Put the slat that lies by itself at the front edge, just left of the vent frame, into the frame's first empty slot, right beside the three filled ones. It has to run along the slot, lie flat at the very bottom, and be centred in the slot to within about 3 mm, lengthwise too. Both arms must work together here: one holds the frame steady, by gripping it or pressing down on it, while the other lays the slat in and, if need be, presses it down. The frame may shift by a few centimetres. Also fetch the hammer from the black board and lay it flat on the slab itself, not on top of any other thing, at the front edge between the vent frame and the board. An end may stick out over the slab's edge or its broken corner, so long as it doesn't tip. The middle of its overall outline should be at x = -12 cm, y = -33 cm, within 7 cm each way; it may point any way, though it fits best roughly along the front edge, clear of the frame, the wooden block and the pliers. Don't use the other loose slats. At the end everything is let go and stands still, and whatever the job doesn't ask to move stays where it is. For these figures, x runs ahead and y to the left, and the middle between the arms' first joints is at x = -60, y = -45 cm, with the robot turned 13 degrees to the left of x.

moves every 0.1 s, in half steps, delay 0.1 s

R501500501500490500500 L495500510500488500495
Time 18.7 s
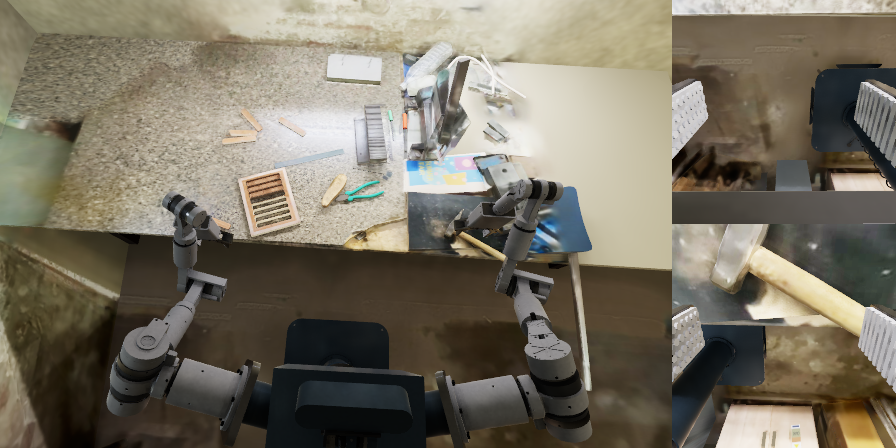C570 R615776342498600499600502495082e626746295 L406776334499600498600501493082e400755298

R500502503500480500500 L489502515499476501500
R500502506500464500492 L480504529500460500492
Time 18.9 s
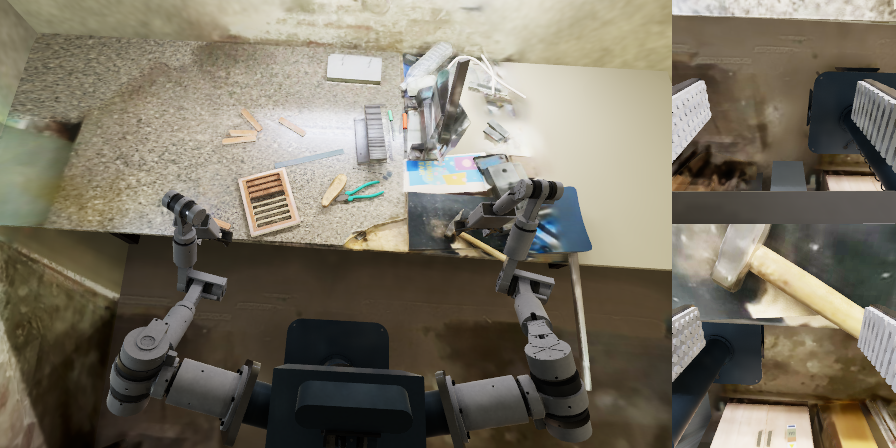C570 R615776342498600499600502500082e627746295 L405776335499600498600501499079e400754298

R501502507501452499491 L474504543500444500495
R502502509501450499488 L472504544500440500491
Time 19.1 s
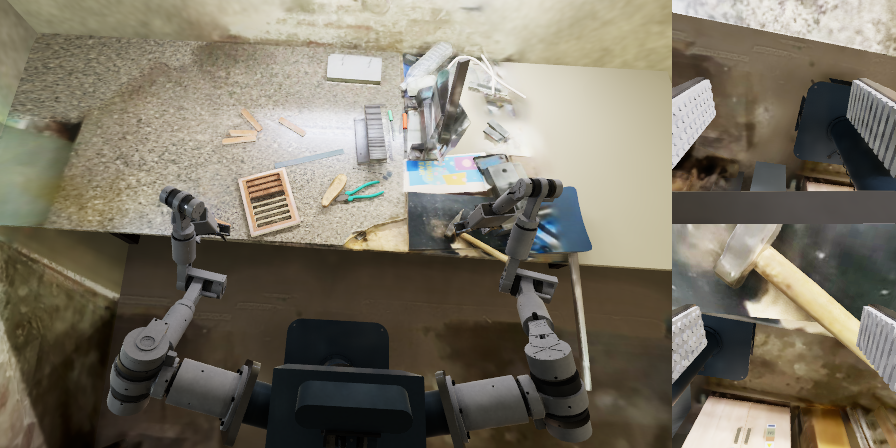C570 R615776343498600499599502516077e629745296 L403777339500600499599501517074e400753300

R502502509501448499495 L472504544500442500495
R504502507500448497494 L474504545500440500491e492482521
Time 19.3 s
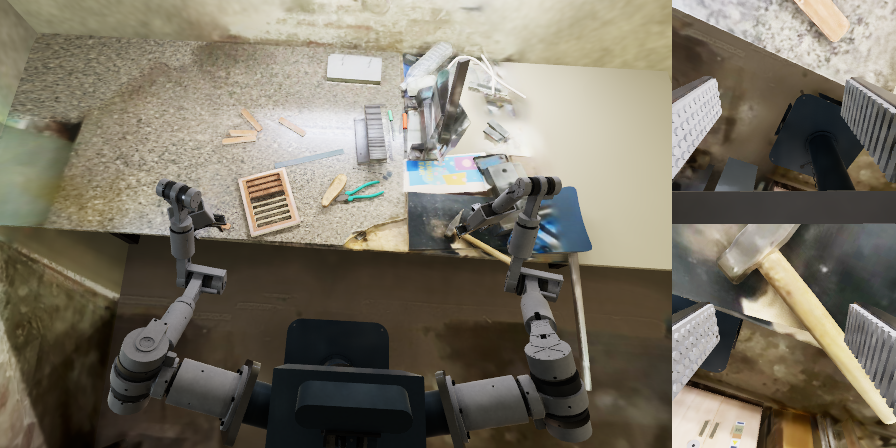C570 R615776344498600500591502541069e633743296 L399777346500600499589500545067e400751302

R504504507499448499495 L474504545500440500495e495482521
R504504507500448500492 L471504542499442501492
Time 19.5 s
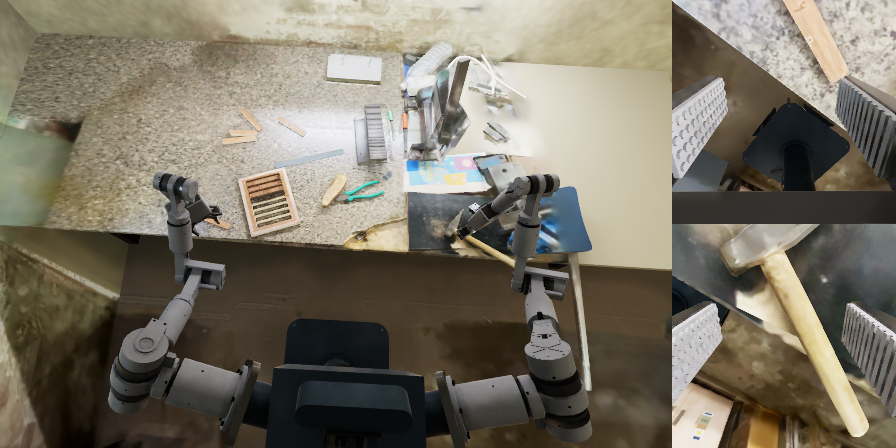C570 R615776345499600499584501554066e635742296 L397778350500600500580500560063e400750304

R502502509501450499500 L472504544500440500495
R502502509501456499494 L478502539500448500493
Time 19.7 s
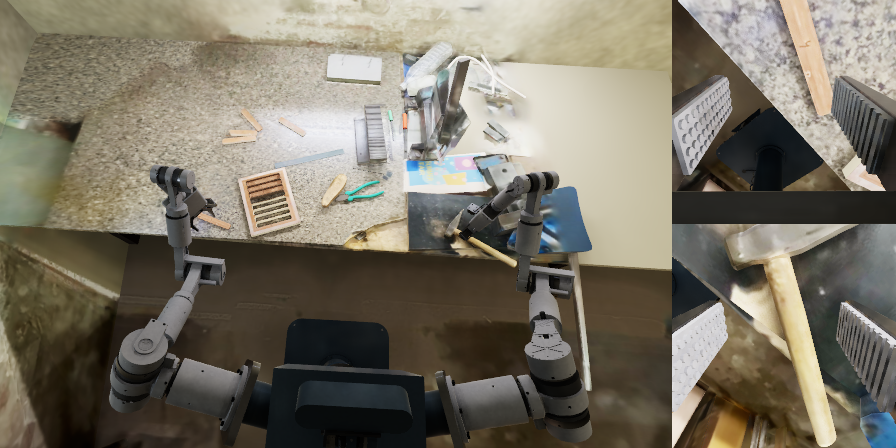C570 R616776346499600500568501573060e639740296 L393778357500600501559499581057e400748307

R503502506500462500500e527482500 L483502532499458499500
R501502501499476499500 L489502521499472499500
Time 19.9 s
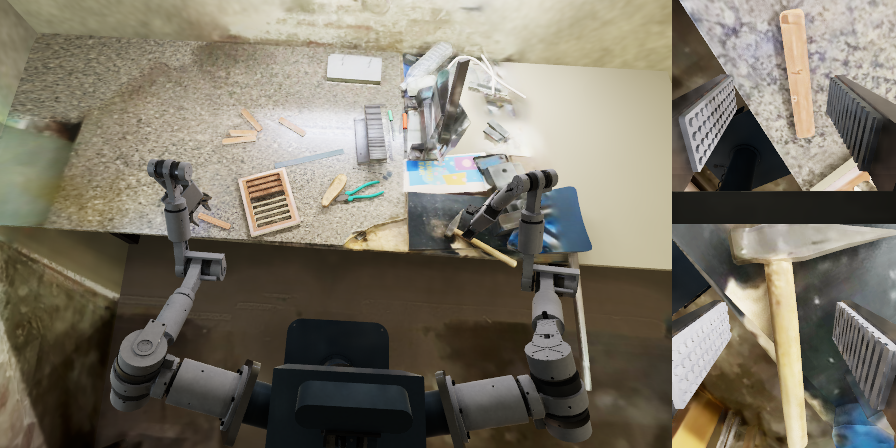C570 R616777347499600500559501581058e641739296 L391778360500600501548499588055e401746308

R504502502500486497500 L492500510497484500500
R500502500500492500500 L497500503499492501500
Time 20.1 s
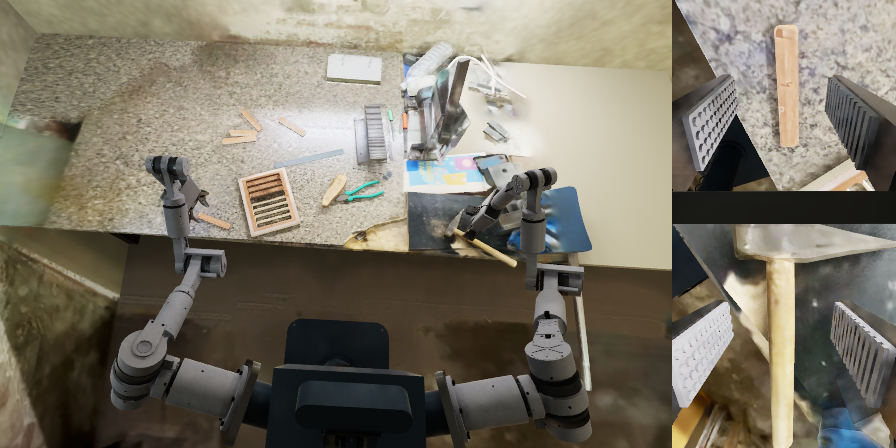C570 R616777347500600500552500586057e643737296 L390778362500600500539499592054e401745310

hold
L502502496
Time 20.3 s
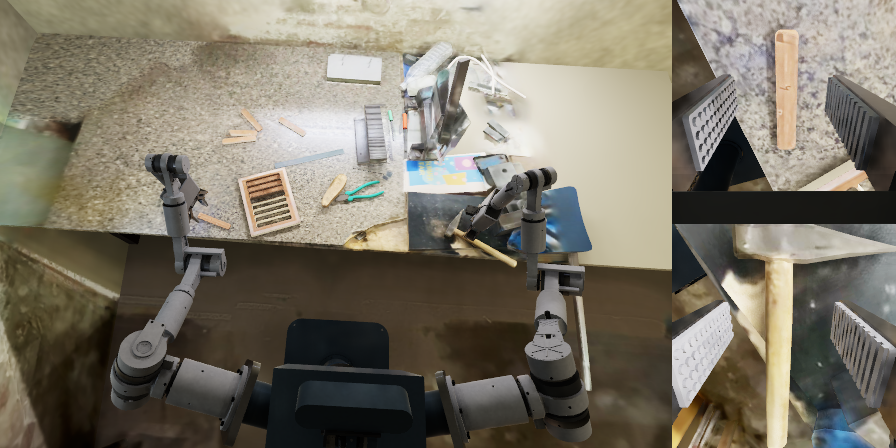C570 R616777347500600500551500586057e643737296 L390778362500600501538499593054e401745310

L500502494
L499502496
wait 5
R500514500500502500495 L503512500500500500493
R500528500500504500495 L506526500500500500493
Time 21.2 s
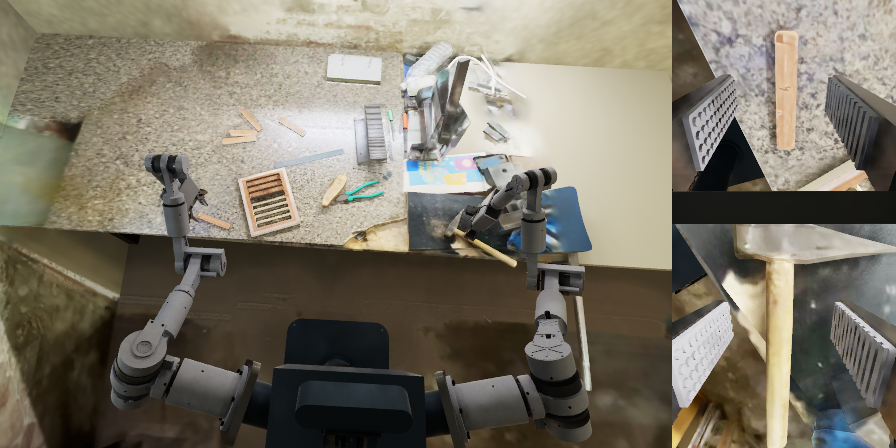C570 R616777347500600500551500586057e643737296 L390779362500600501538499593053e401745310

R500544497500506500492 L507546499499500499486
R503556497500506500500 L508560500499500499492
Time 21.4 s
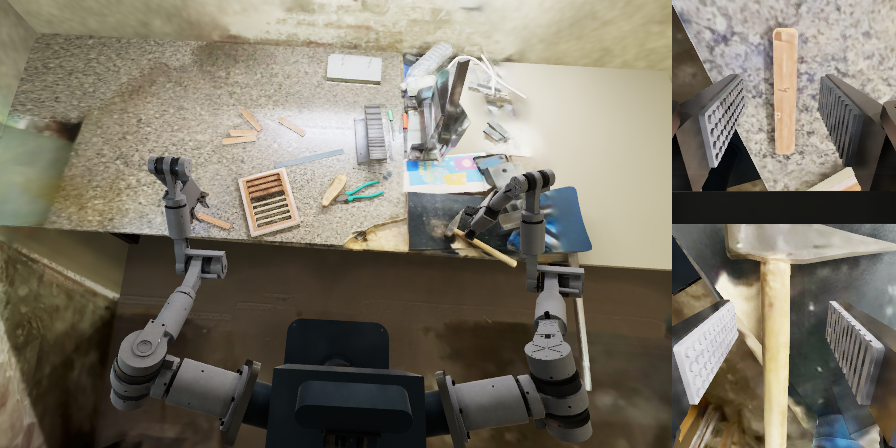C570 R616780348500600500552500585052e643739294 L390782363500600501538499593044e401747308

R502550496 L503548497499500501495
R500538497 L500532497
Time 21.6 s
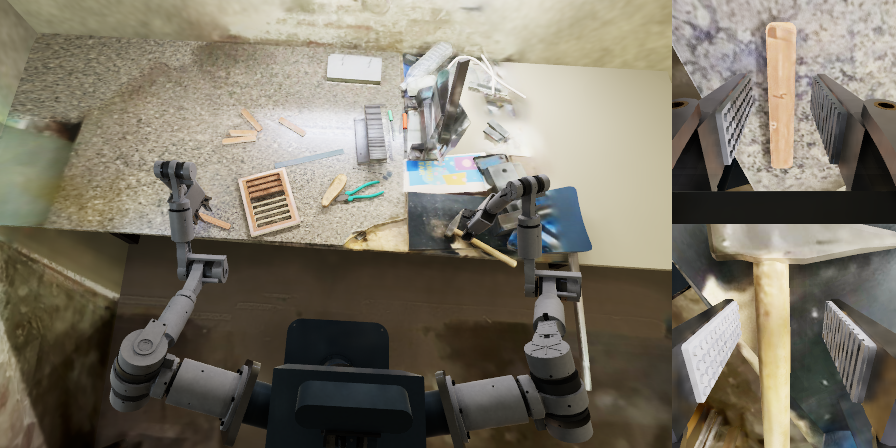C570 R617786348500600500554500584048e643741292 L391788363500600501538499593036e402749306

R500524497 L501522499
R499514499 L500514497
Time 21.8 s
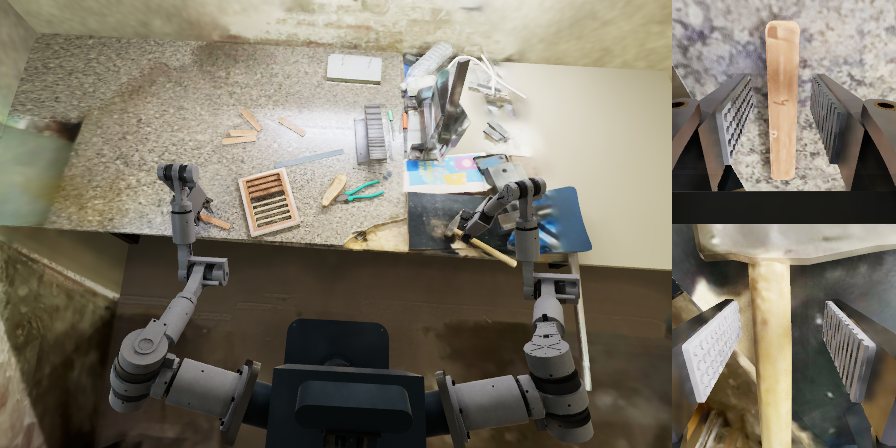C570 R617790347500600500554500584048e643743290 L391791363500600501538499593036e402750304

R500506500 L500506497
hold
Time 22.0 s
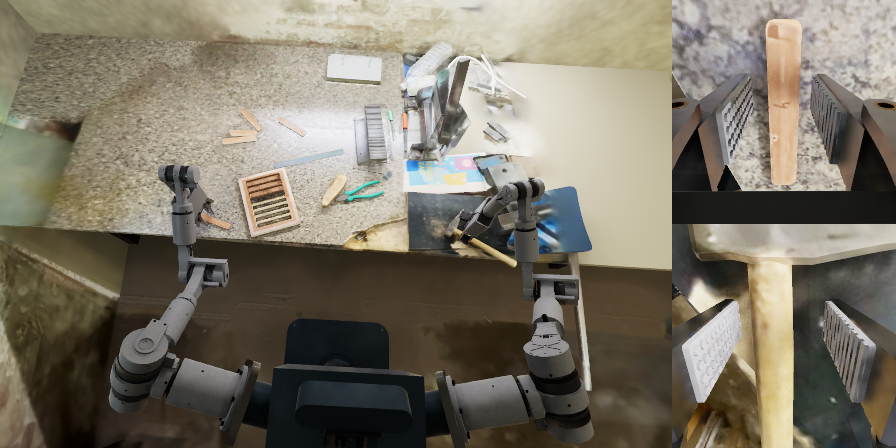C570 R617791347500600500554500584048e643743290 L391792363500600501538499593036e402751304

hold
hold
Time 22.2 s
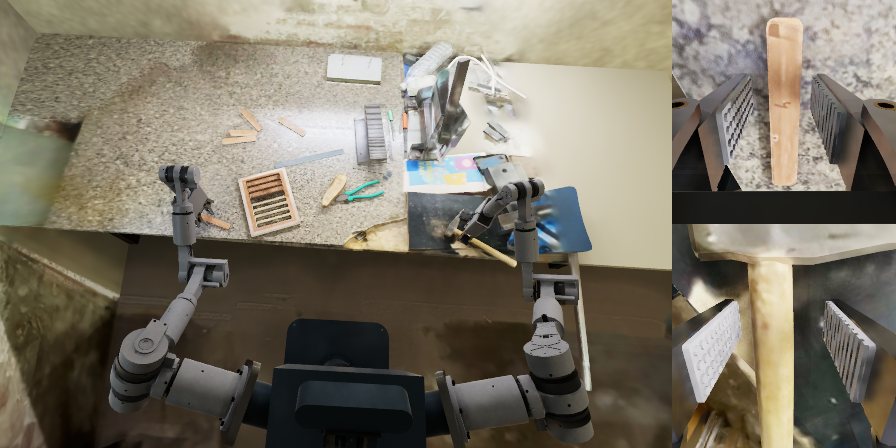C570 R617791347500600500554500584048e642744290 L391792363500600501538499593036e402751304

L500502500
L501504501
L503504503
hold
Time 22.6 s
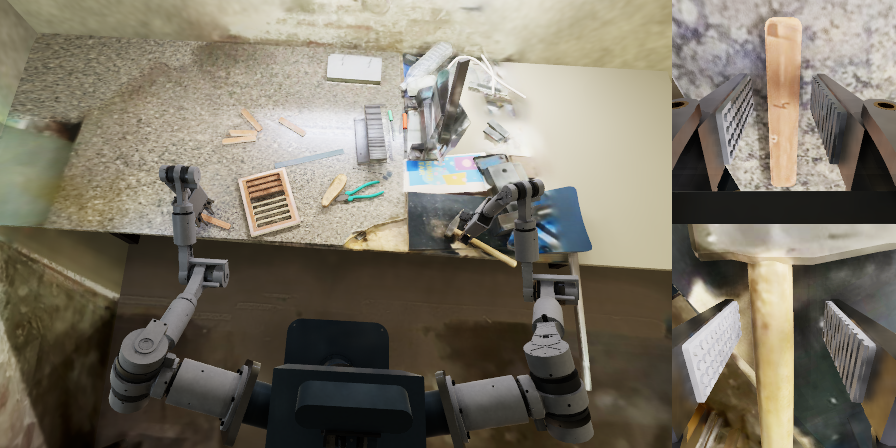C570 R617791347500600500554500584048e642744290 L391793363500600501538499593036e402751304

L500502500
L500504500
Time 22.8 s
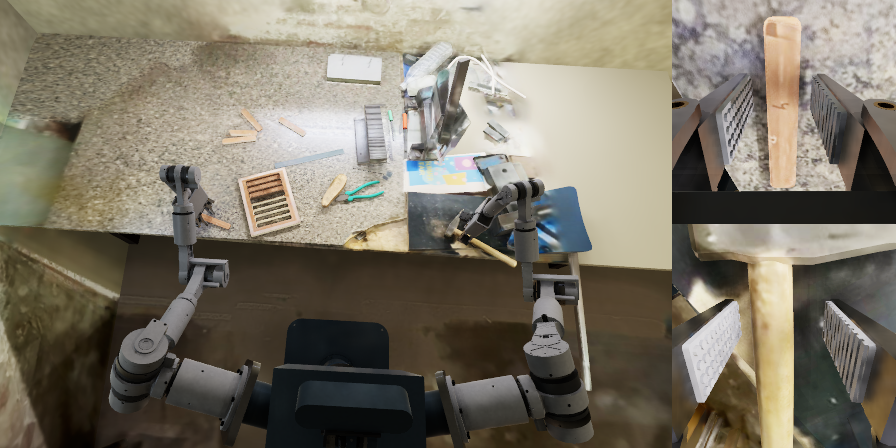C570 R617791347500600500554500584048e642744290 L392793363500600501538499593036e402751303

L500506500
L500506500
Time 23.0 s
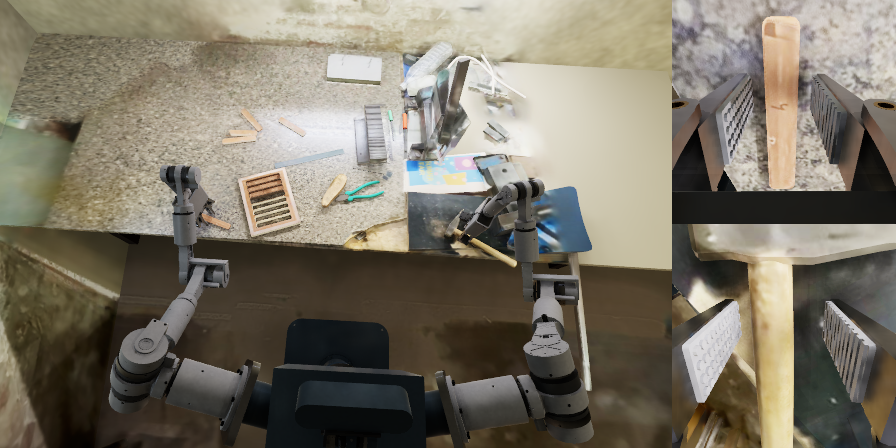C570 R617791347500600500554500584048e642744290 L392794363500600501538499593036e402751303

L500504500
hold
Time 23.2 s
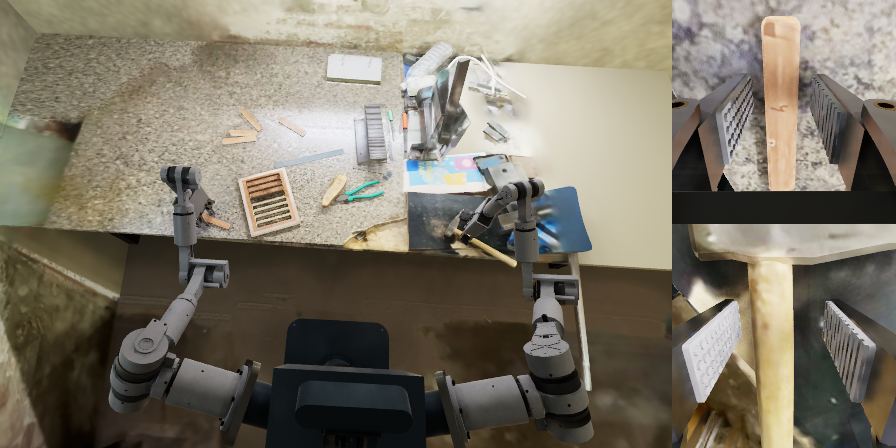C570 R617791347500600500554500584048e642744290 L392794363500600501538499593036e402751303

L500502500
L500504500
L500506500
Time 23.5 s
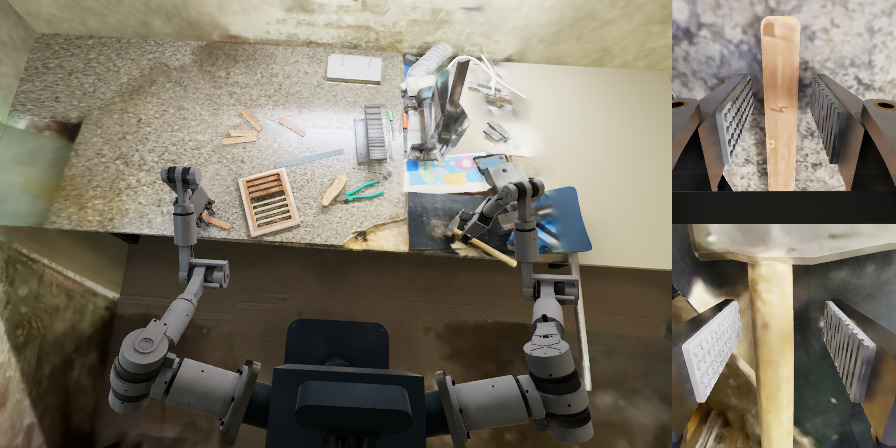C570 R617791347500600500554500584048e642744290 L392795363500600501538499593036e402751303

L501506499
L500500500
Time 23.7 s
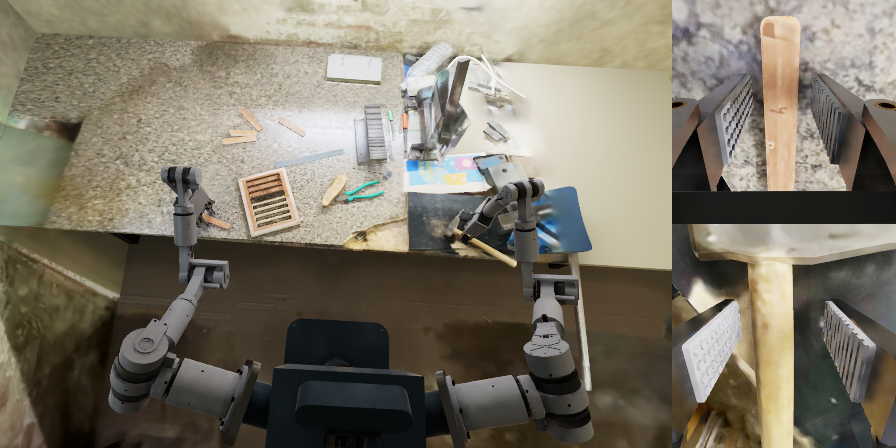C570 R617791347500600500554500584048e642744290 L392795363500600501537499593037e402751303

L500500500
L500500500
L501498499
L501496499
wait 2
L500498500
R500500500500500500460 L500498500500500500471
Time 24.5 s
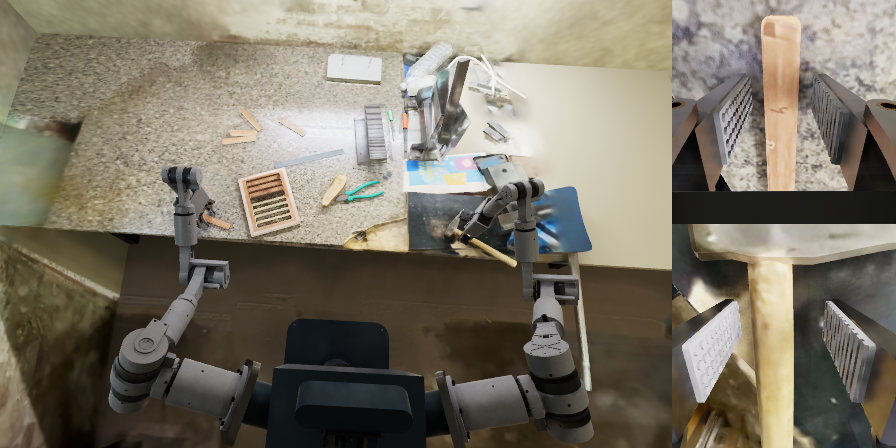C570 R617791347500600500554500584048e642744290 L392795363499600500537500593037e402751303

R500500500500500500460 L500500500500500500471
R500500500500500500464 L500500500500500500482
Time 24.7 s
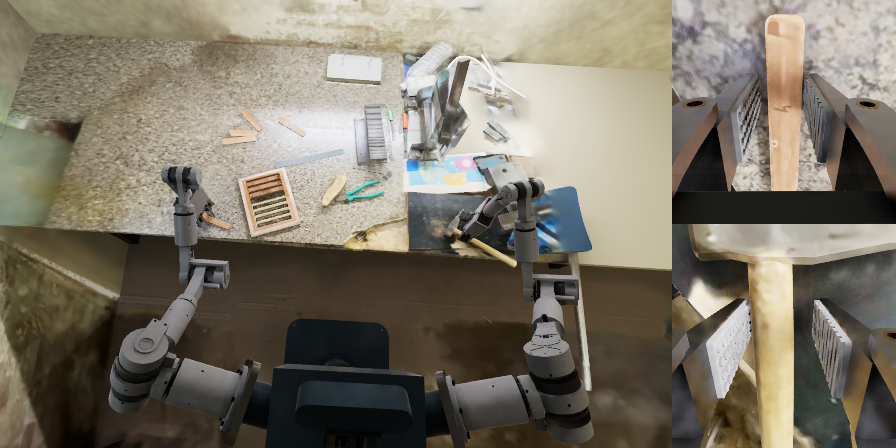C570 R616791347500600500554500584030e642744290 L391794363499600501537500593022e402751303

R500500500500500500477 L500500500500500500493
R500500500500500500477 L500500500500500500493
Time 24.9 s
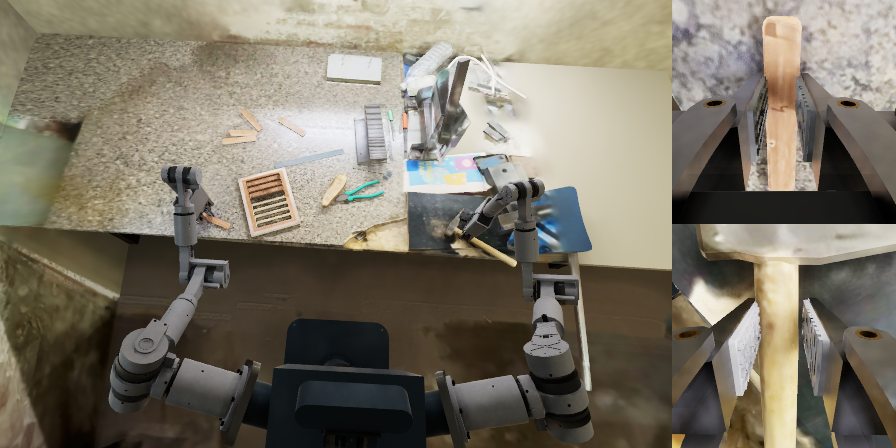C570 R616791347500600500554500584024e642744290 L392794363499600501538499593017e402751303

R500500500500500500477 L500500500500500500493
R500486500 L500486500
R500472500 L500472500
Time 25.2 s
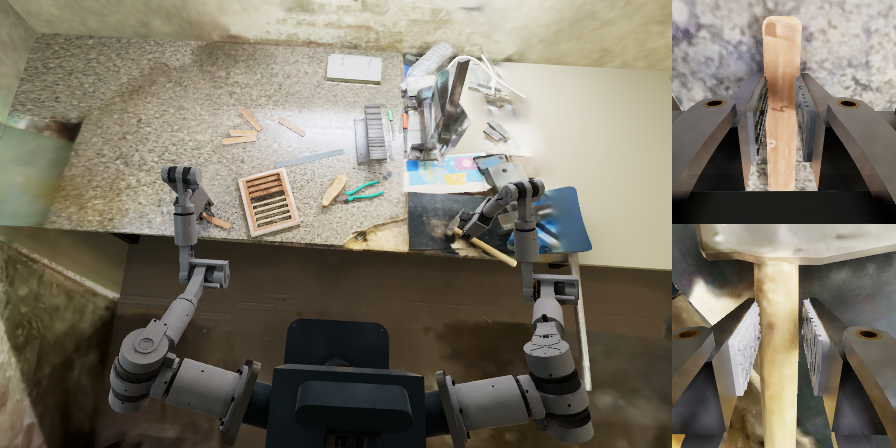C570 R617791346500600499554501584024e642743290 L392794362499600500538500593017e402751304

R500456500 L500452503
R500438503 L500438503
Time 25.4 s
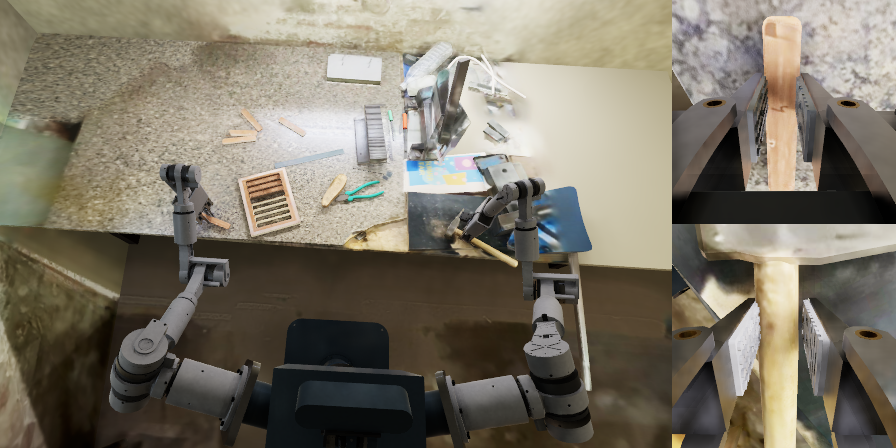C570 R616786346500600499554501584024e642742292 L392789362500600500538500593017e403749306

R501462504 L500462503
R500490503 L500492503
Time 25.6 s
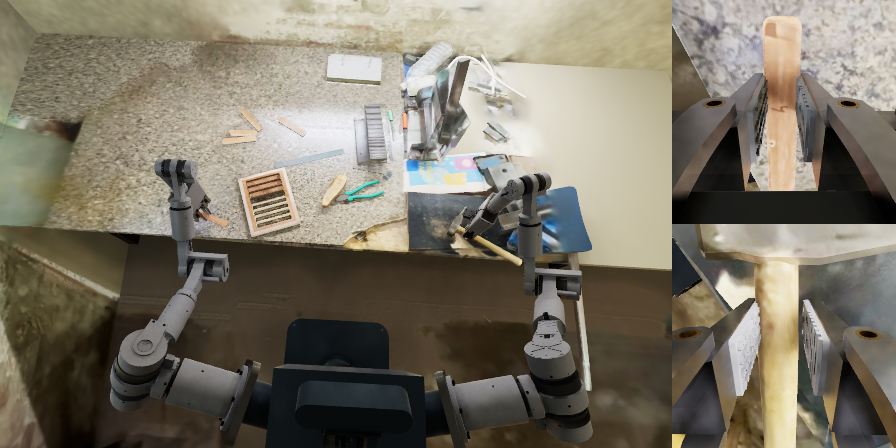C570 R616781347500600500554500584024e643740294 L392784363500600501538500593017e402747307

R499500501
hold
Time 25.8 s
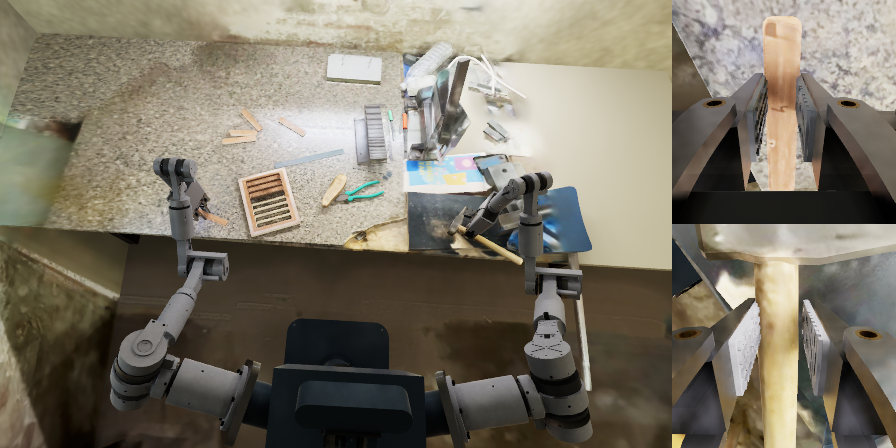C570 R616781346500600499554501584024e643740294 L392784363500600500538500593017e402747308

hold
R481498503500512500490 L510498505500496500490
R460498506500524500490 L518498508500492500490
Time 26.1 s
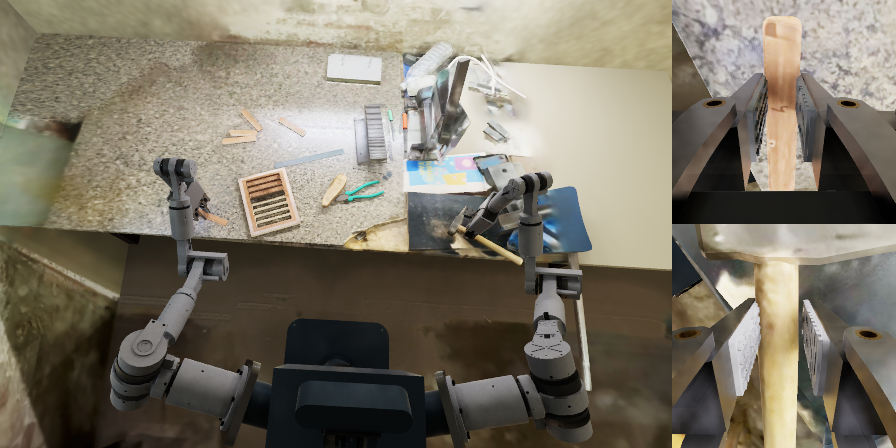C570 R616781347501600500558500581024e641740295 L392784363500600500536500593017e403747308

R424500512500540500490 L530498513500488500490
R399500516500556500490 L543498518500484500490
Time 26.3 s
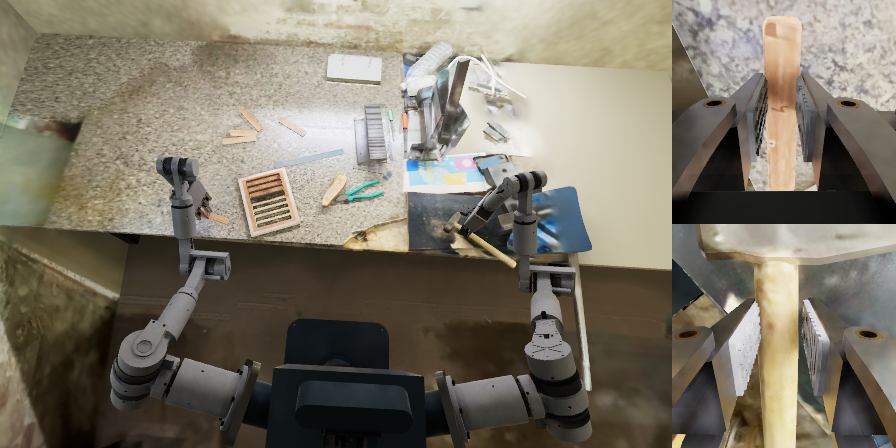C570 R609781349501600500571499571024e634741297 L395784364500600500531500595017e406746309

R384498518500558503490 L548498521500482500490
R384498518501558501490 L548498521501482499490
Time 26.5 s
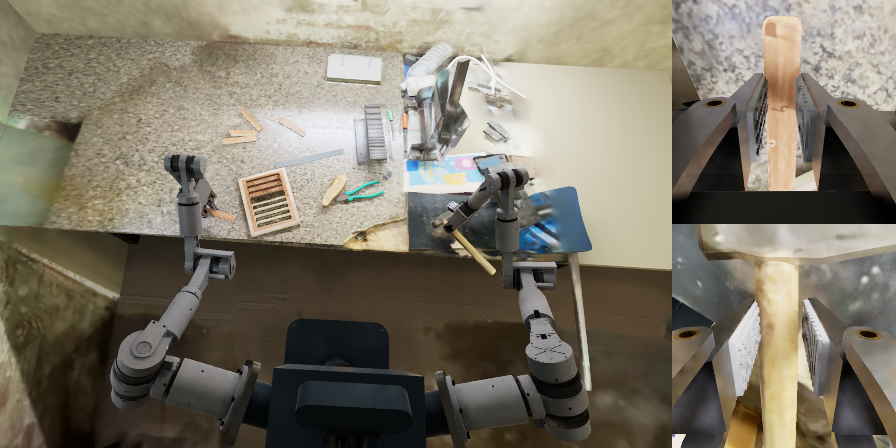C570 R597781350501600499585500552024e622742300 L400784366499600500524500597017e410745310

R386498517501558501490 L547498519501482499490
R383498517500558503490 L547498519500482500490
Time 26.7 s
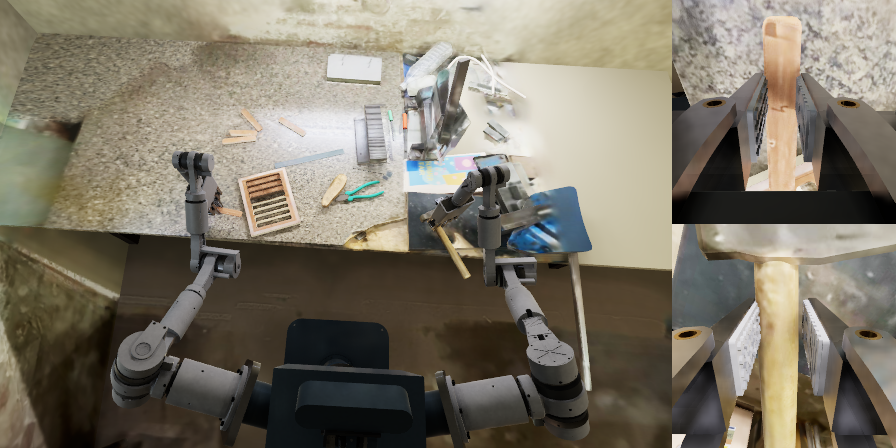C570 R588781352501600500593499536024e613742301 L404784368500600501519499598017e413745311

R383496517500560503490 L548496521500482500490
R385496515499560501490 L548496521500482500490
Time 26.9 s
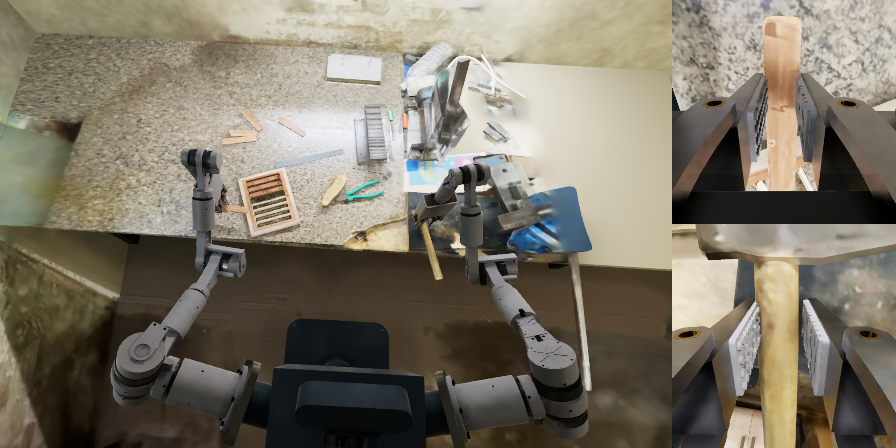C570 R573781355501600500600499506024e598741302 L410783371500600501509499600017e418743312

R385498515500558500490 L547498519500482500490
R385496515501558501490 L547498519500482500490e519486509
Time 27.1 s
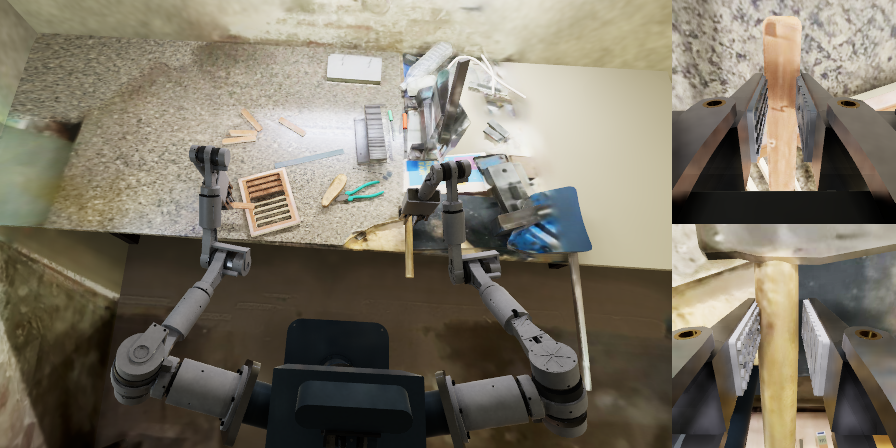C570 R562781357502600500598498482024e586738302 L415783373499600500502500600017e421741313

R386496514500558503490e419458503 L548496521500482500490e517484509
R386498514499560501490e432450508 L544496519500482500490
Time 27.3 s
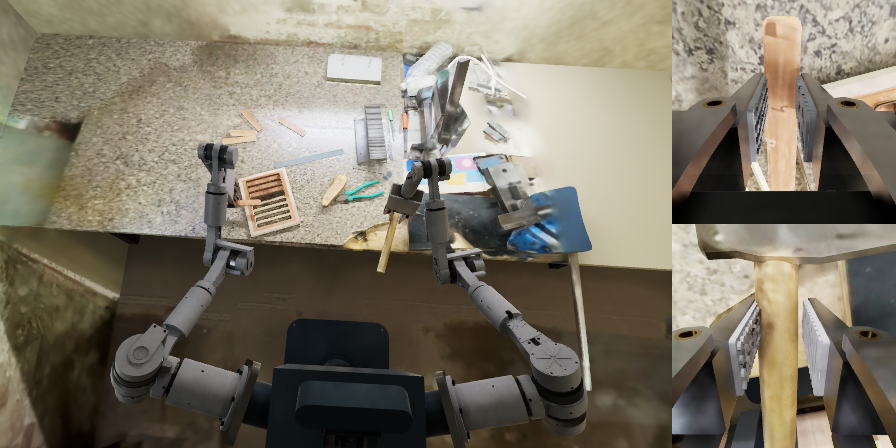C570 R549781359500600500591500458024e576734302 L420783375500600500494500600017e423740314

R390496516500560500490 L547496519500482500490
R387494515500558500490 L547498519500482500490
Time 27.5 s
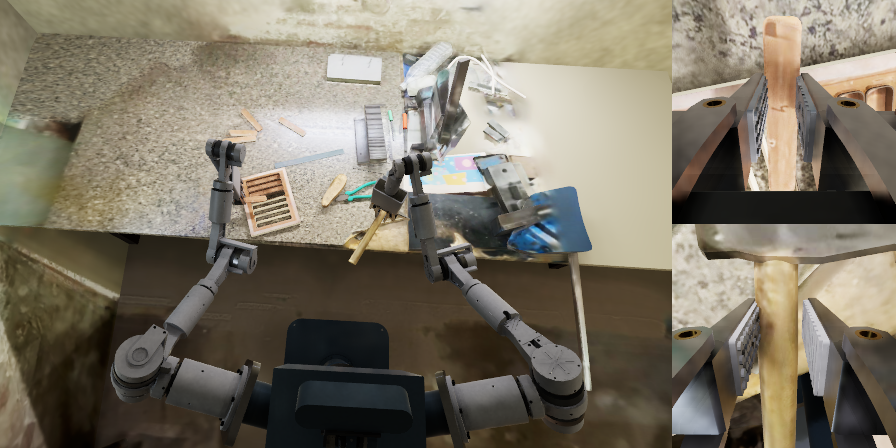C570 R541781360501600500582499442024e570730303 L424783377499600500489500599017e425738315

R412514510499542501490 L547496519501482499490
R439532504499528501490e487470509 L547496519500482500490
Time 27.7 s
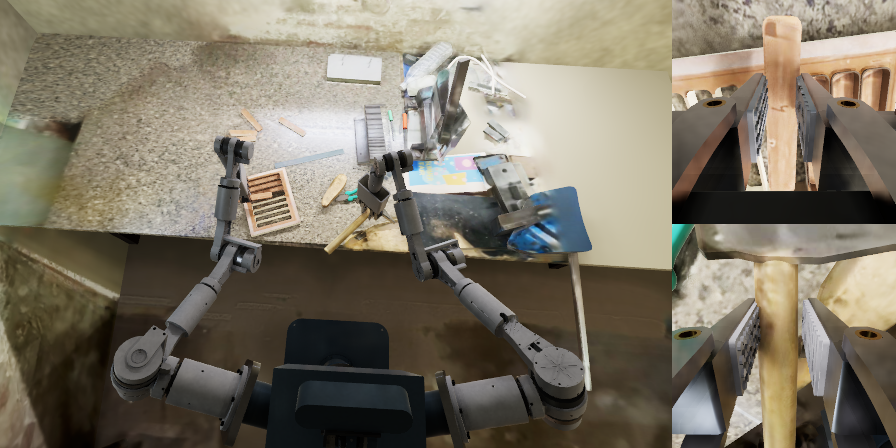C570 R526782362500600500567500425024e562723303 L430783379500600501479499598017e430735316

R470546500500514500490e515496511 L539504516500486500490
R500550503 L530508513500490500490e501492504
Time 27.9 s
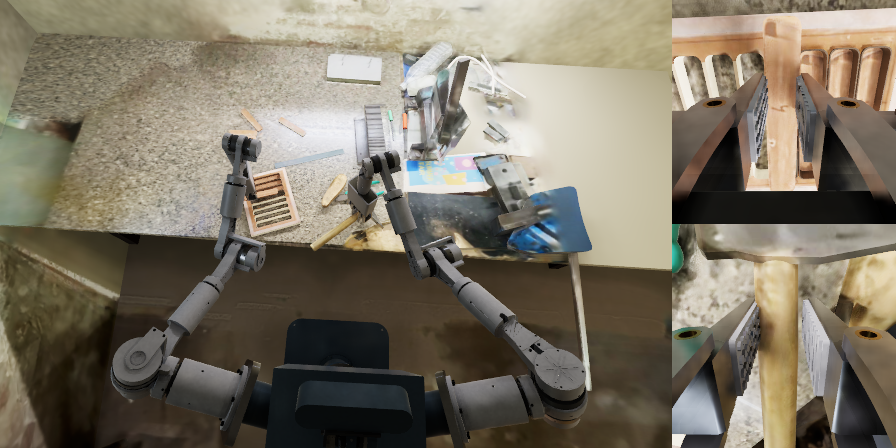C570 R523787362500600500561500421024e562722303 L435783382500600501474499596017e432734317

R504538499 L517512507e489500502
R500520497 L500512503
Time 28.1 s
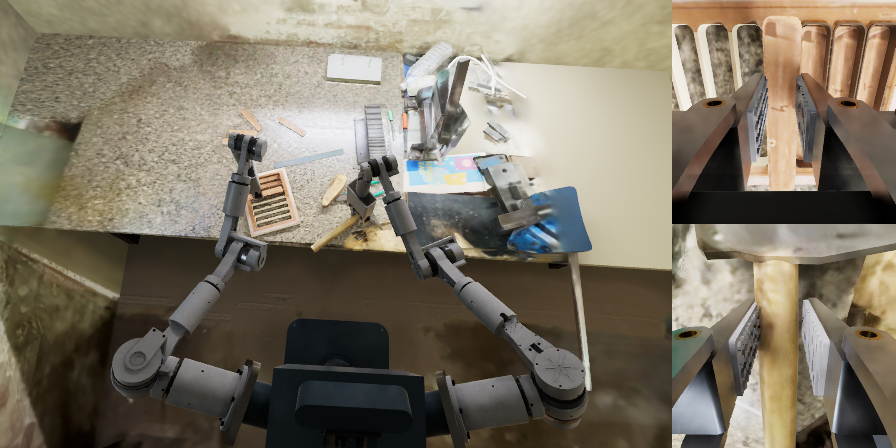C570 R524792362501600500561499421024e563723303 L438784382500600500471500596017e432733317

R500510500e522496515 L497510500
R500504500e527496518 L500506500
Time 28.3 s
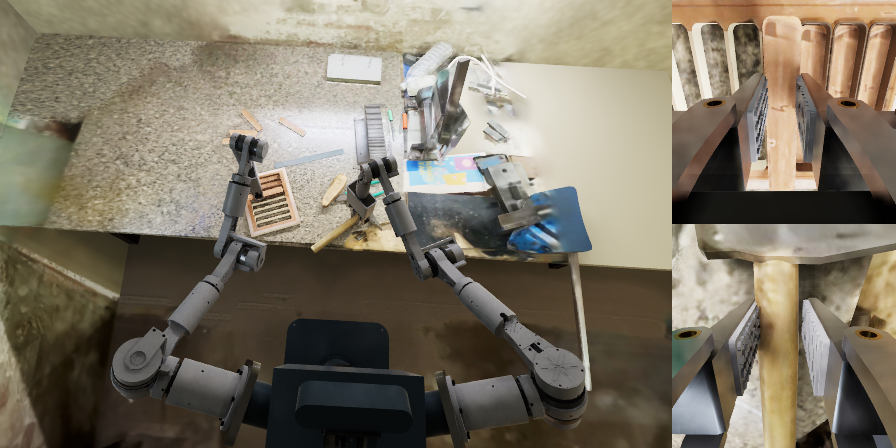C570 R522793362499600500561500421024e564723304 L437785382500600500471500596017e431734317

R506502503
hold
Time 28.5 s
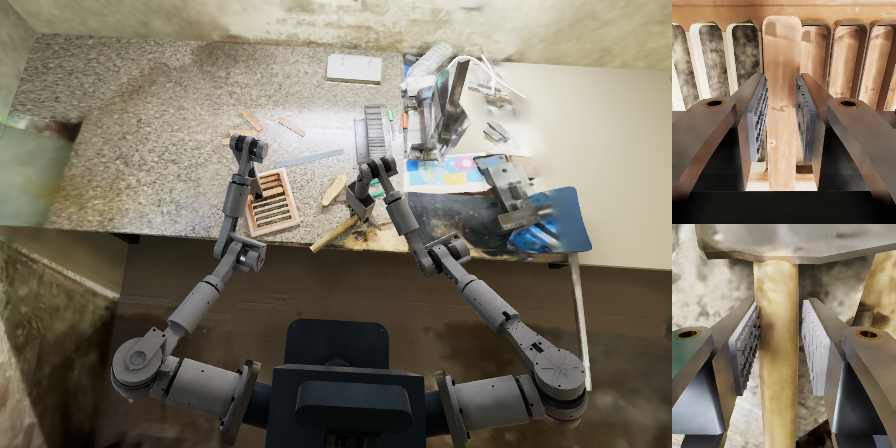C570 R523793362499600500561500421024e566722305 L437786382500600500471499596017e431734317

hold
hold
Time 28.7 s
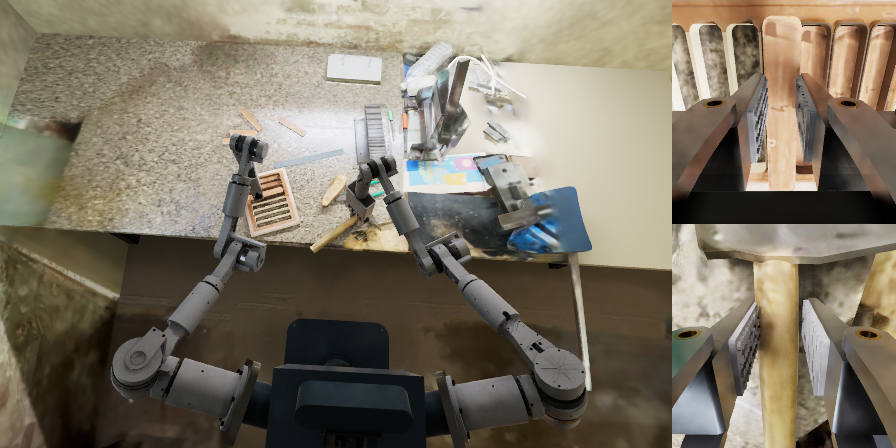C570 R523793362499600500562500421024e566722305 L437786382500600500471499596017e431734317

R500500500500500500523
R500500500500500500523 L501502499
R500500500500500500521
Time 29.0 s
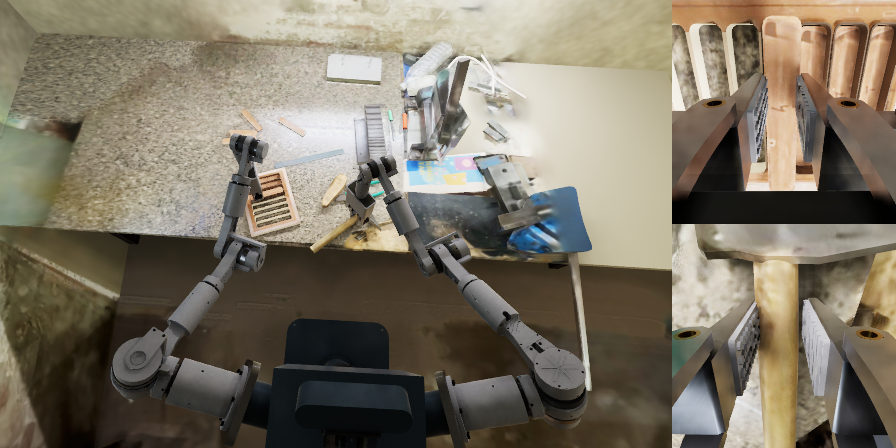C570 R523793362500600500561500421031e566722305 L437786382500600500471500596017e431734317

R499500499500500500507e516494512
R500484500e520486517 L501502499
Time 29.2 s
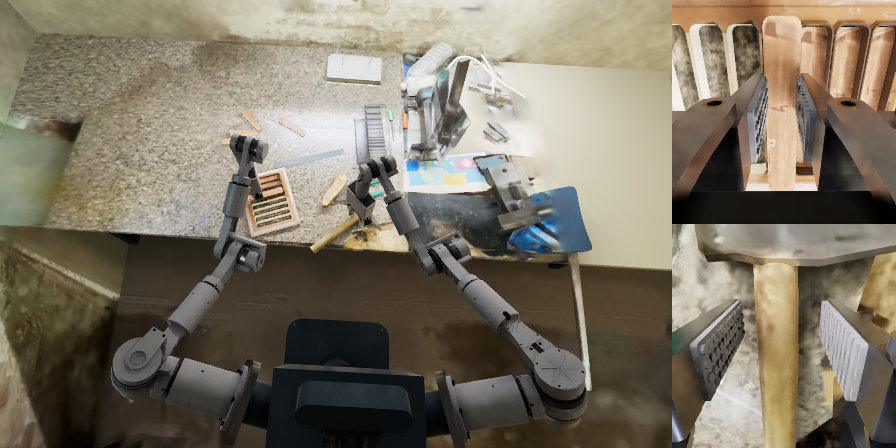C570 R523793362499600500561500421044e567722305 L437786382500600500471500596017e431734317

R506468503 Le484504501
R490446501 L503502500e483504502
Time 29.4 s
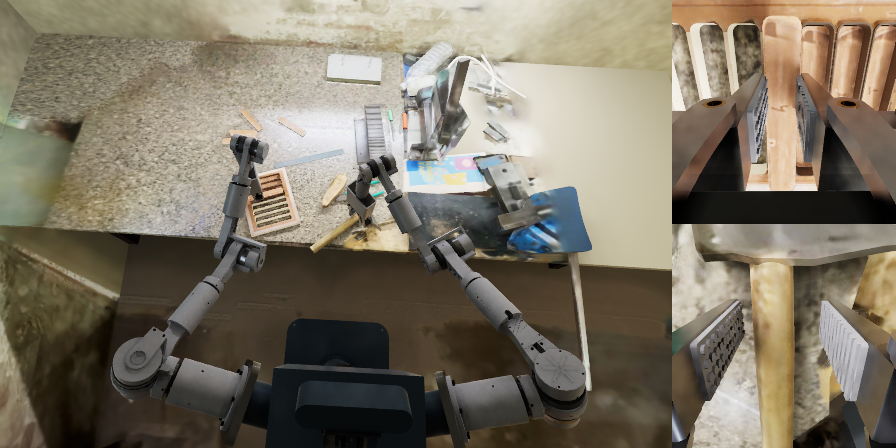C570 R524790362500600500561500421044e568720307 L439786382500600500472500596017e430734317

R476428500503500503500
R439452504509500510489e491482502 L500502500
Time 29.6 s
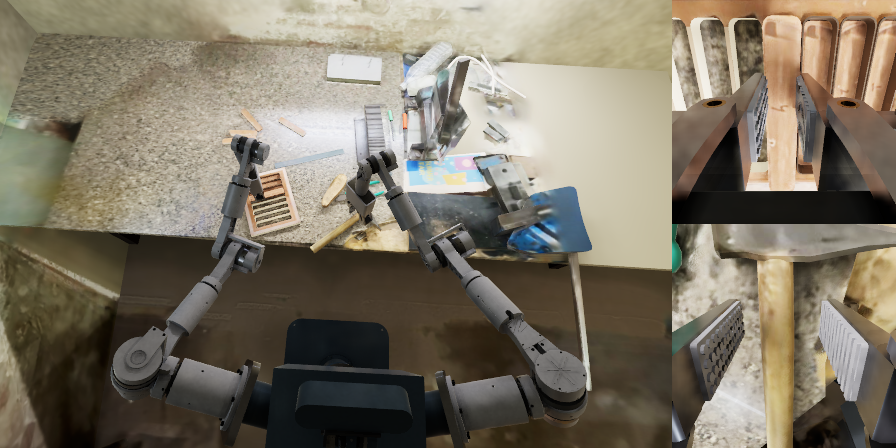C570 R522782362500600501561501421044e568718308 L438786382500600500472500596017e429734317

R404486504515500516489e485498492
R397498499516498518483 L500502500
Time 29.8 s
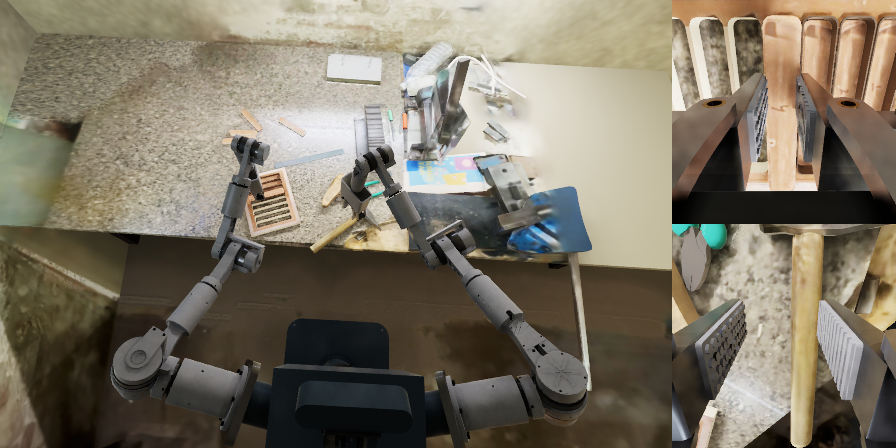C570 R511780364493600507560509421032e566717307 L438787382500600500471500596017e429735317

R397502496515498516492 L503504500
R397502496513500518485 L503504500e484504501
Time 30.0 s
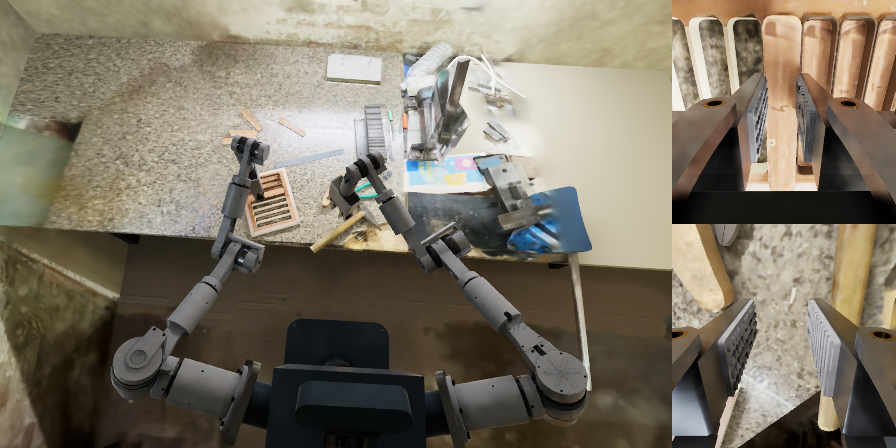C570 R500780364486598513560518422024e562718305 L438787382500600500471499596017e429735317

R394502496513500518491e475494487 Le483502502
R394502496513498515488e481484493 L493502501
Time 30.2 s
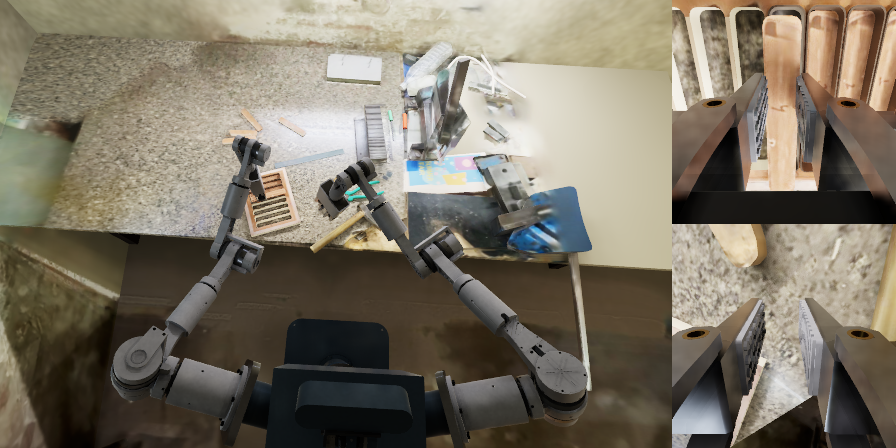C570 R491780364481597517558525422017e560718303 L439787382500600500472500596017e428735317

R400502499515498514494 L497504500
R418514499512500513488
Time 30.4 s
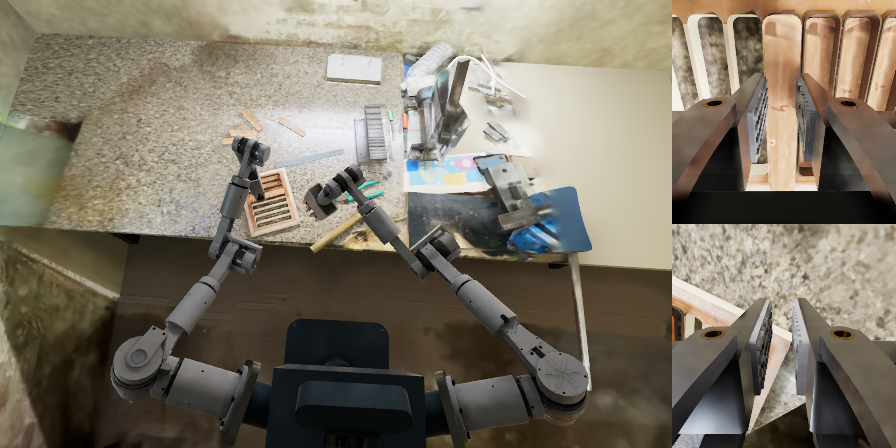C570 R480781364475594522557532424008e558716303 L438788382500600500471500596017e427735317

R439526498509500510495 L500502500
R470532500506500503500
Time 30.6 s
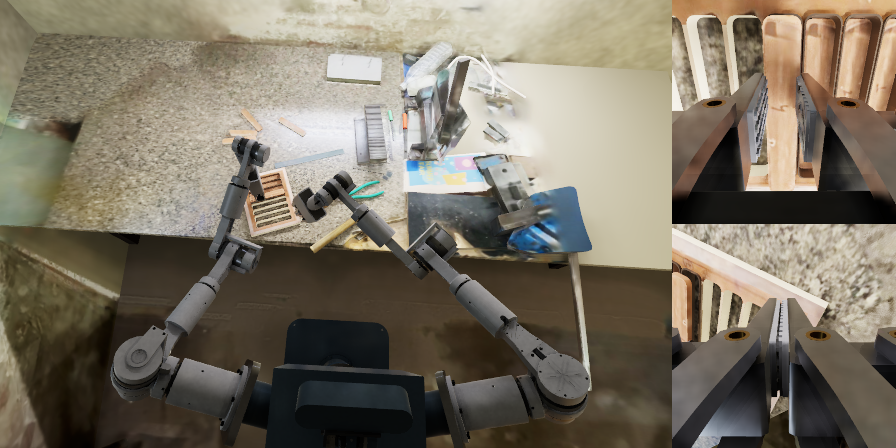C570 R469783363469591527554540426000e556713303 L438788382500600500471500596017e427735317

R497534500 L500502500e484502501
R500522500 Le483502502
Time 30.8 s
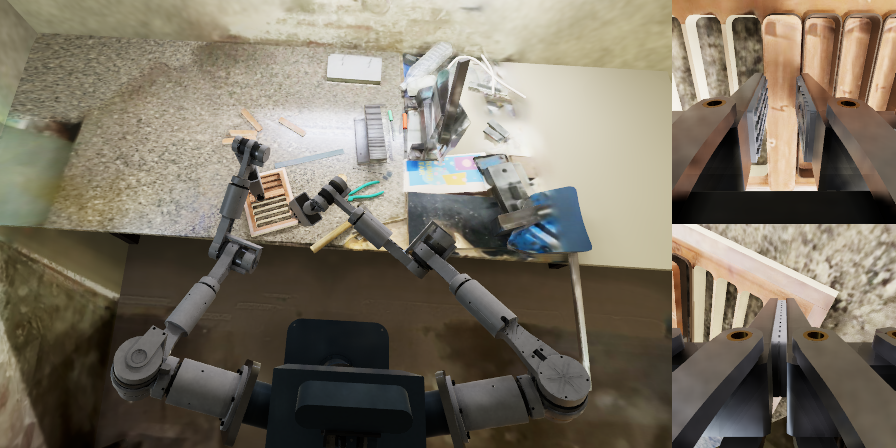C570 R468787363470591527555540427000e556713303 L439788382500600500471500596017e426735317

R501514499 L496502501
R500506500
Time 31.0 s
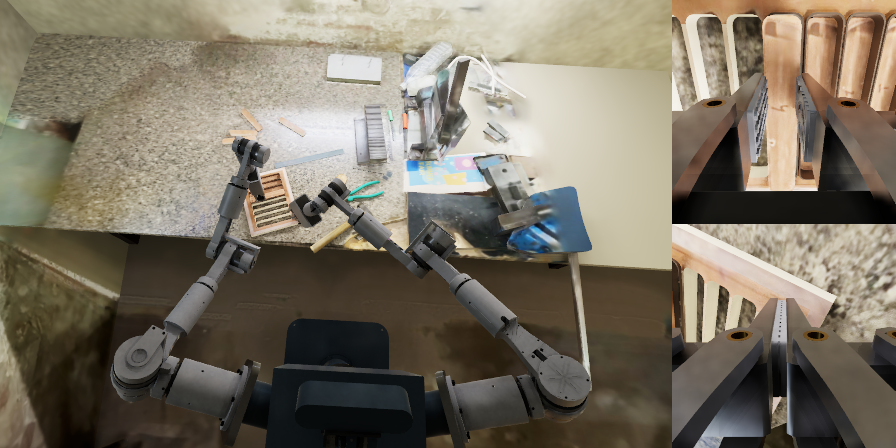C570 R468788363470591527555540426000e556713303 L438788382500600500472500596017e425735317

hold
hold
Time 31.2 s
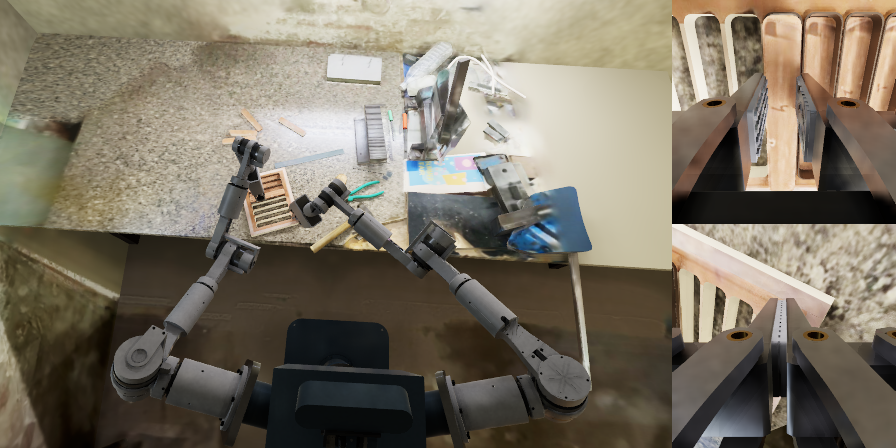C570 R468789363470591527555540426000e556712303 L438788382500600500472500596017e425735317

hold
R500500500
R501504501
R501508501
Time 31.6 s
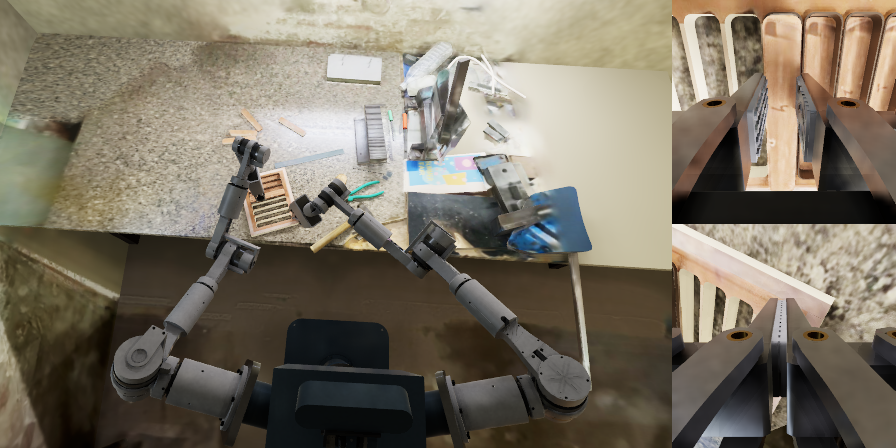C570 R468789363470591527555540426000e556712303 L438788382500600500472500596017e425735317

R500508500
R500508500
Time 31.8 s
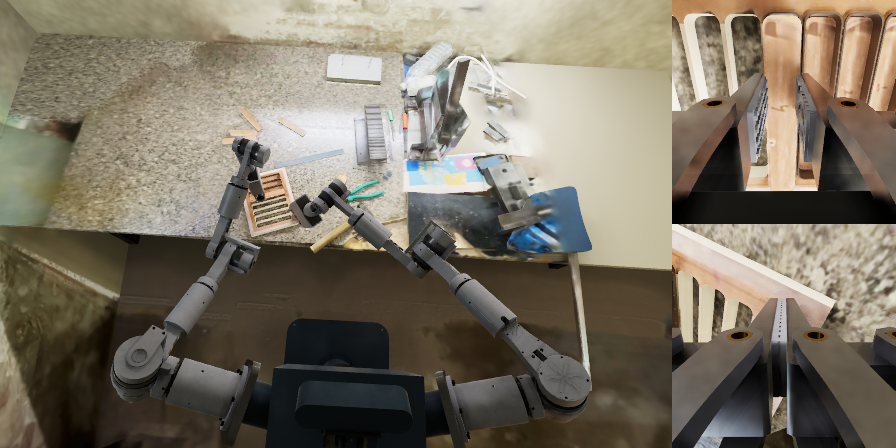C570 R468790363470591527554540426000e556712303 L438788382500600500472500596017e425735317

R501508501
R500506500e503490506
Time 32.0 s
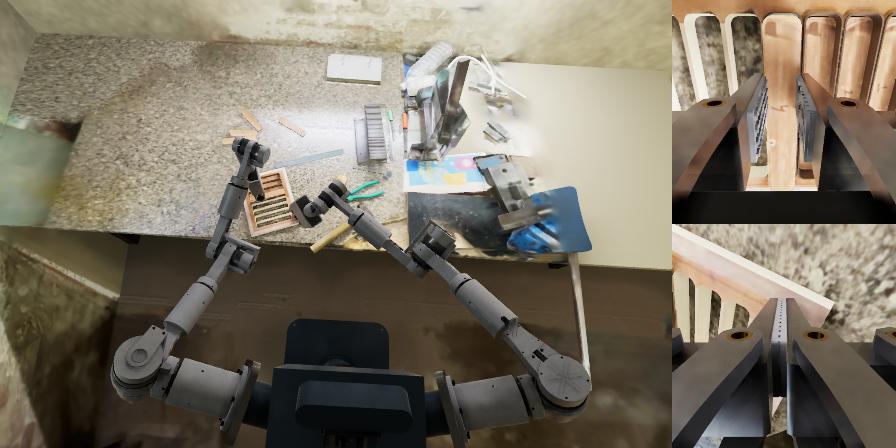C570 R468791363470591527554540426000e556712303 L438788382500600500472500596017e425735317

Re503490506
hold
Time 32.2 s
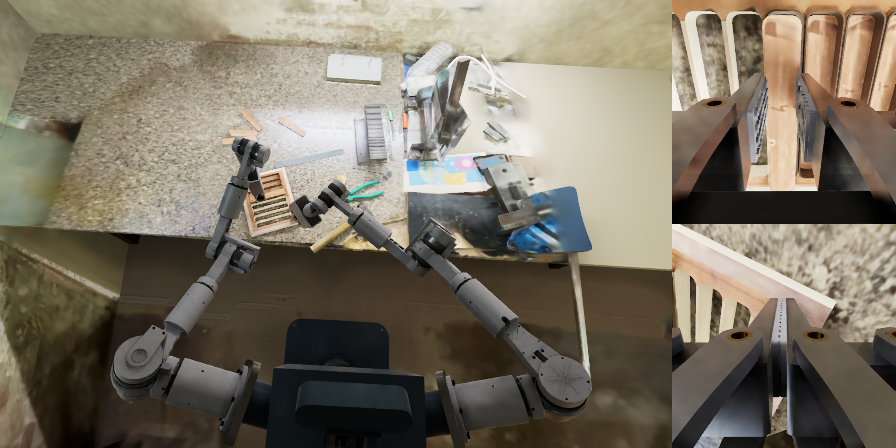C570 R467791363469591527555540427000e556711303 L438788382500600500472500596017e425735317

hold
hold
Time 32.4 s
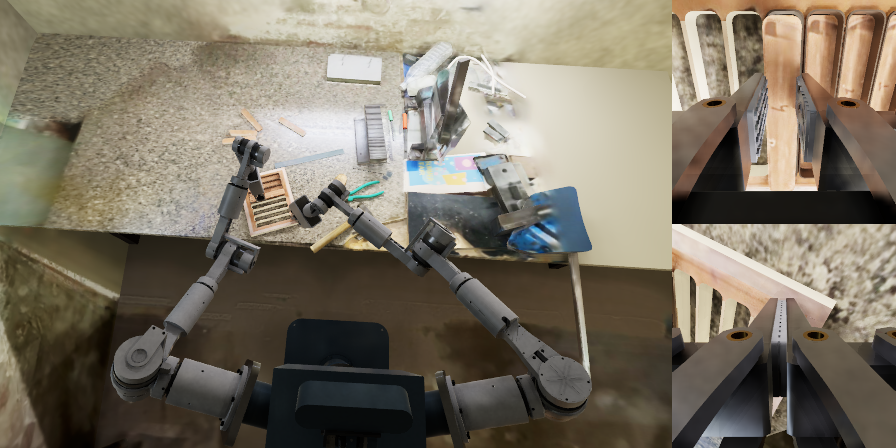C570 R467791363469591527555540427000e556711304 L438788382500600500471500596017e425735317

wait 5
R501502501
hold
hold
L497500500
L497502500
L496504501
L497502503
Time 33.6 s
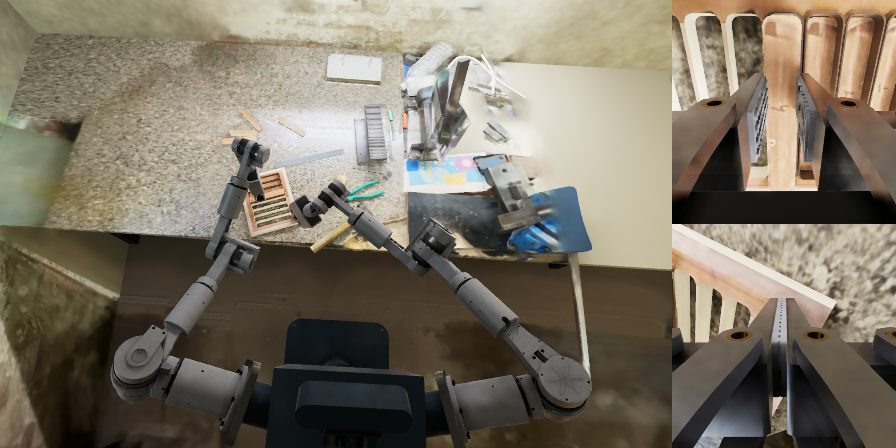C570 R467791363469591527555540427000e556711304 L438789382500600500471499596017e425735317

L499502501
L500504500
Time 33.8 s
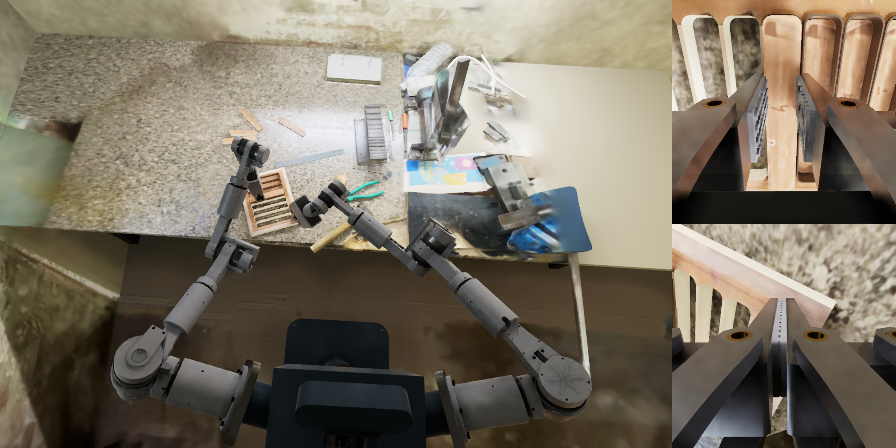C570 R467791363469591527555540427000e556711304 L438789382500600500471500596017e425735317

L500506500e484502501
L499506499e482502500
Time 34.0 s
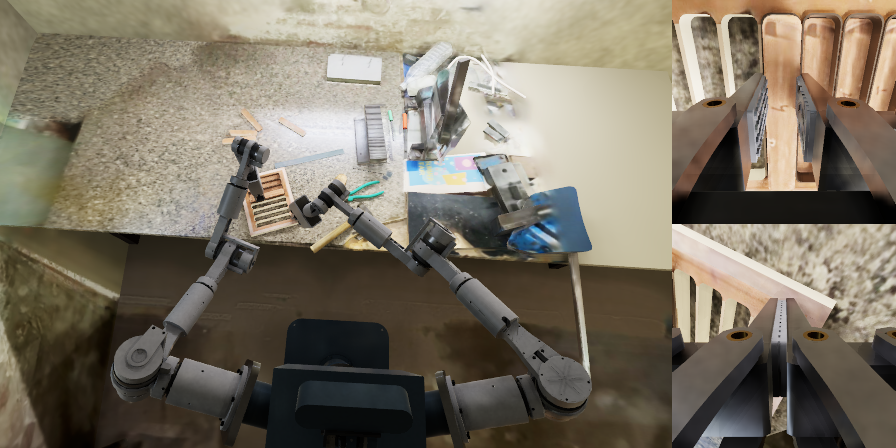C570 R467791363469591527555540427000e556711304 L438789382500600500472500596017e423735317

L494504500
hold
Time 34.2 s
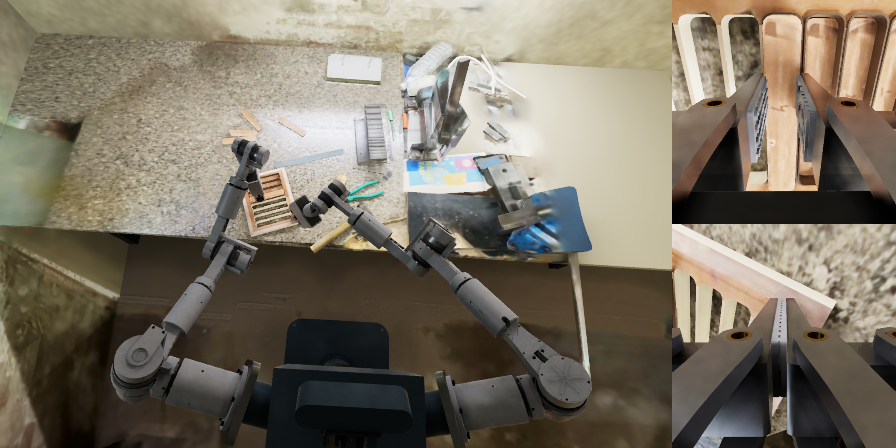C570 R467791363469591527555540427000e556711304 L438790382500600500472500596017e422735317

hold
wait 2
L500500500500498500514
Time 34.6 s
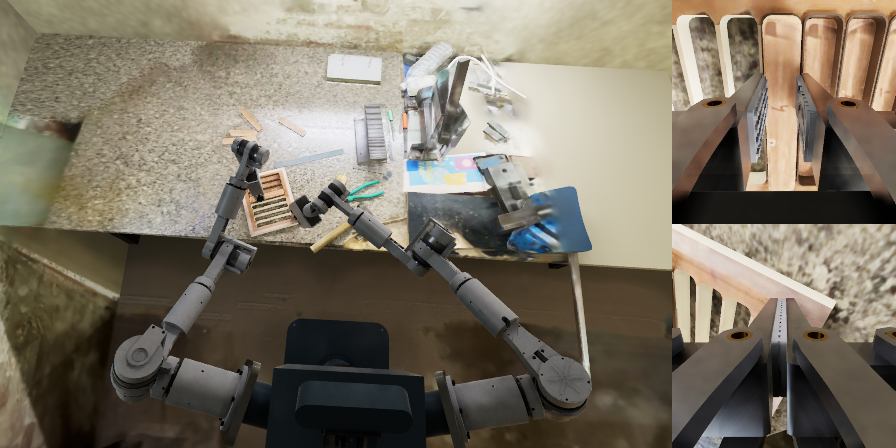C570 R467791363469591527555540427000e556711304 L438790382500600500471500596017e422735317

L500500500500498500509
L500500500500500500507
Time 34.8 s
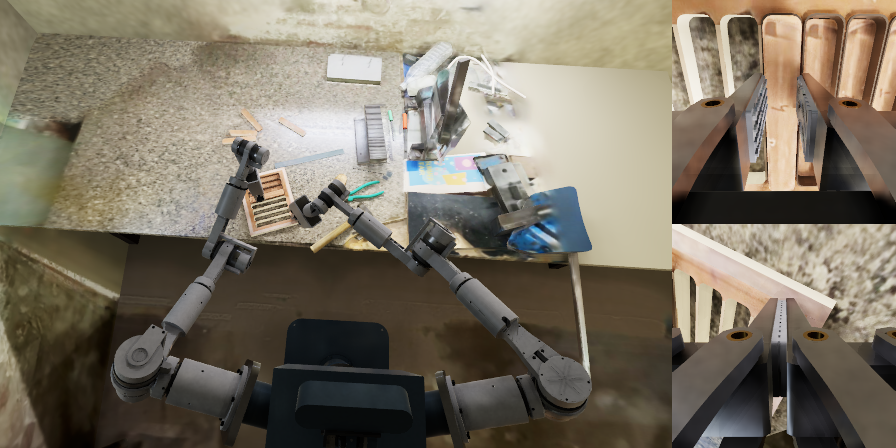C570 R467791363469591527555540427000e556711304 L438790382500600500471500596021e422735317

hold
hold
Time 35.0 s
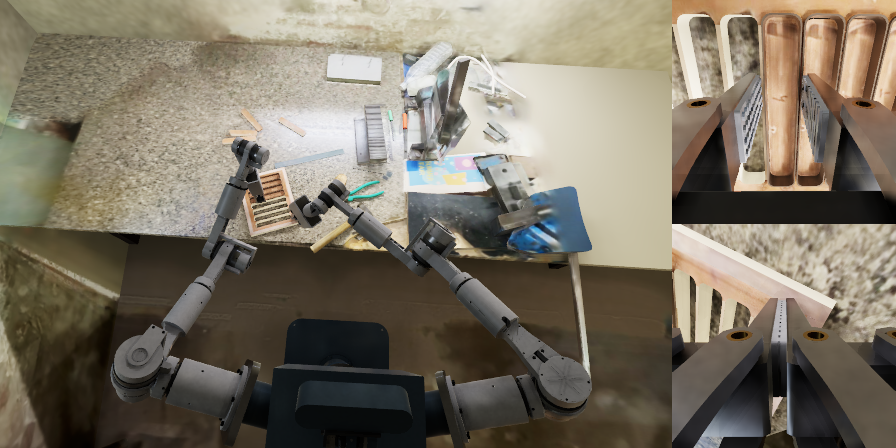C570 R467791363469591527555540427000e556711304 L438790382500600500471500596025e422735317

hold
L500498500
L500496500
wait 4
L502500493500500500493
L505500488500500500493
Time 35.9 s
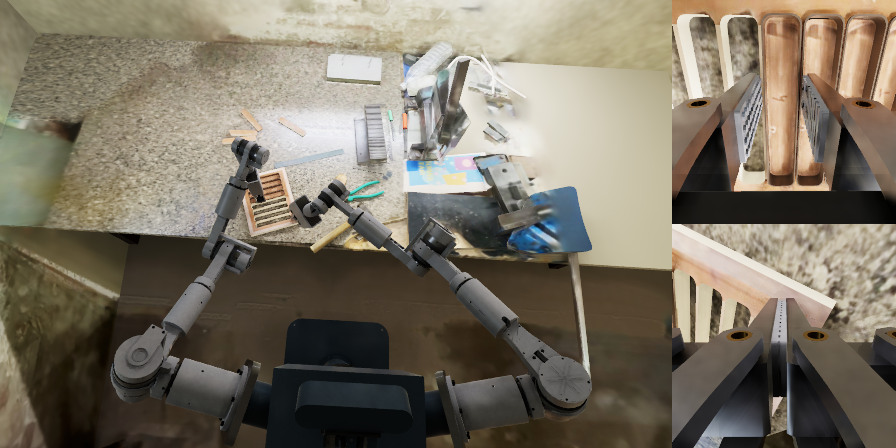C570 R467791363469591527555540427000e556711304 L438789382500600501471499596024e422736317

L505500488501500499489
L504502486500500500495
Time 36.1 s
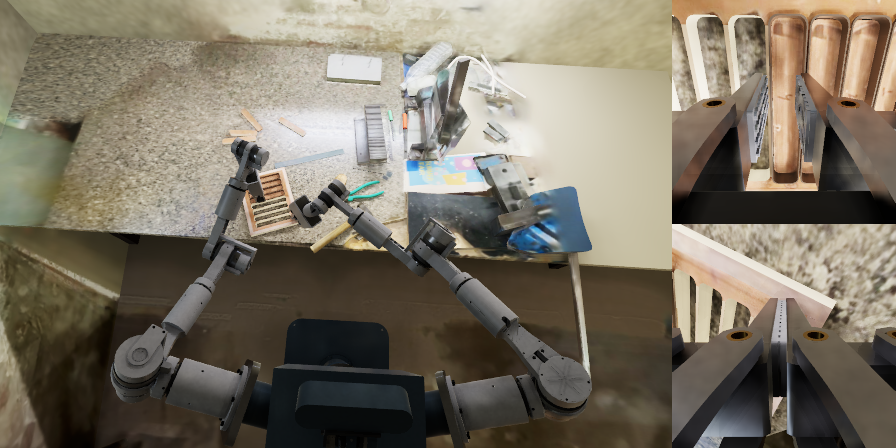C570 R467791363469591527555540427000e556711304 L438789381500600501471499596016e422736317

L502508490
L501514499
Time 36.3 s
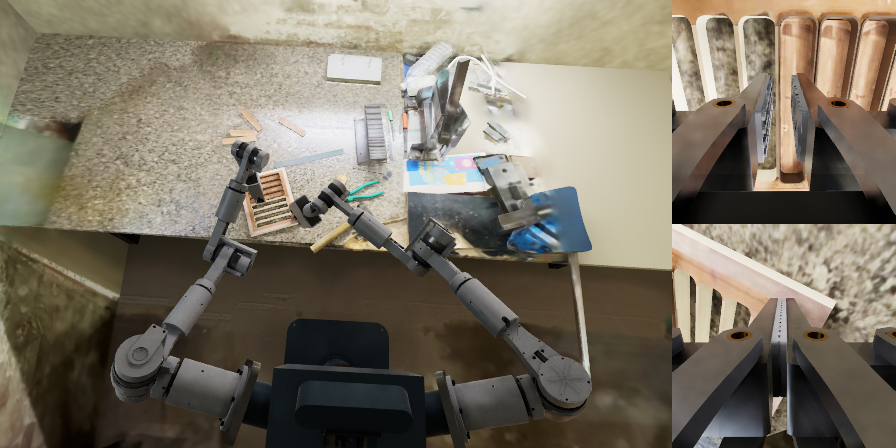C570 R467791363469591527555540427000e556711304 L438790379500600500471500596011e422738316

L500514500e483504499
L499512499e480504499
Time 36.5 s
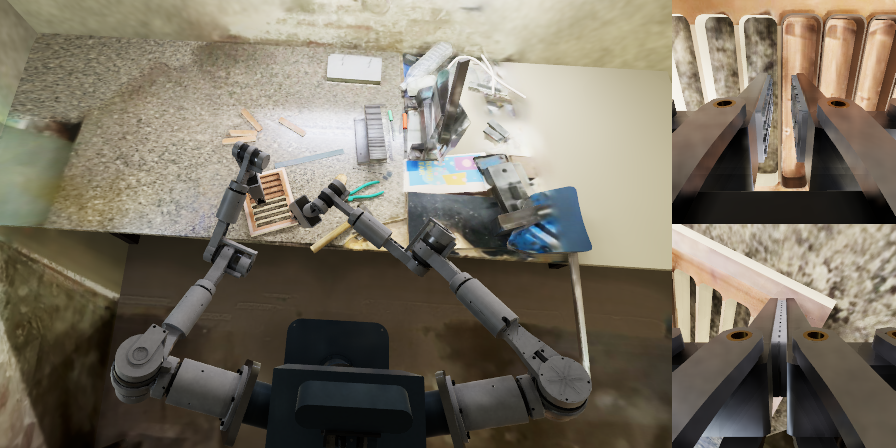C570 R467791363469591527555540427000e556711304 L439791380500600500471500596011e422738315

L494510500
L499508499
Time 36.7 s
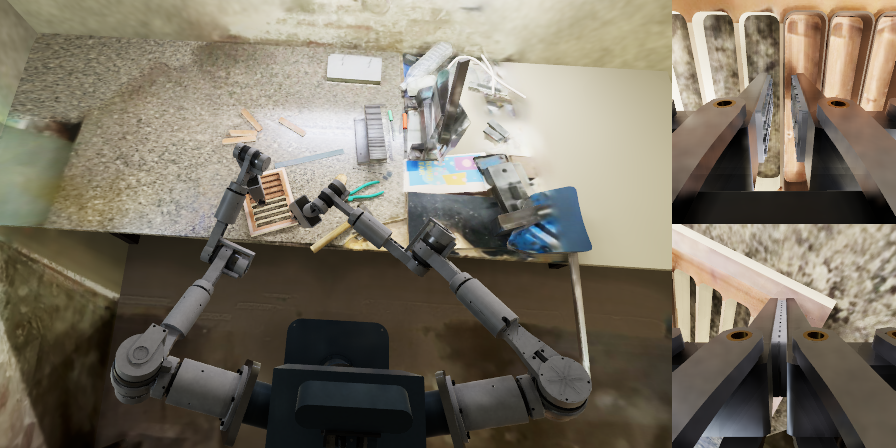C570 R467791363469591527555540427000e556711304 L438792379500600501471499596011e420738315

L500504500
hold
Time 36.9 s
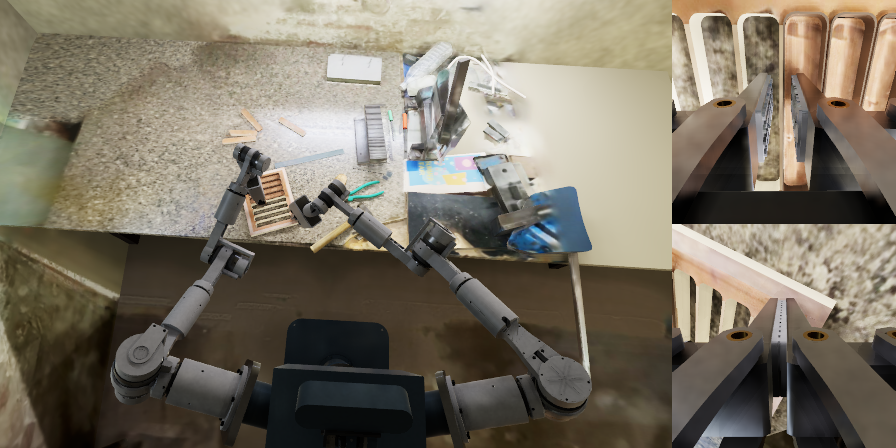C570 R467791363469591527555540427000e556711304 L438793379500600501471499596011e420739315

hold
hold
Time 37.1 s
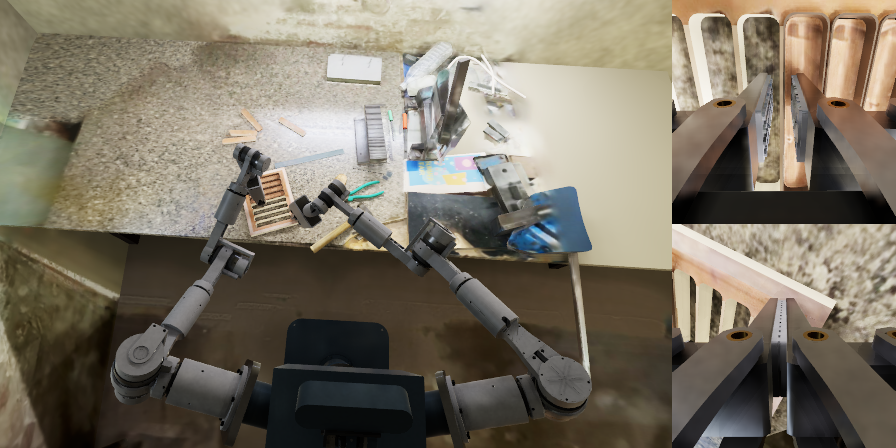C570 R467791363469591527555540427000e556711304 L438793379500600500471499596011e420738315

L500496500
L500492500
L500486500
L500482500
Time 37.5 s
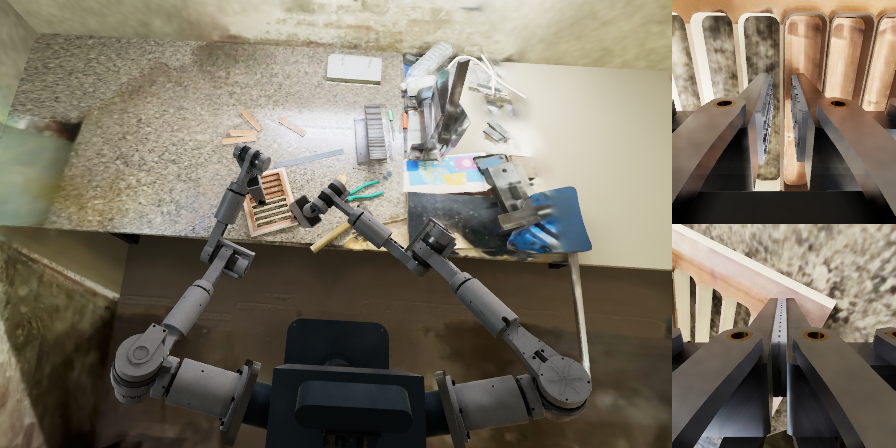C570 R467791363469591527555540427000e556711304 L438792379499600500471499596011e420738315

R500492500 L500480500
R500484500 L500478500
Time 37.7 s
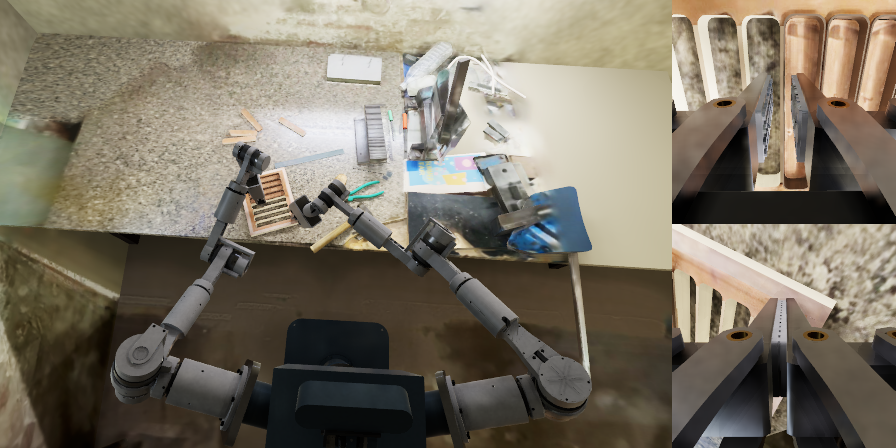C570 R468791363469591527555540427000e556711304 L438789379499600500471499596011e421737316

R507466493500500500514e523490520 L500464503501500499519e489484512
R516450485500500500510e540492529 L501452501501500499519e489478518
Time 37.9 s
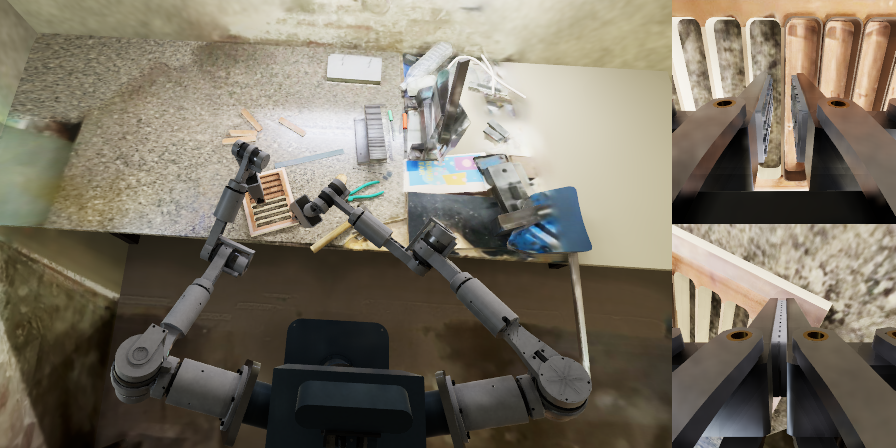C570 R468788362470592526554539426000e558710305 L439786379500600500471500596016e420736317

R534440478503498500535 L498446504500500500534
R546436467503498500527 L500444503500500500523
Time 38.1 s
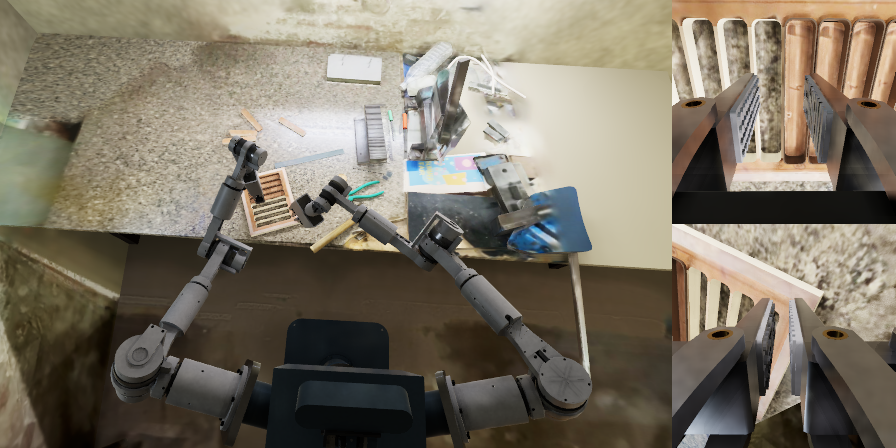C570 R471780359469591527555540427016e564710309 L438780379500600500471500596036e419733319

R544446468500498500537 L503450503500500500529
R535454473500500500522 L503460503500500500517
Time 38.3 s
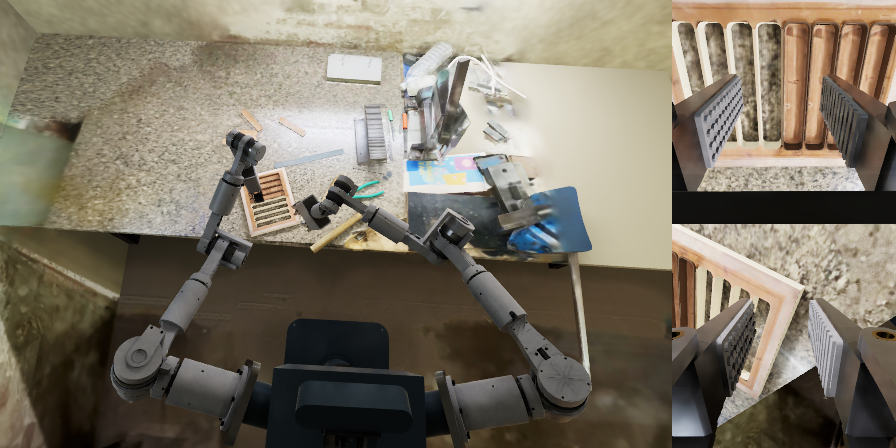C570 R476774355469591527555540427040e570711311 L439775379500600500471500596054e420731321

R523468484500500500519 L501472501500500500515
R513482491501500501509 L501484501501500499507
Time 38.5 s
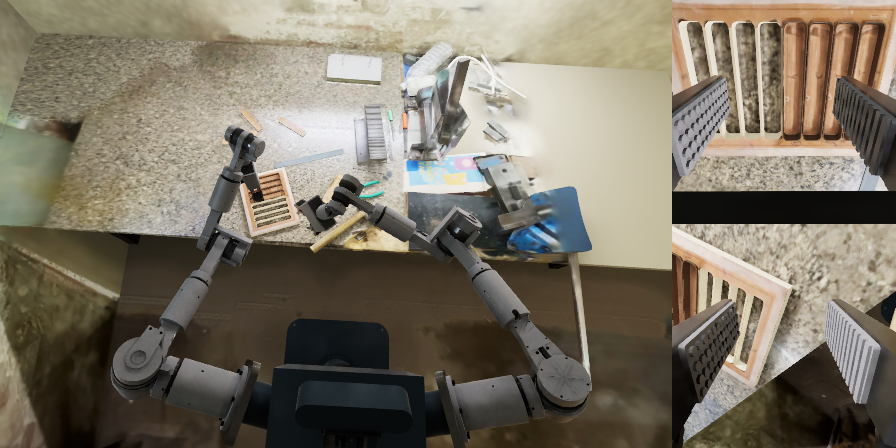C570 R479771353469591526555540427054e573711313 L439772379500600500471500596065e420729322

R507492496503500500506e514488509 L500492500
Re505486506
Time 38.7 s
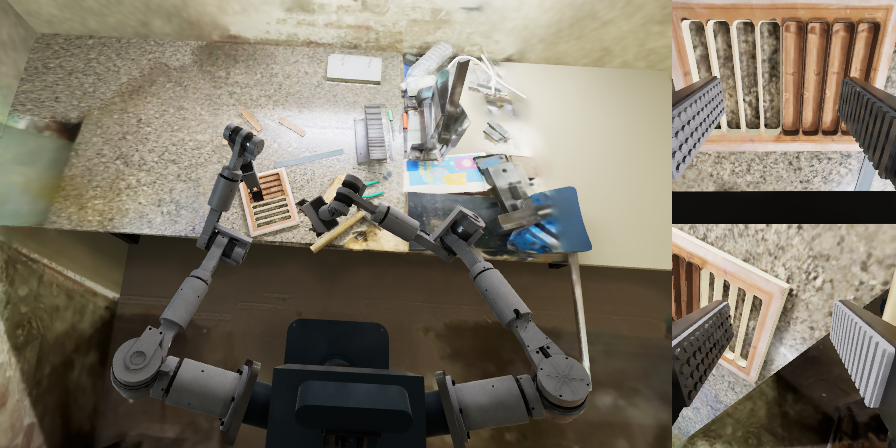C570 R480770352469591527555540426057e575711313 L439771380500600501471499596067e420729322

hold
hold
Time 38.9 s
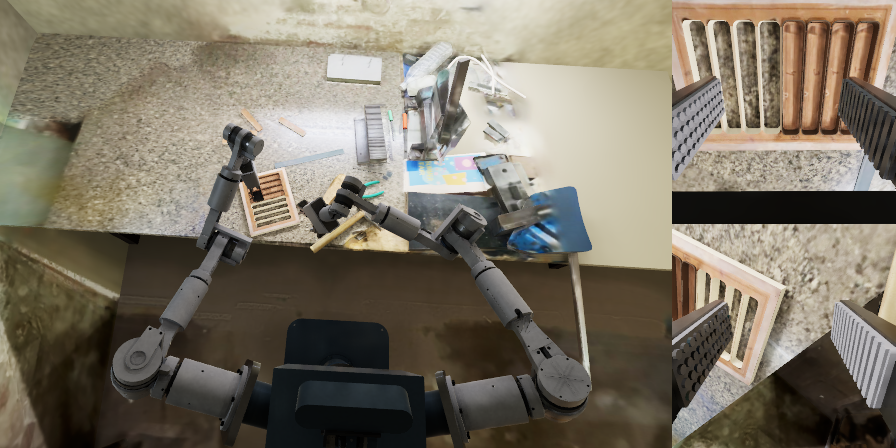C570 R481771352470591527555540427058e575710314 L439770380500600501471499596068e420729322

hold
hold
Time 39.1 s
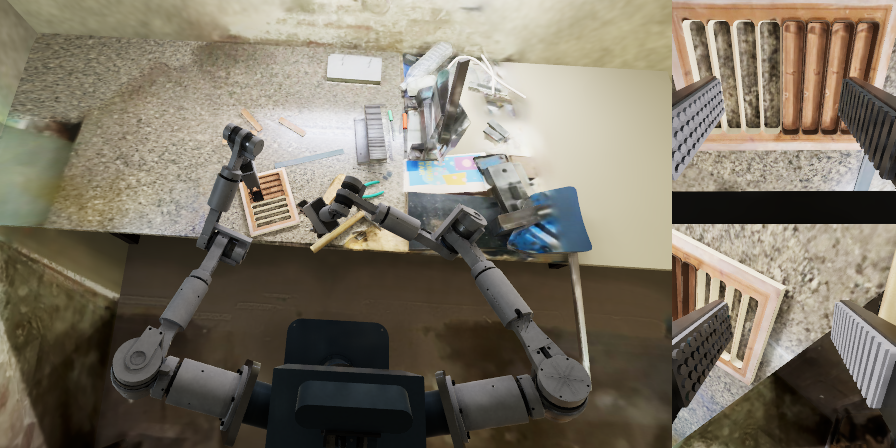C570 R481771352470591527555540427058e575710314 L439770380500600501471499596068e420729322

hold
hold
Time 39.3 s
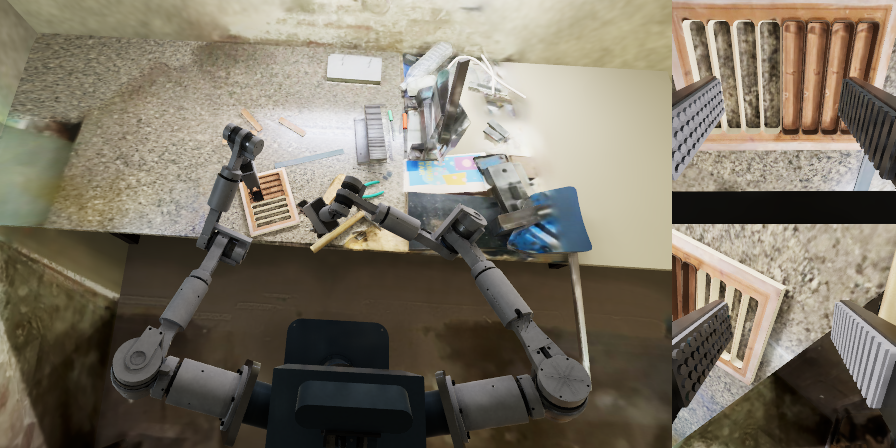C570 R481771352470591527555540427058e575710314 L439770380500600501471499596068e420729322

hold
hold
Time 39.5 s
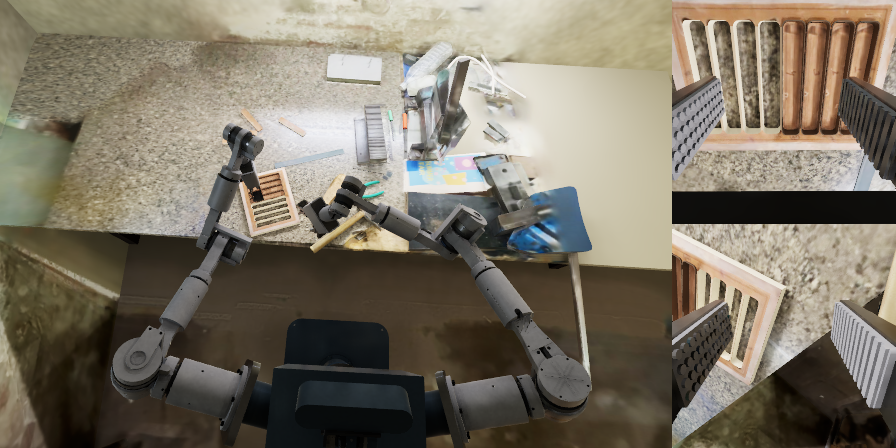C570 R481771352470591527555540427058e575710314 L439770380500600501471499596068e420729322

hold
hold
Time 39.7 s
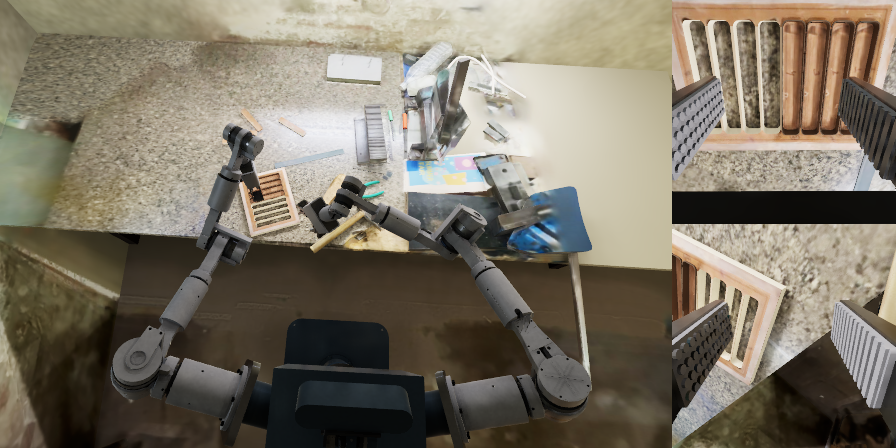C570 R480771352470591527555540427058e575710314 L439770380500600501471499596068e420729322

hold
hold
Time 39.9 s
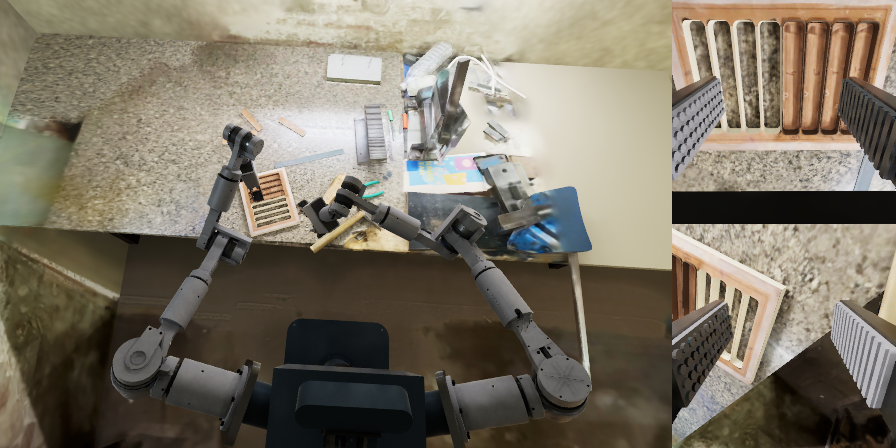C570 R480771352470591527555540427058e575710314 L439770380500600501471499596068e420729322

hold
hold
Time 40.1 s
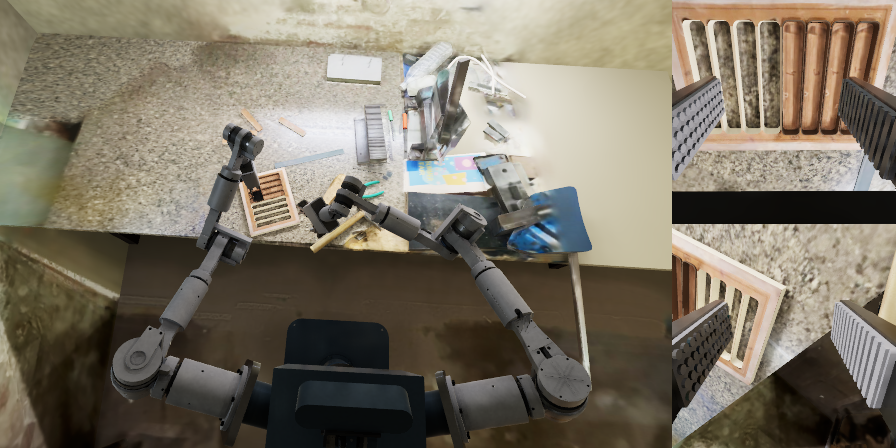C570 R480771352470591527555540427058e575710314 L439770380500600501471499596068e420729322

done
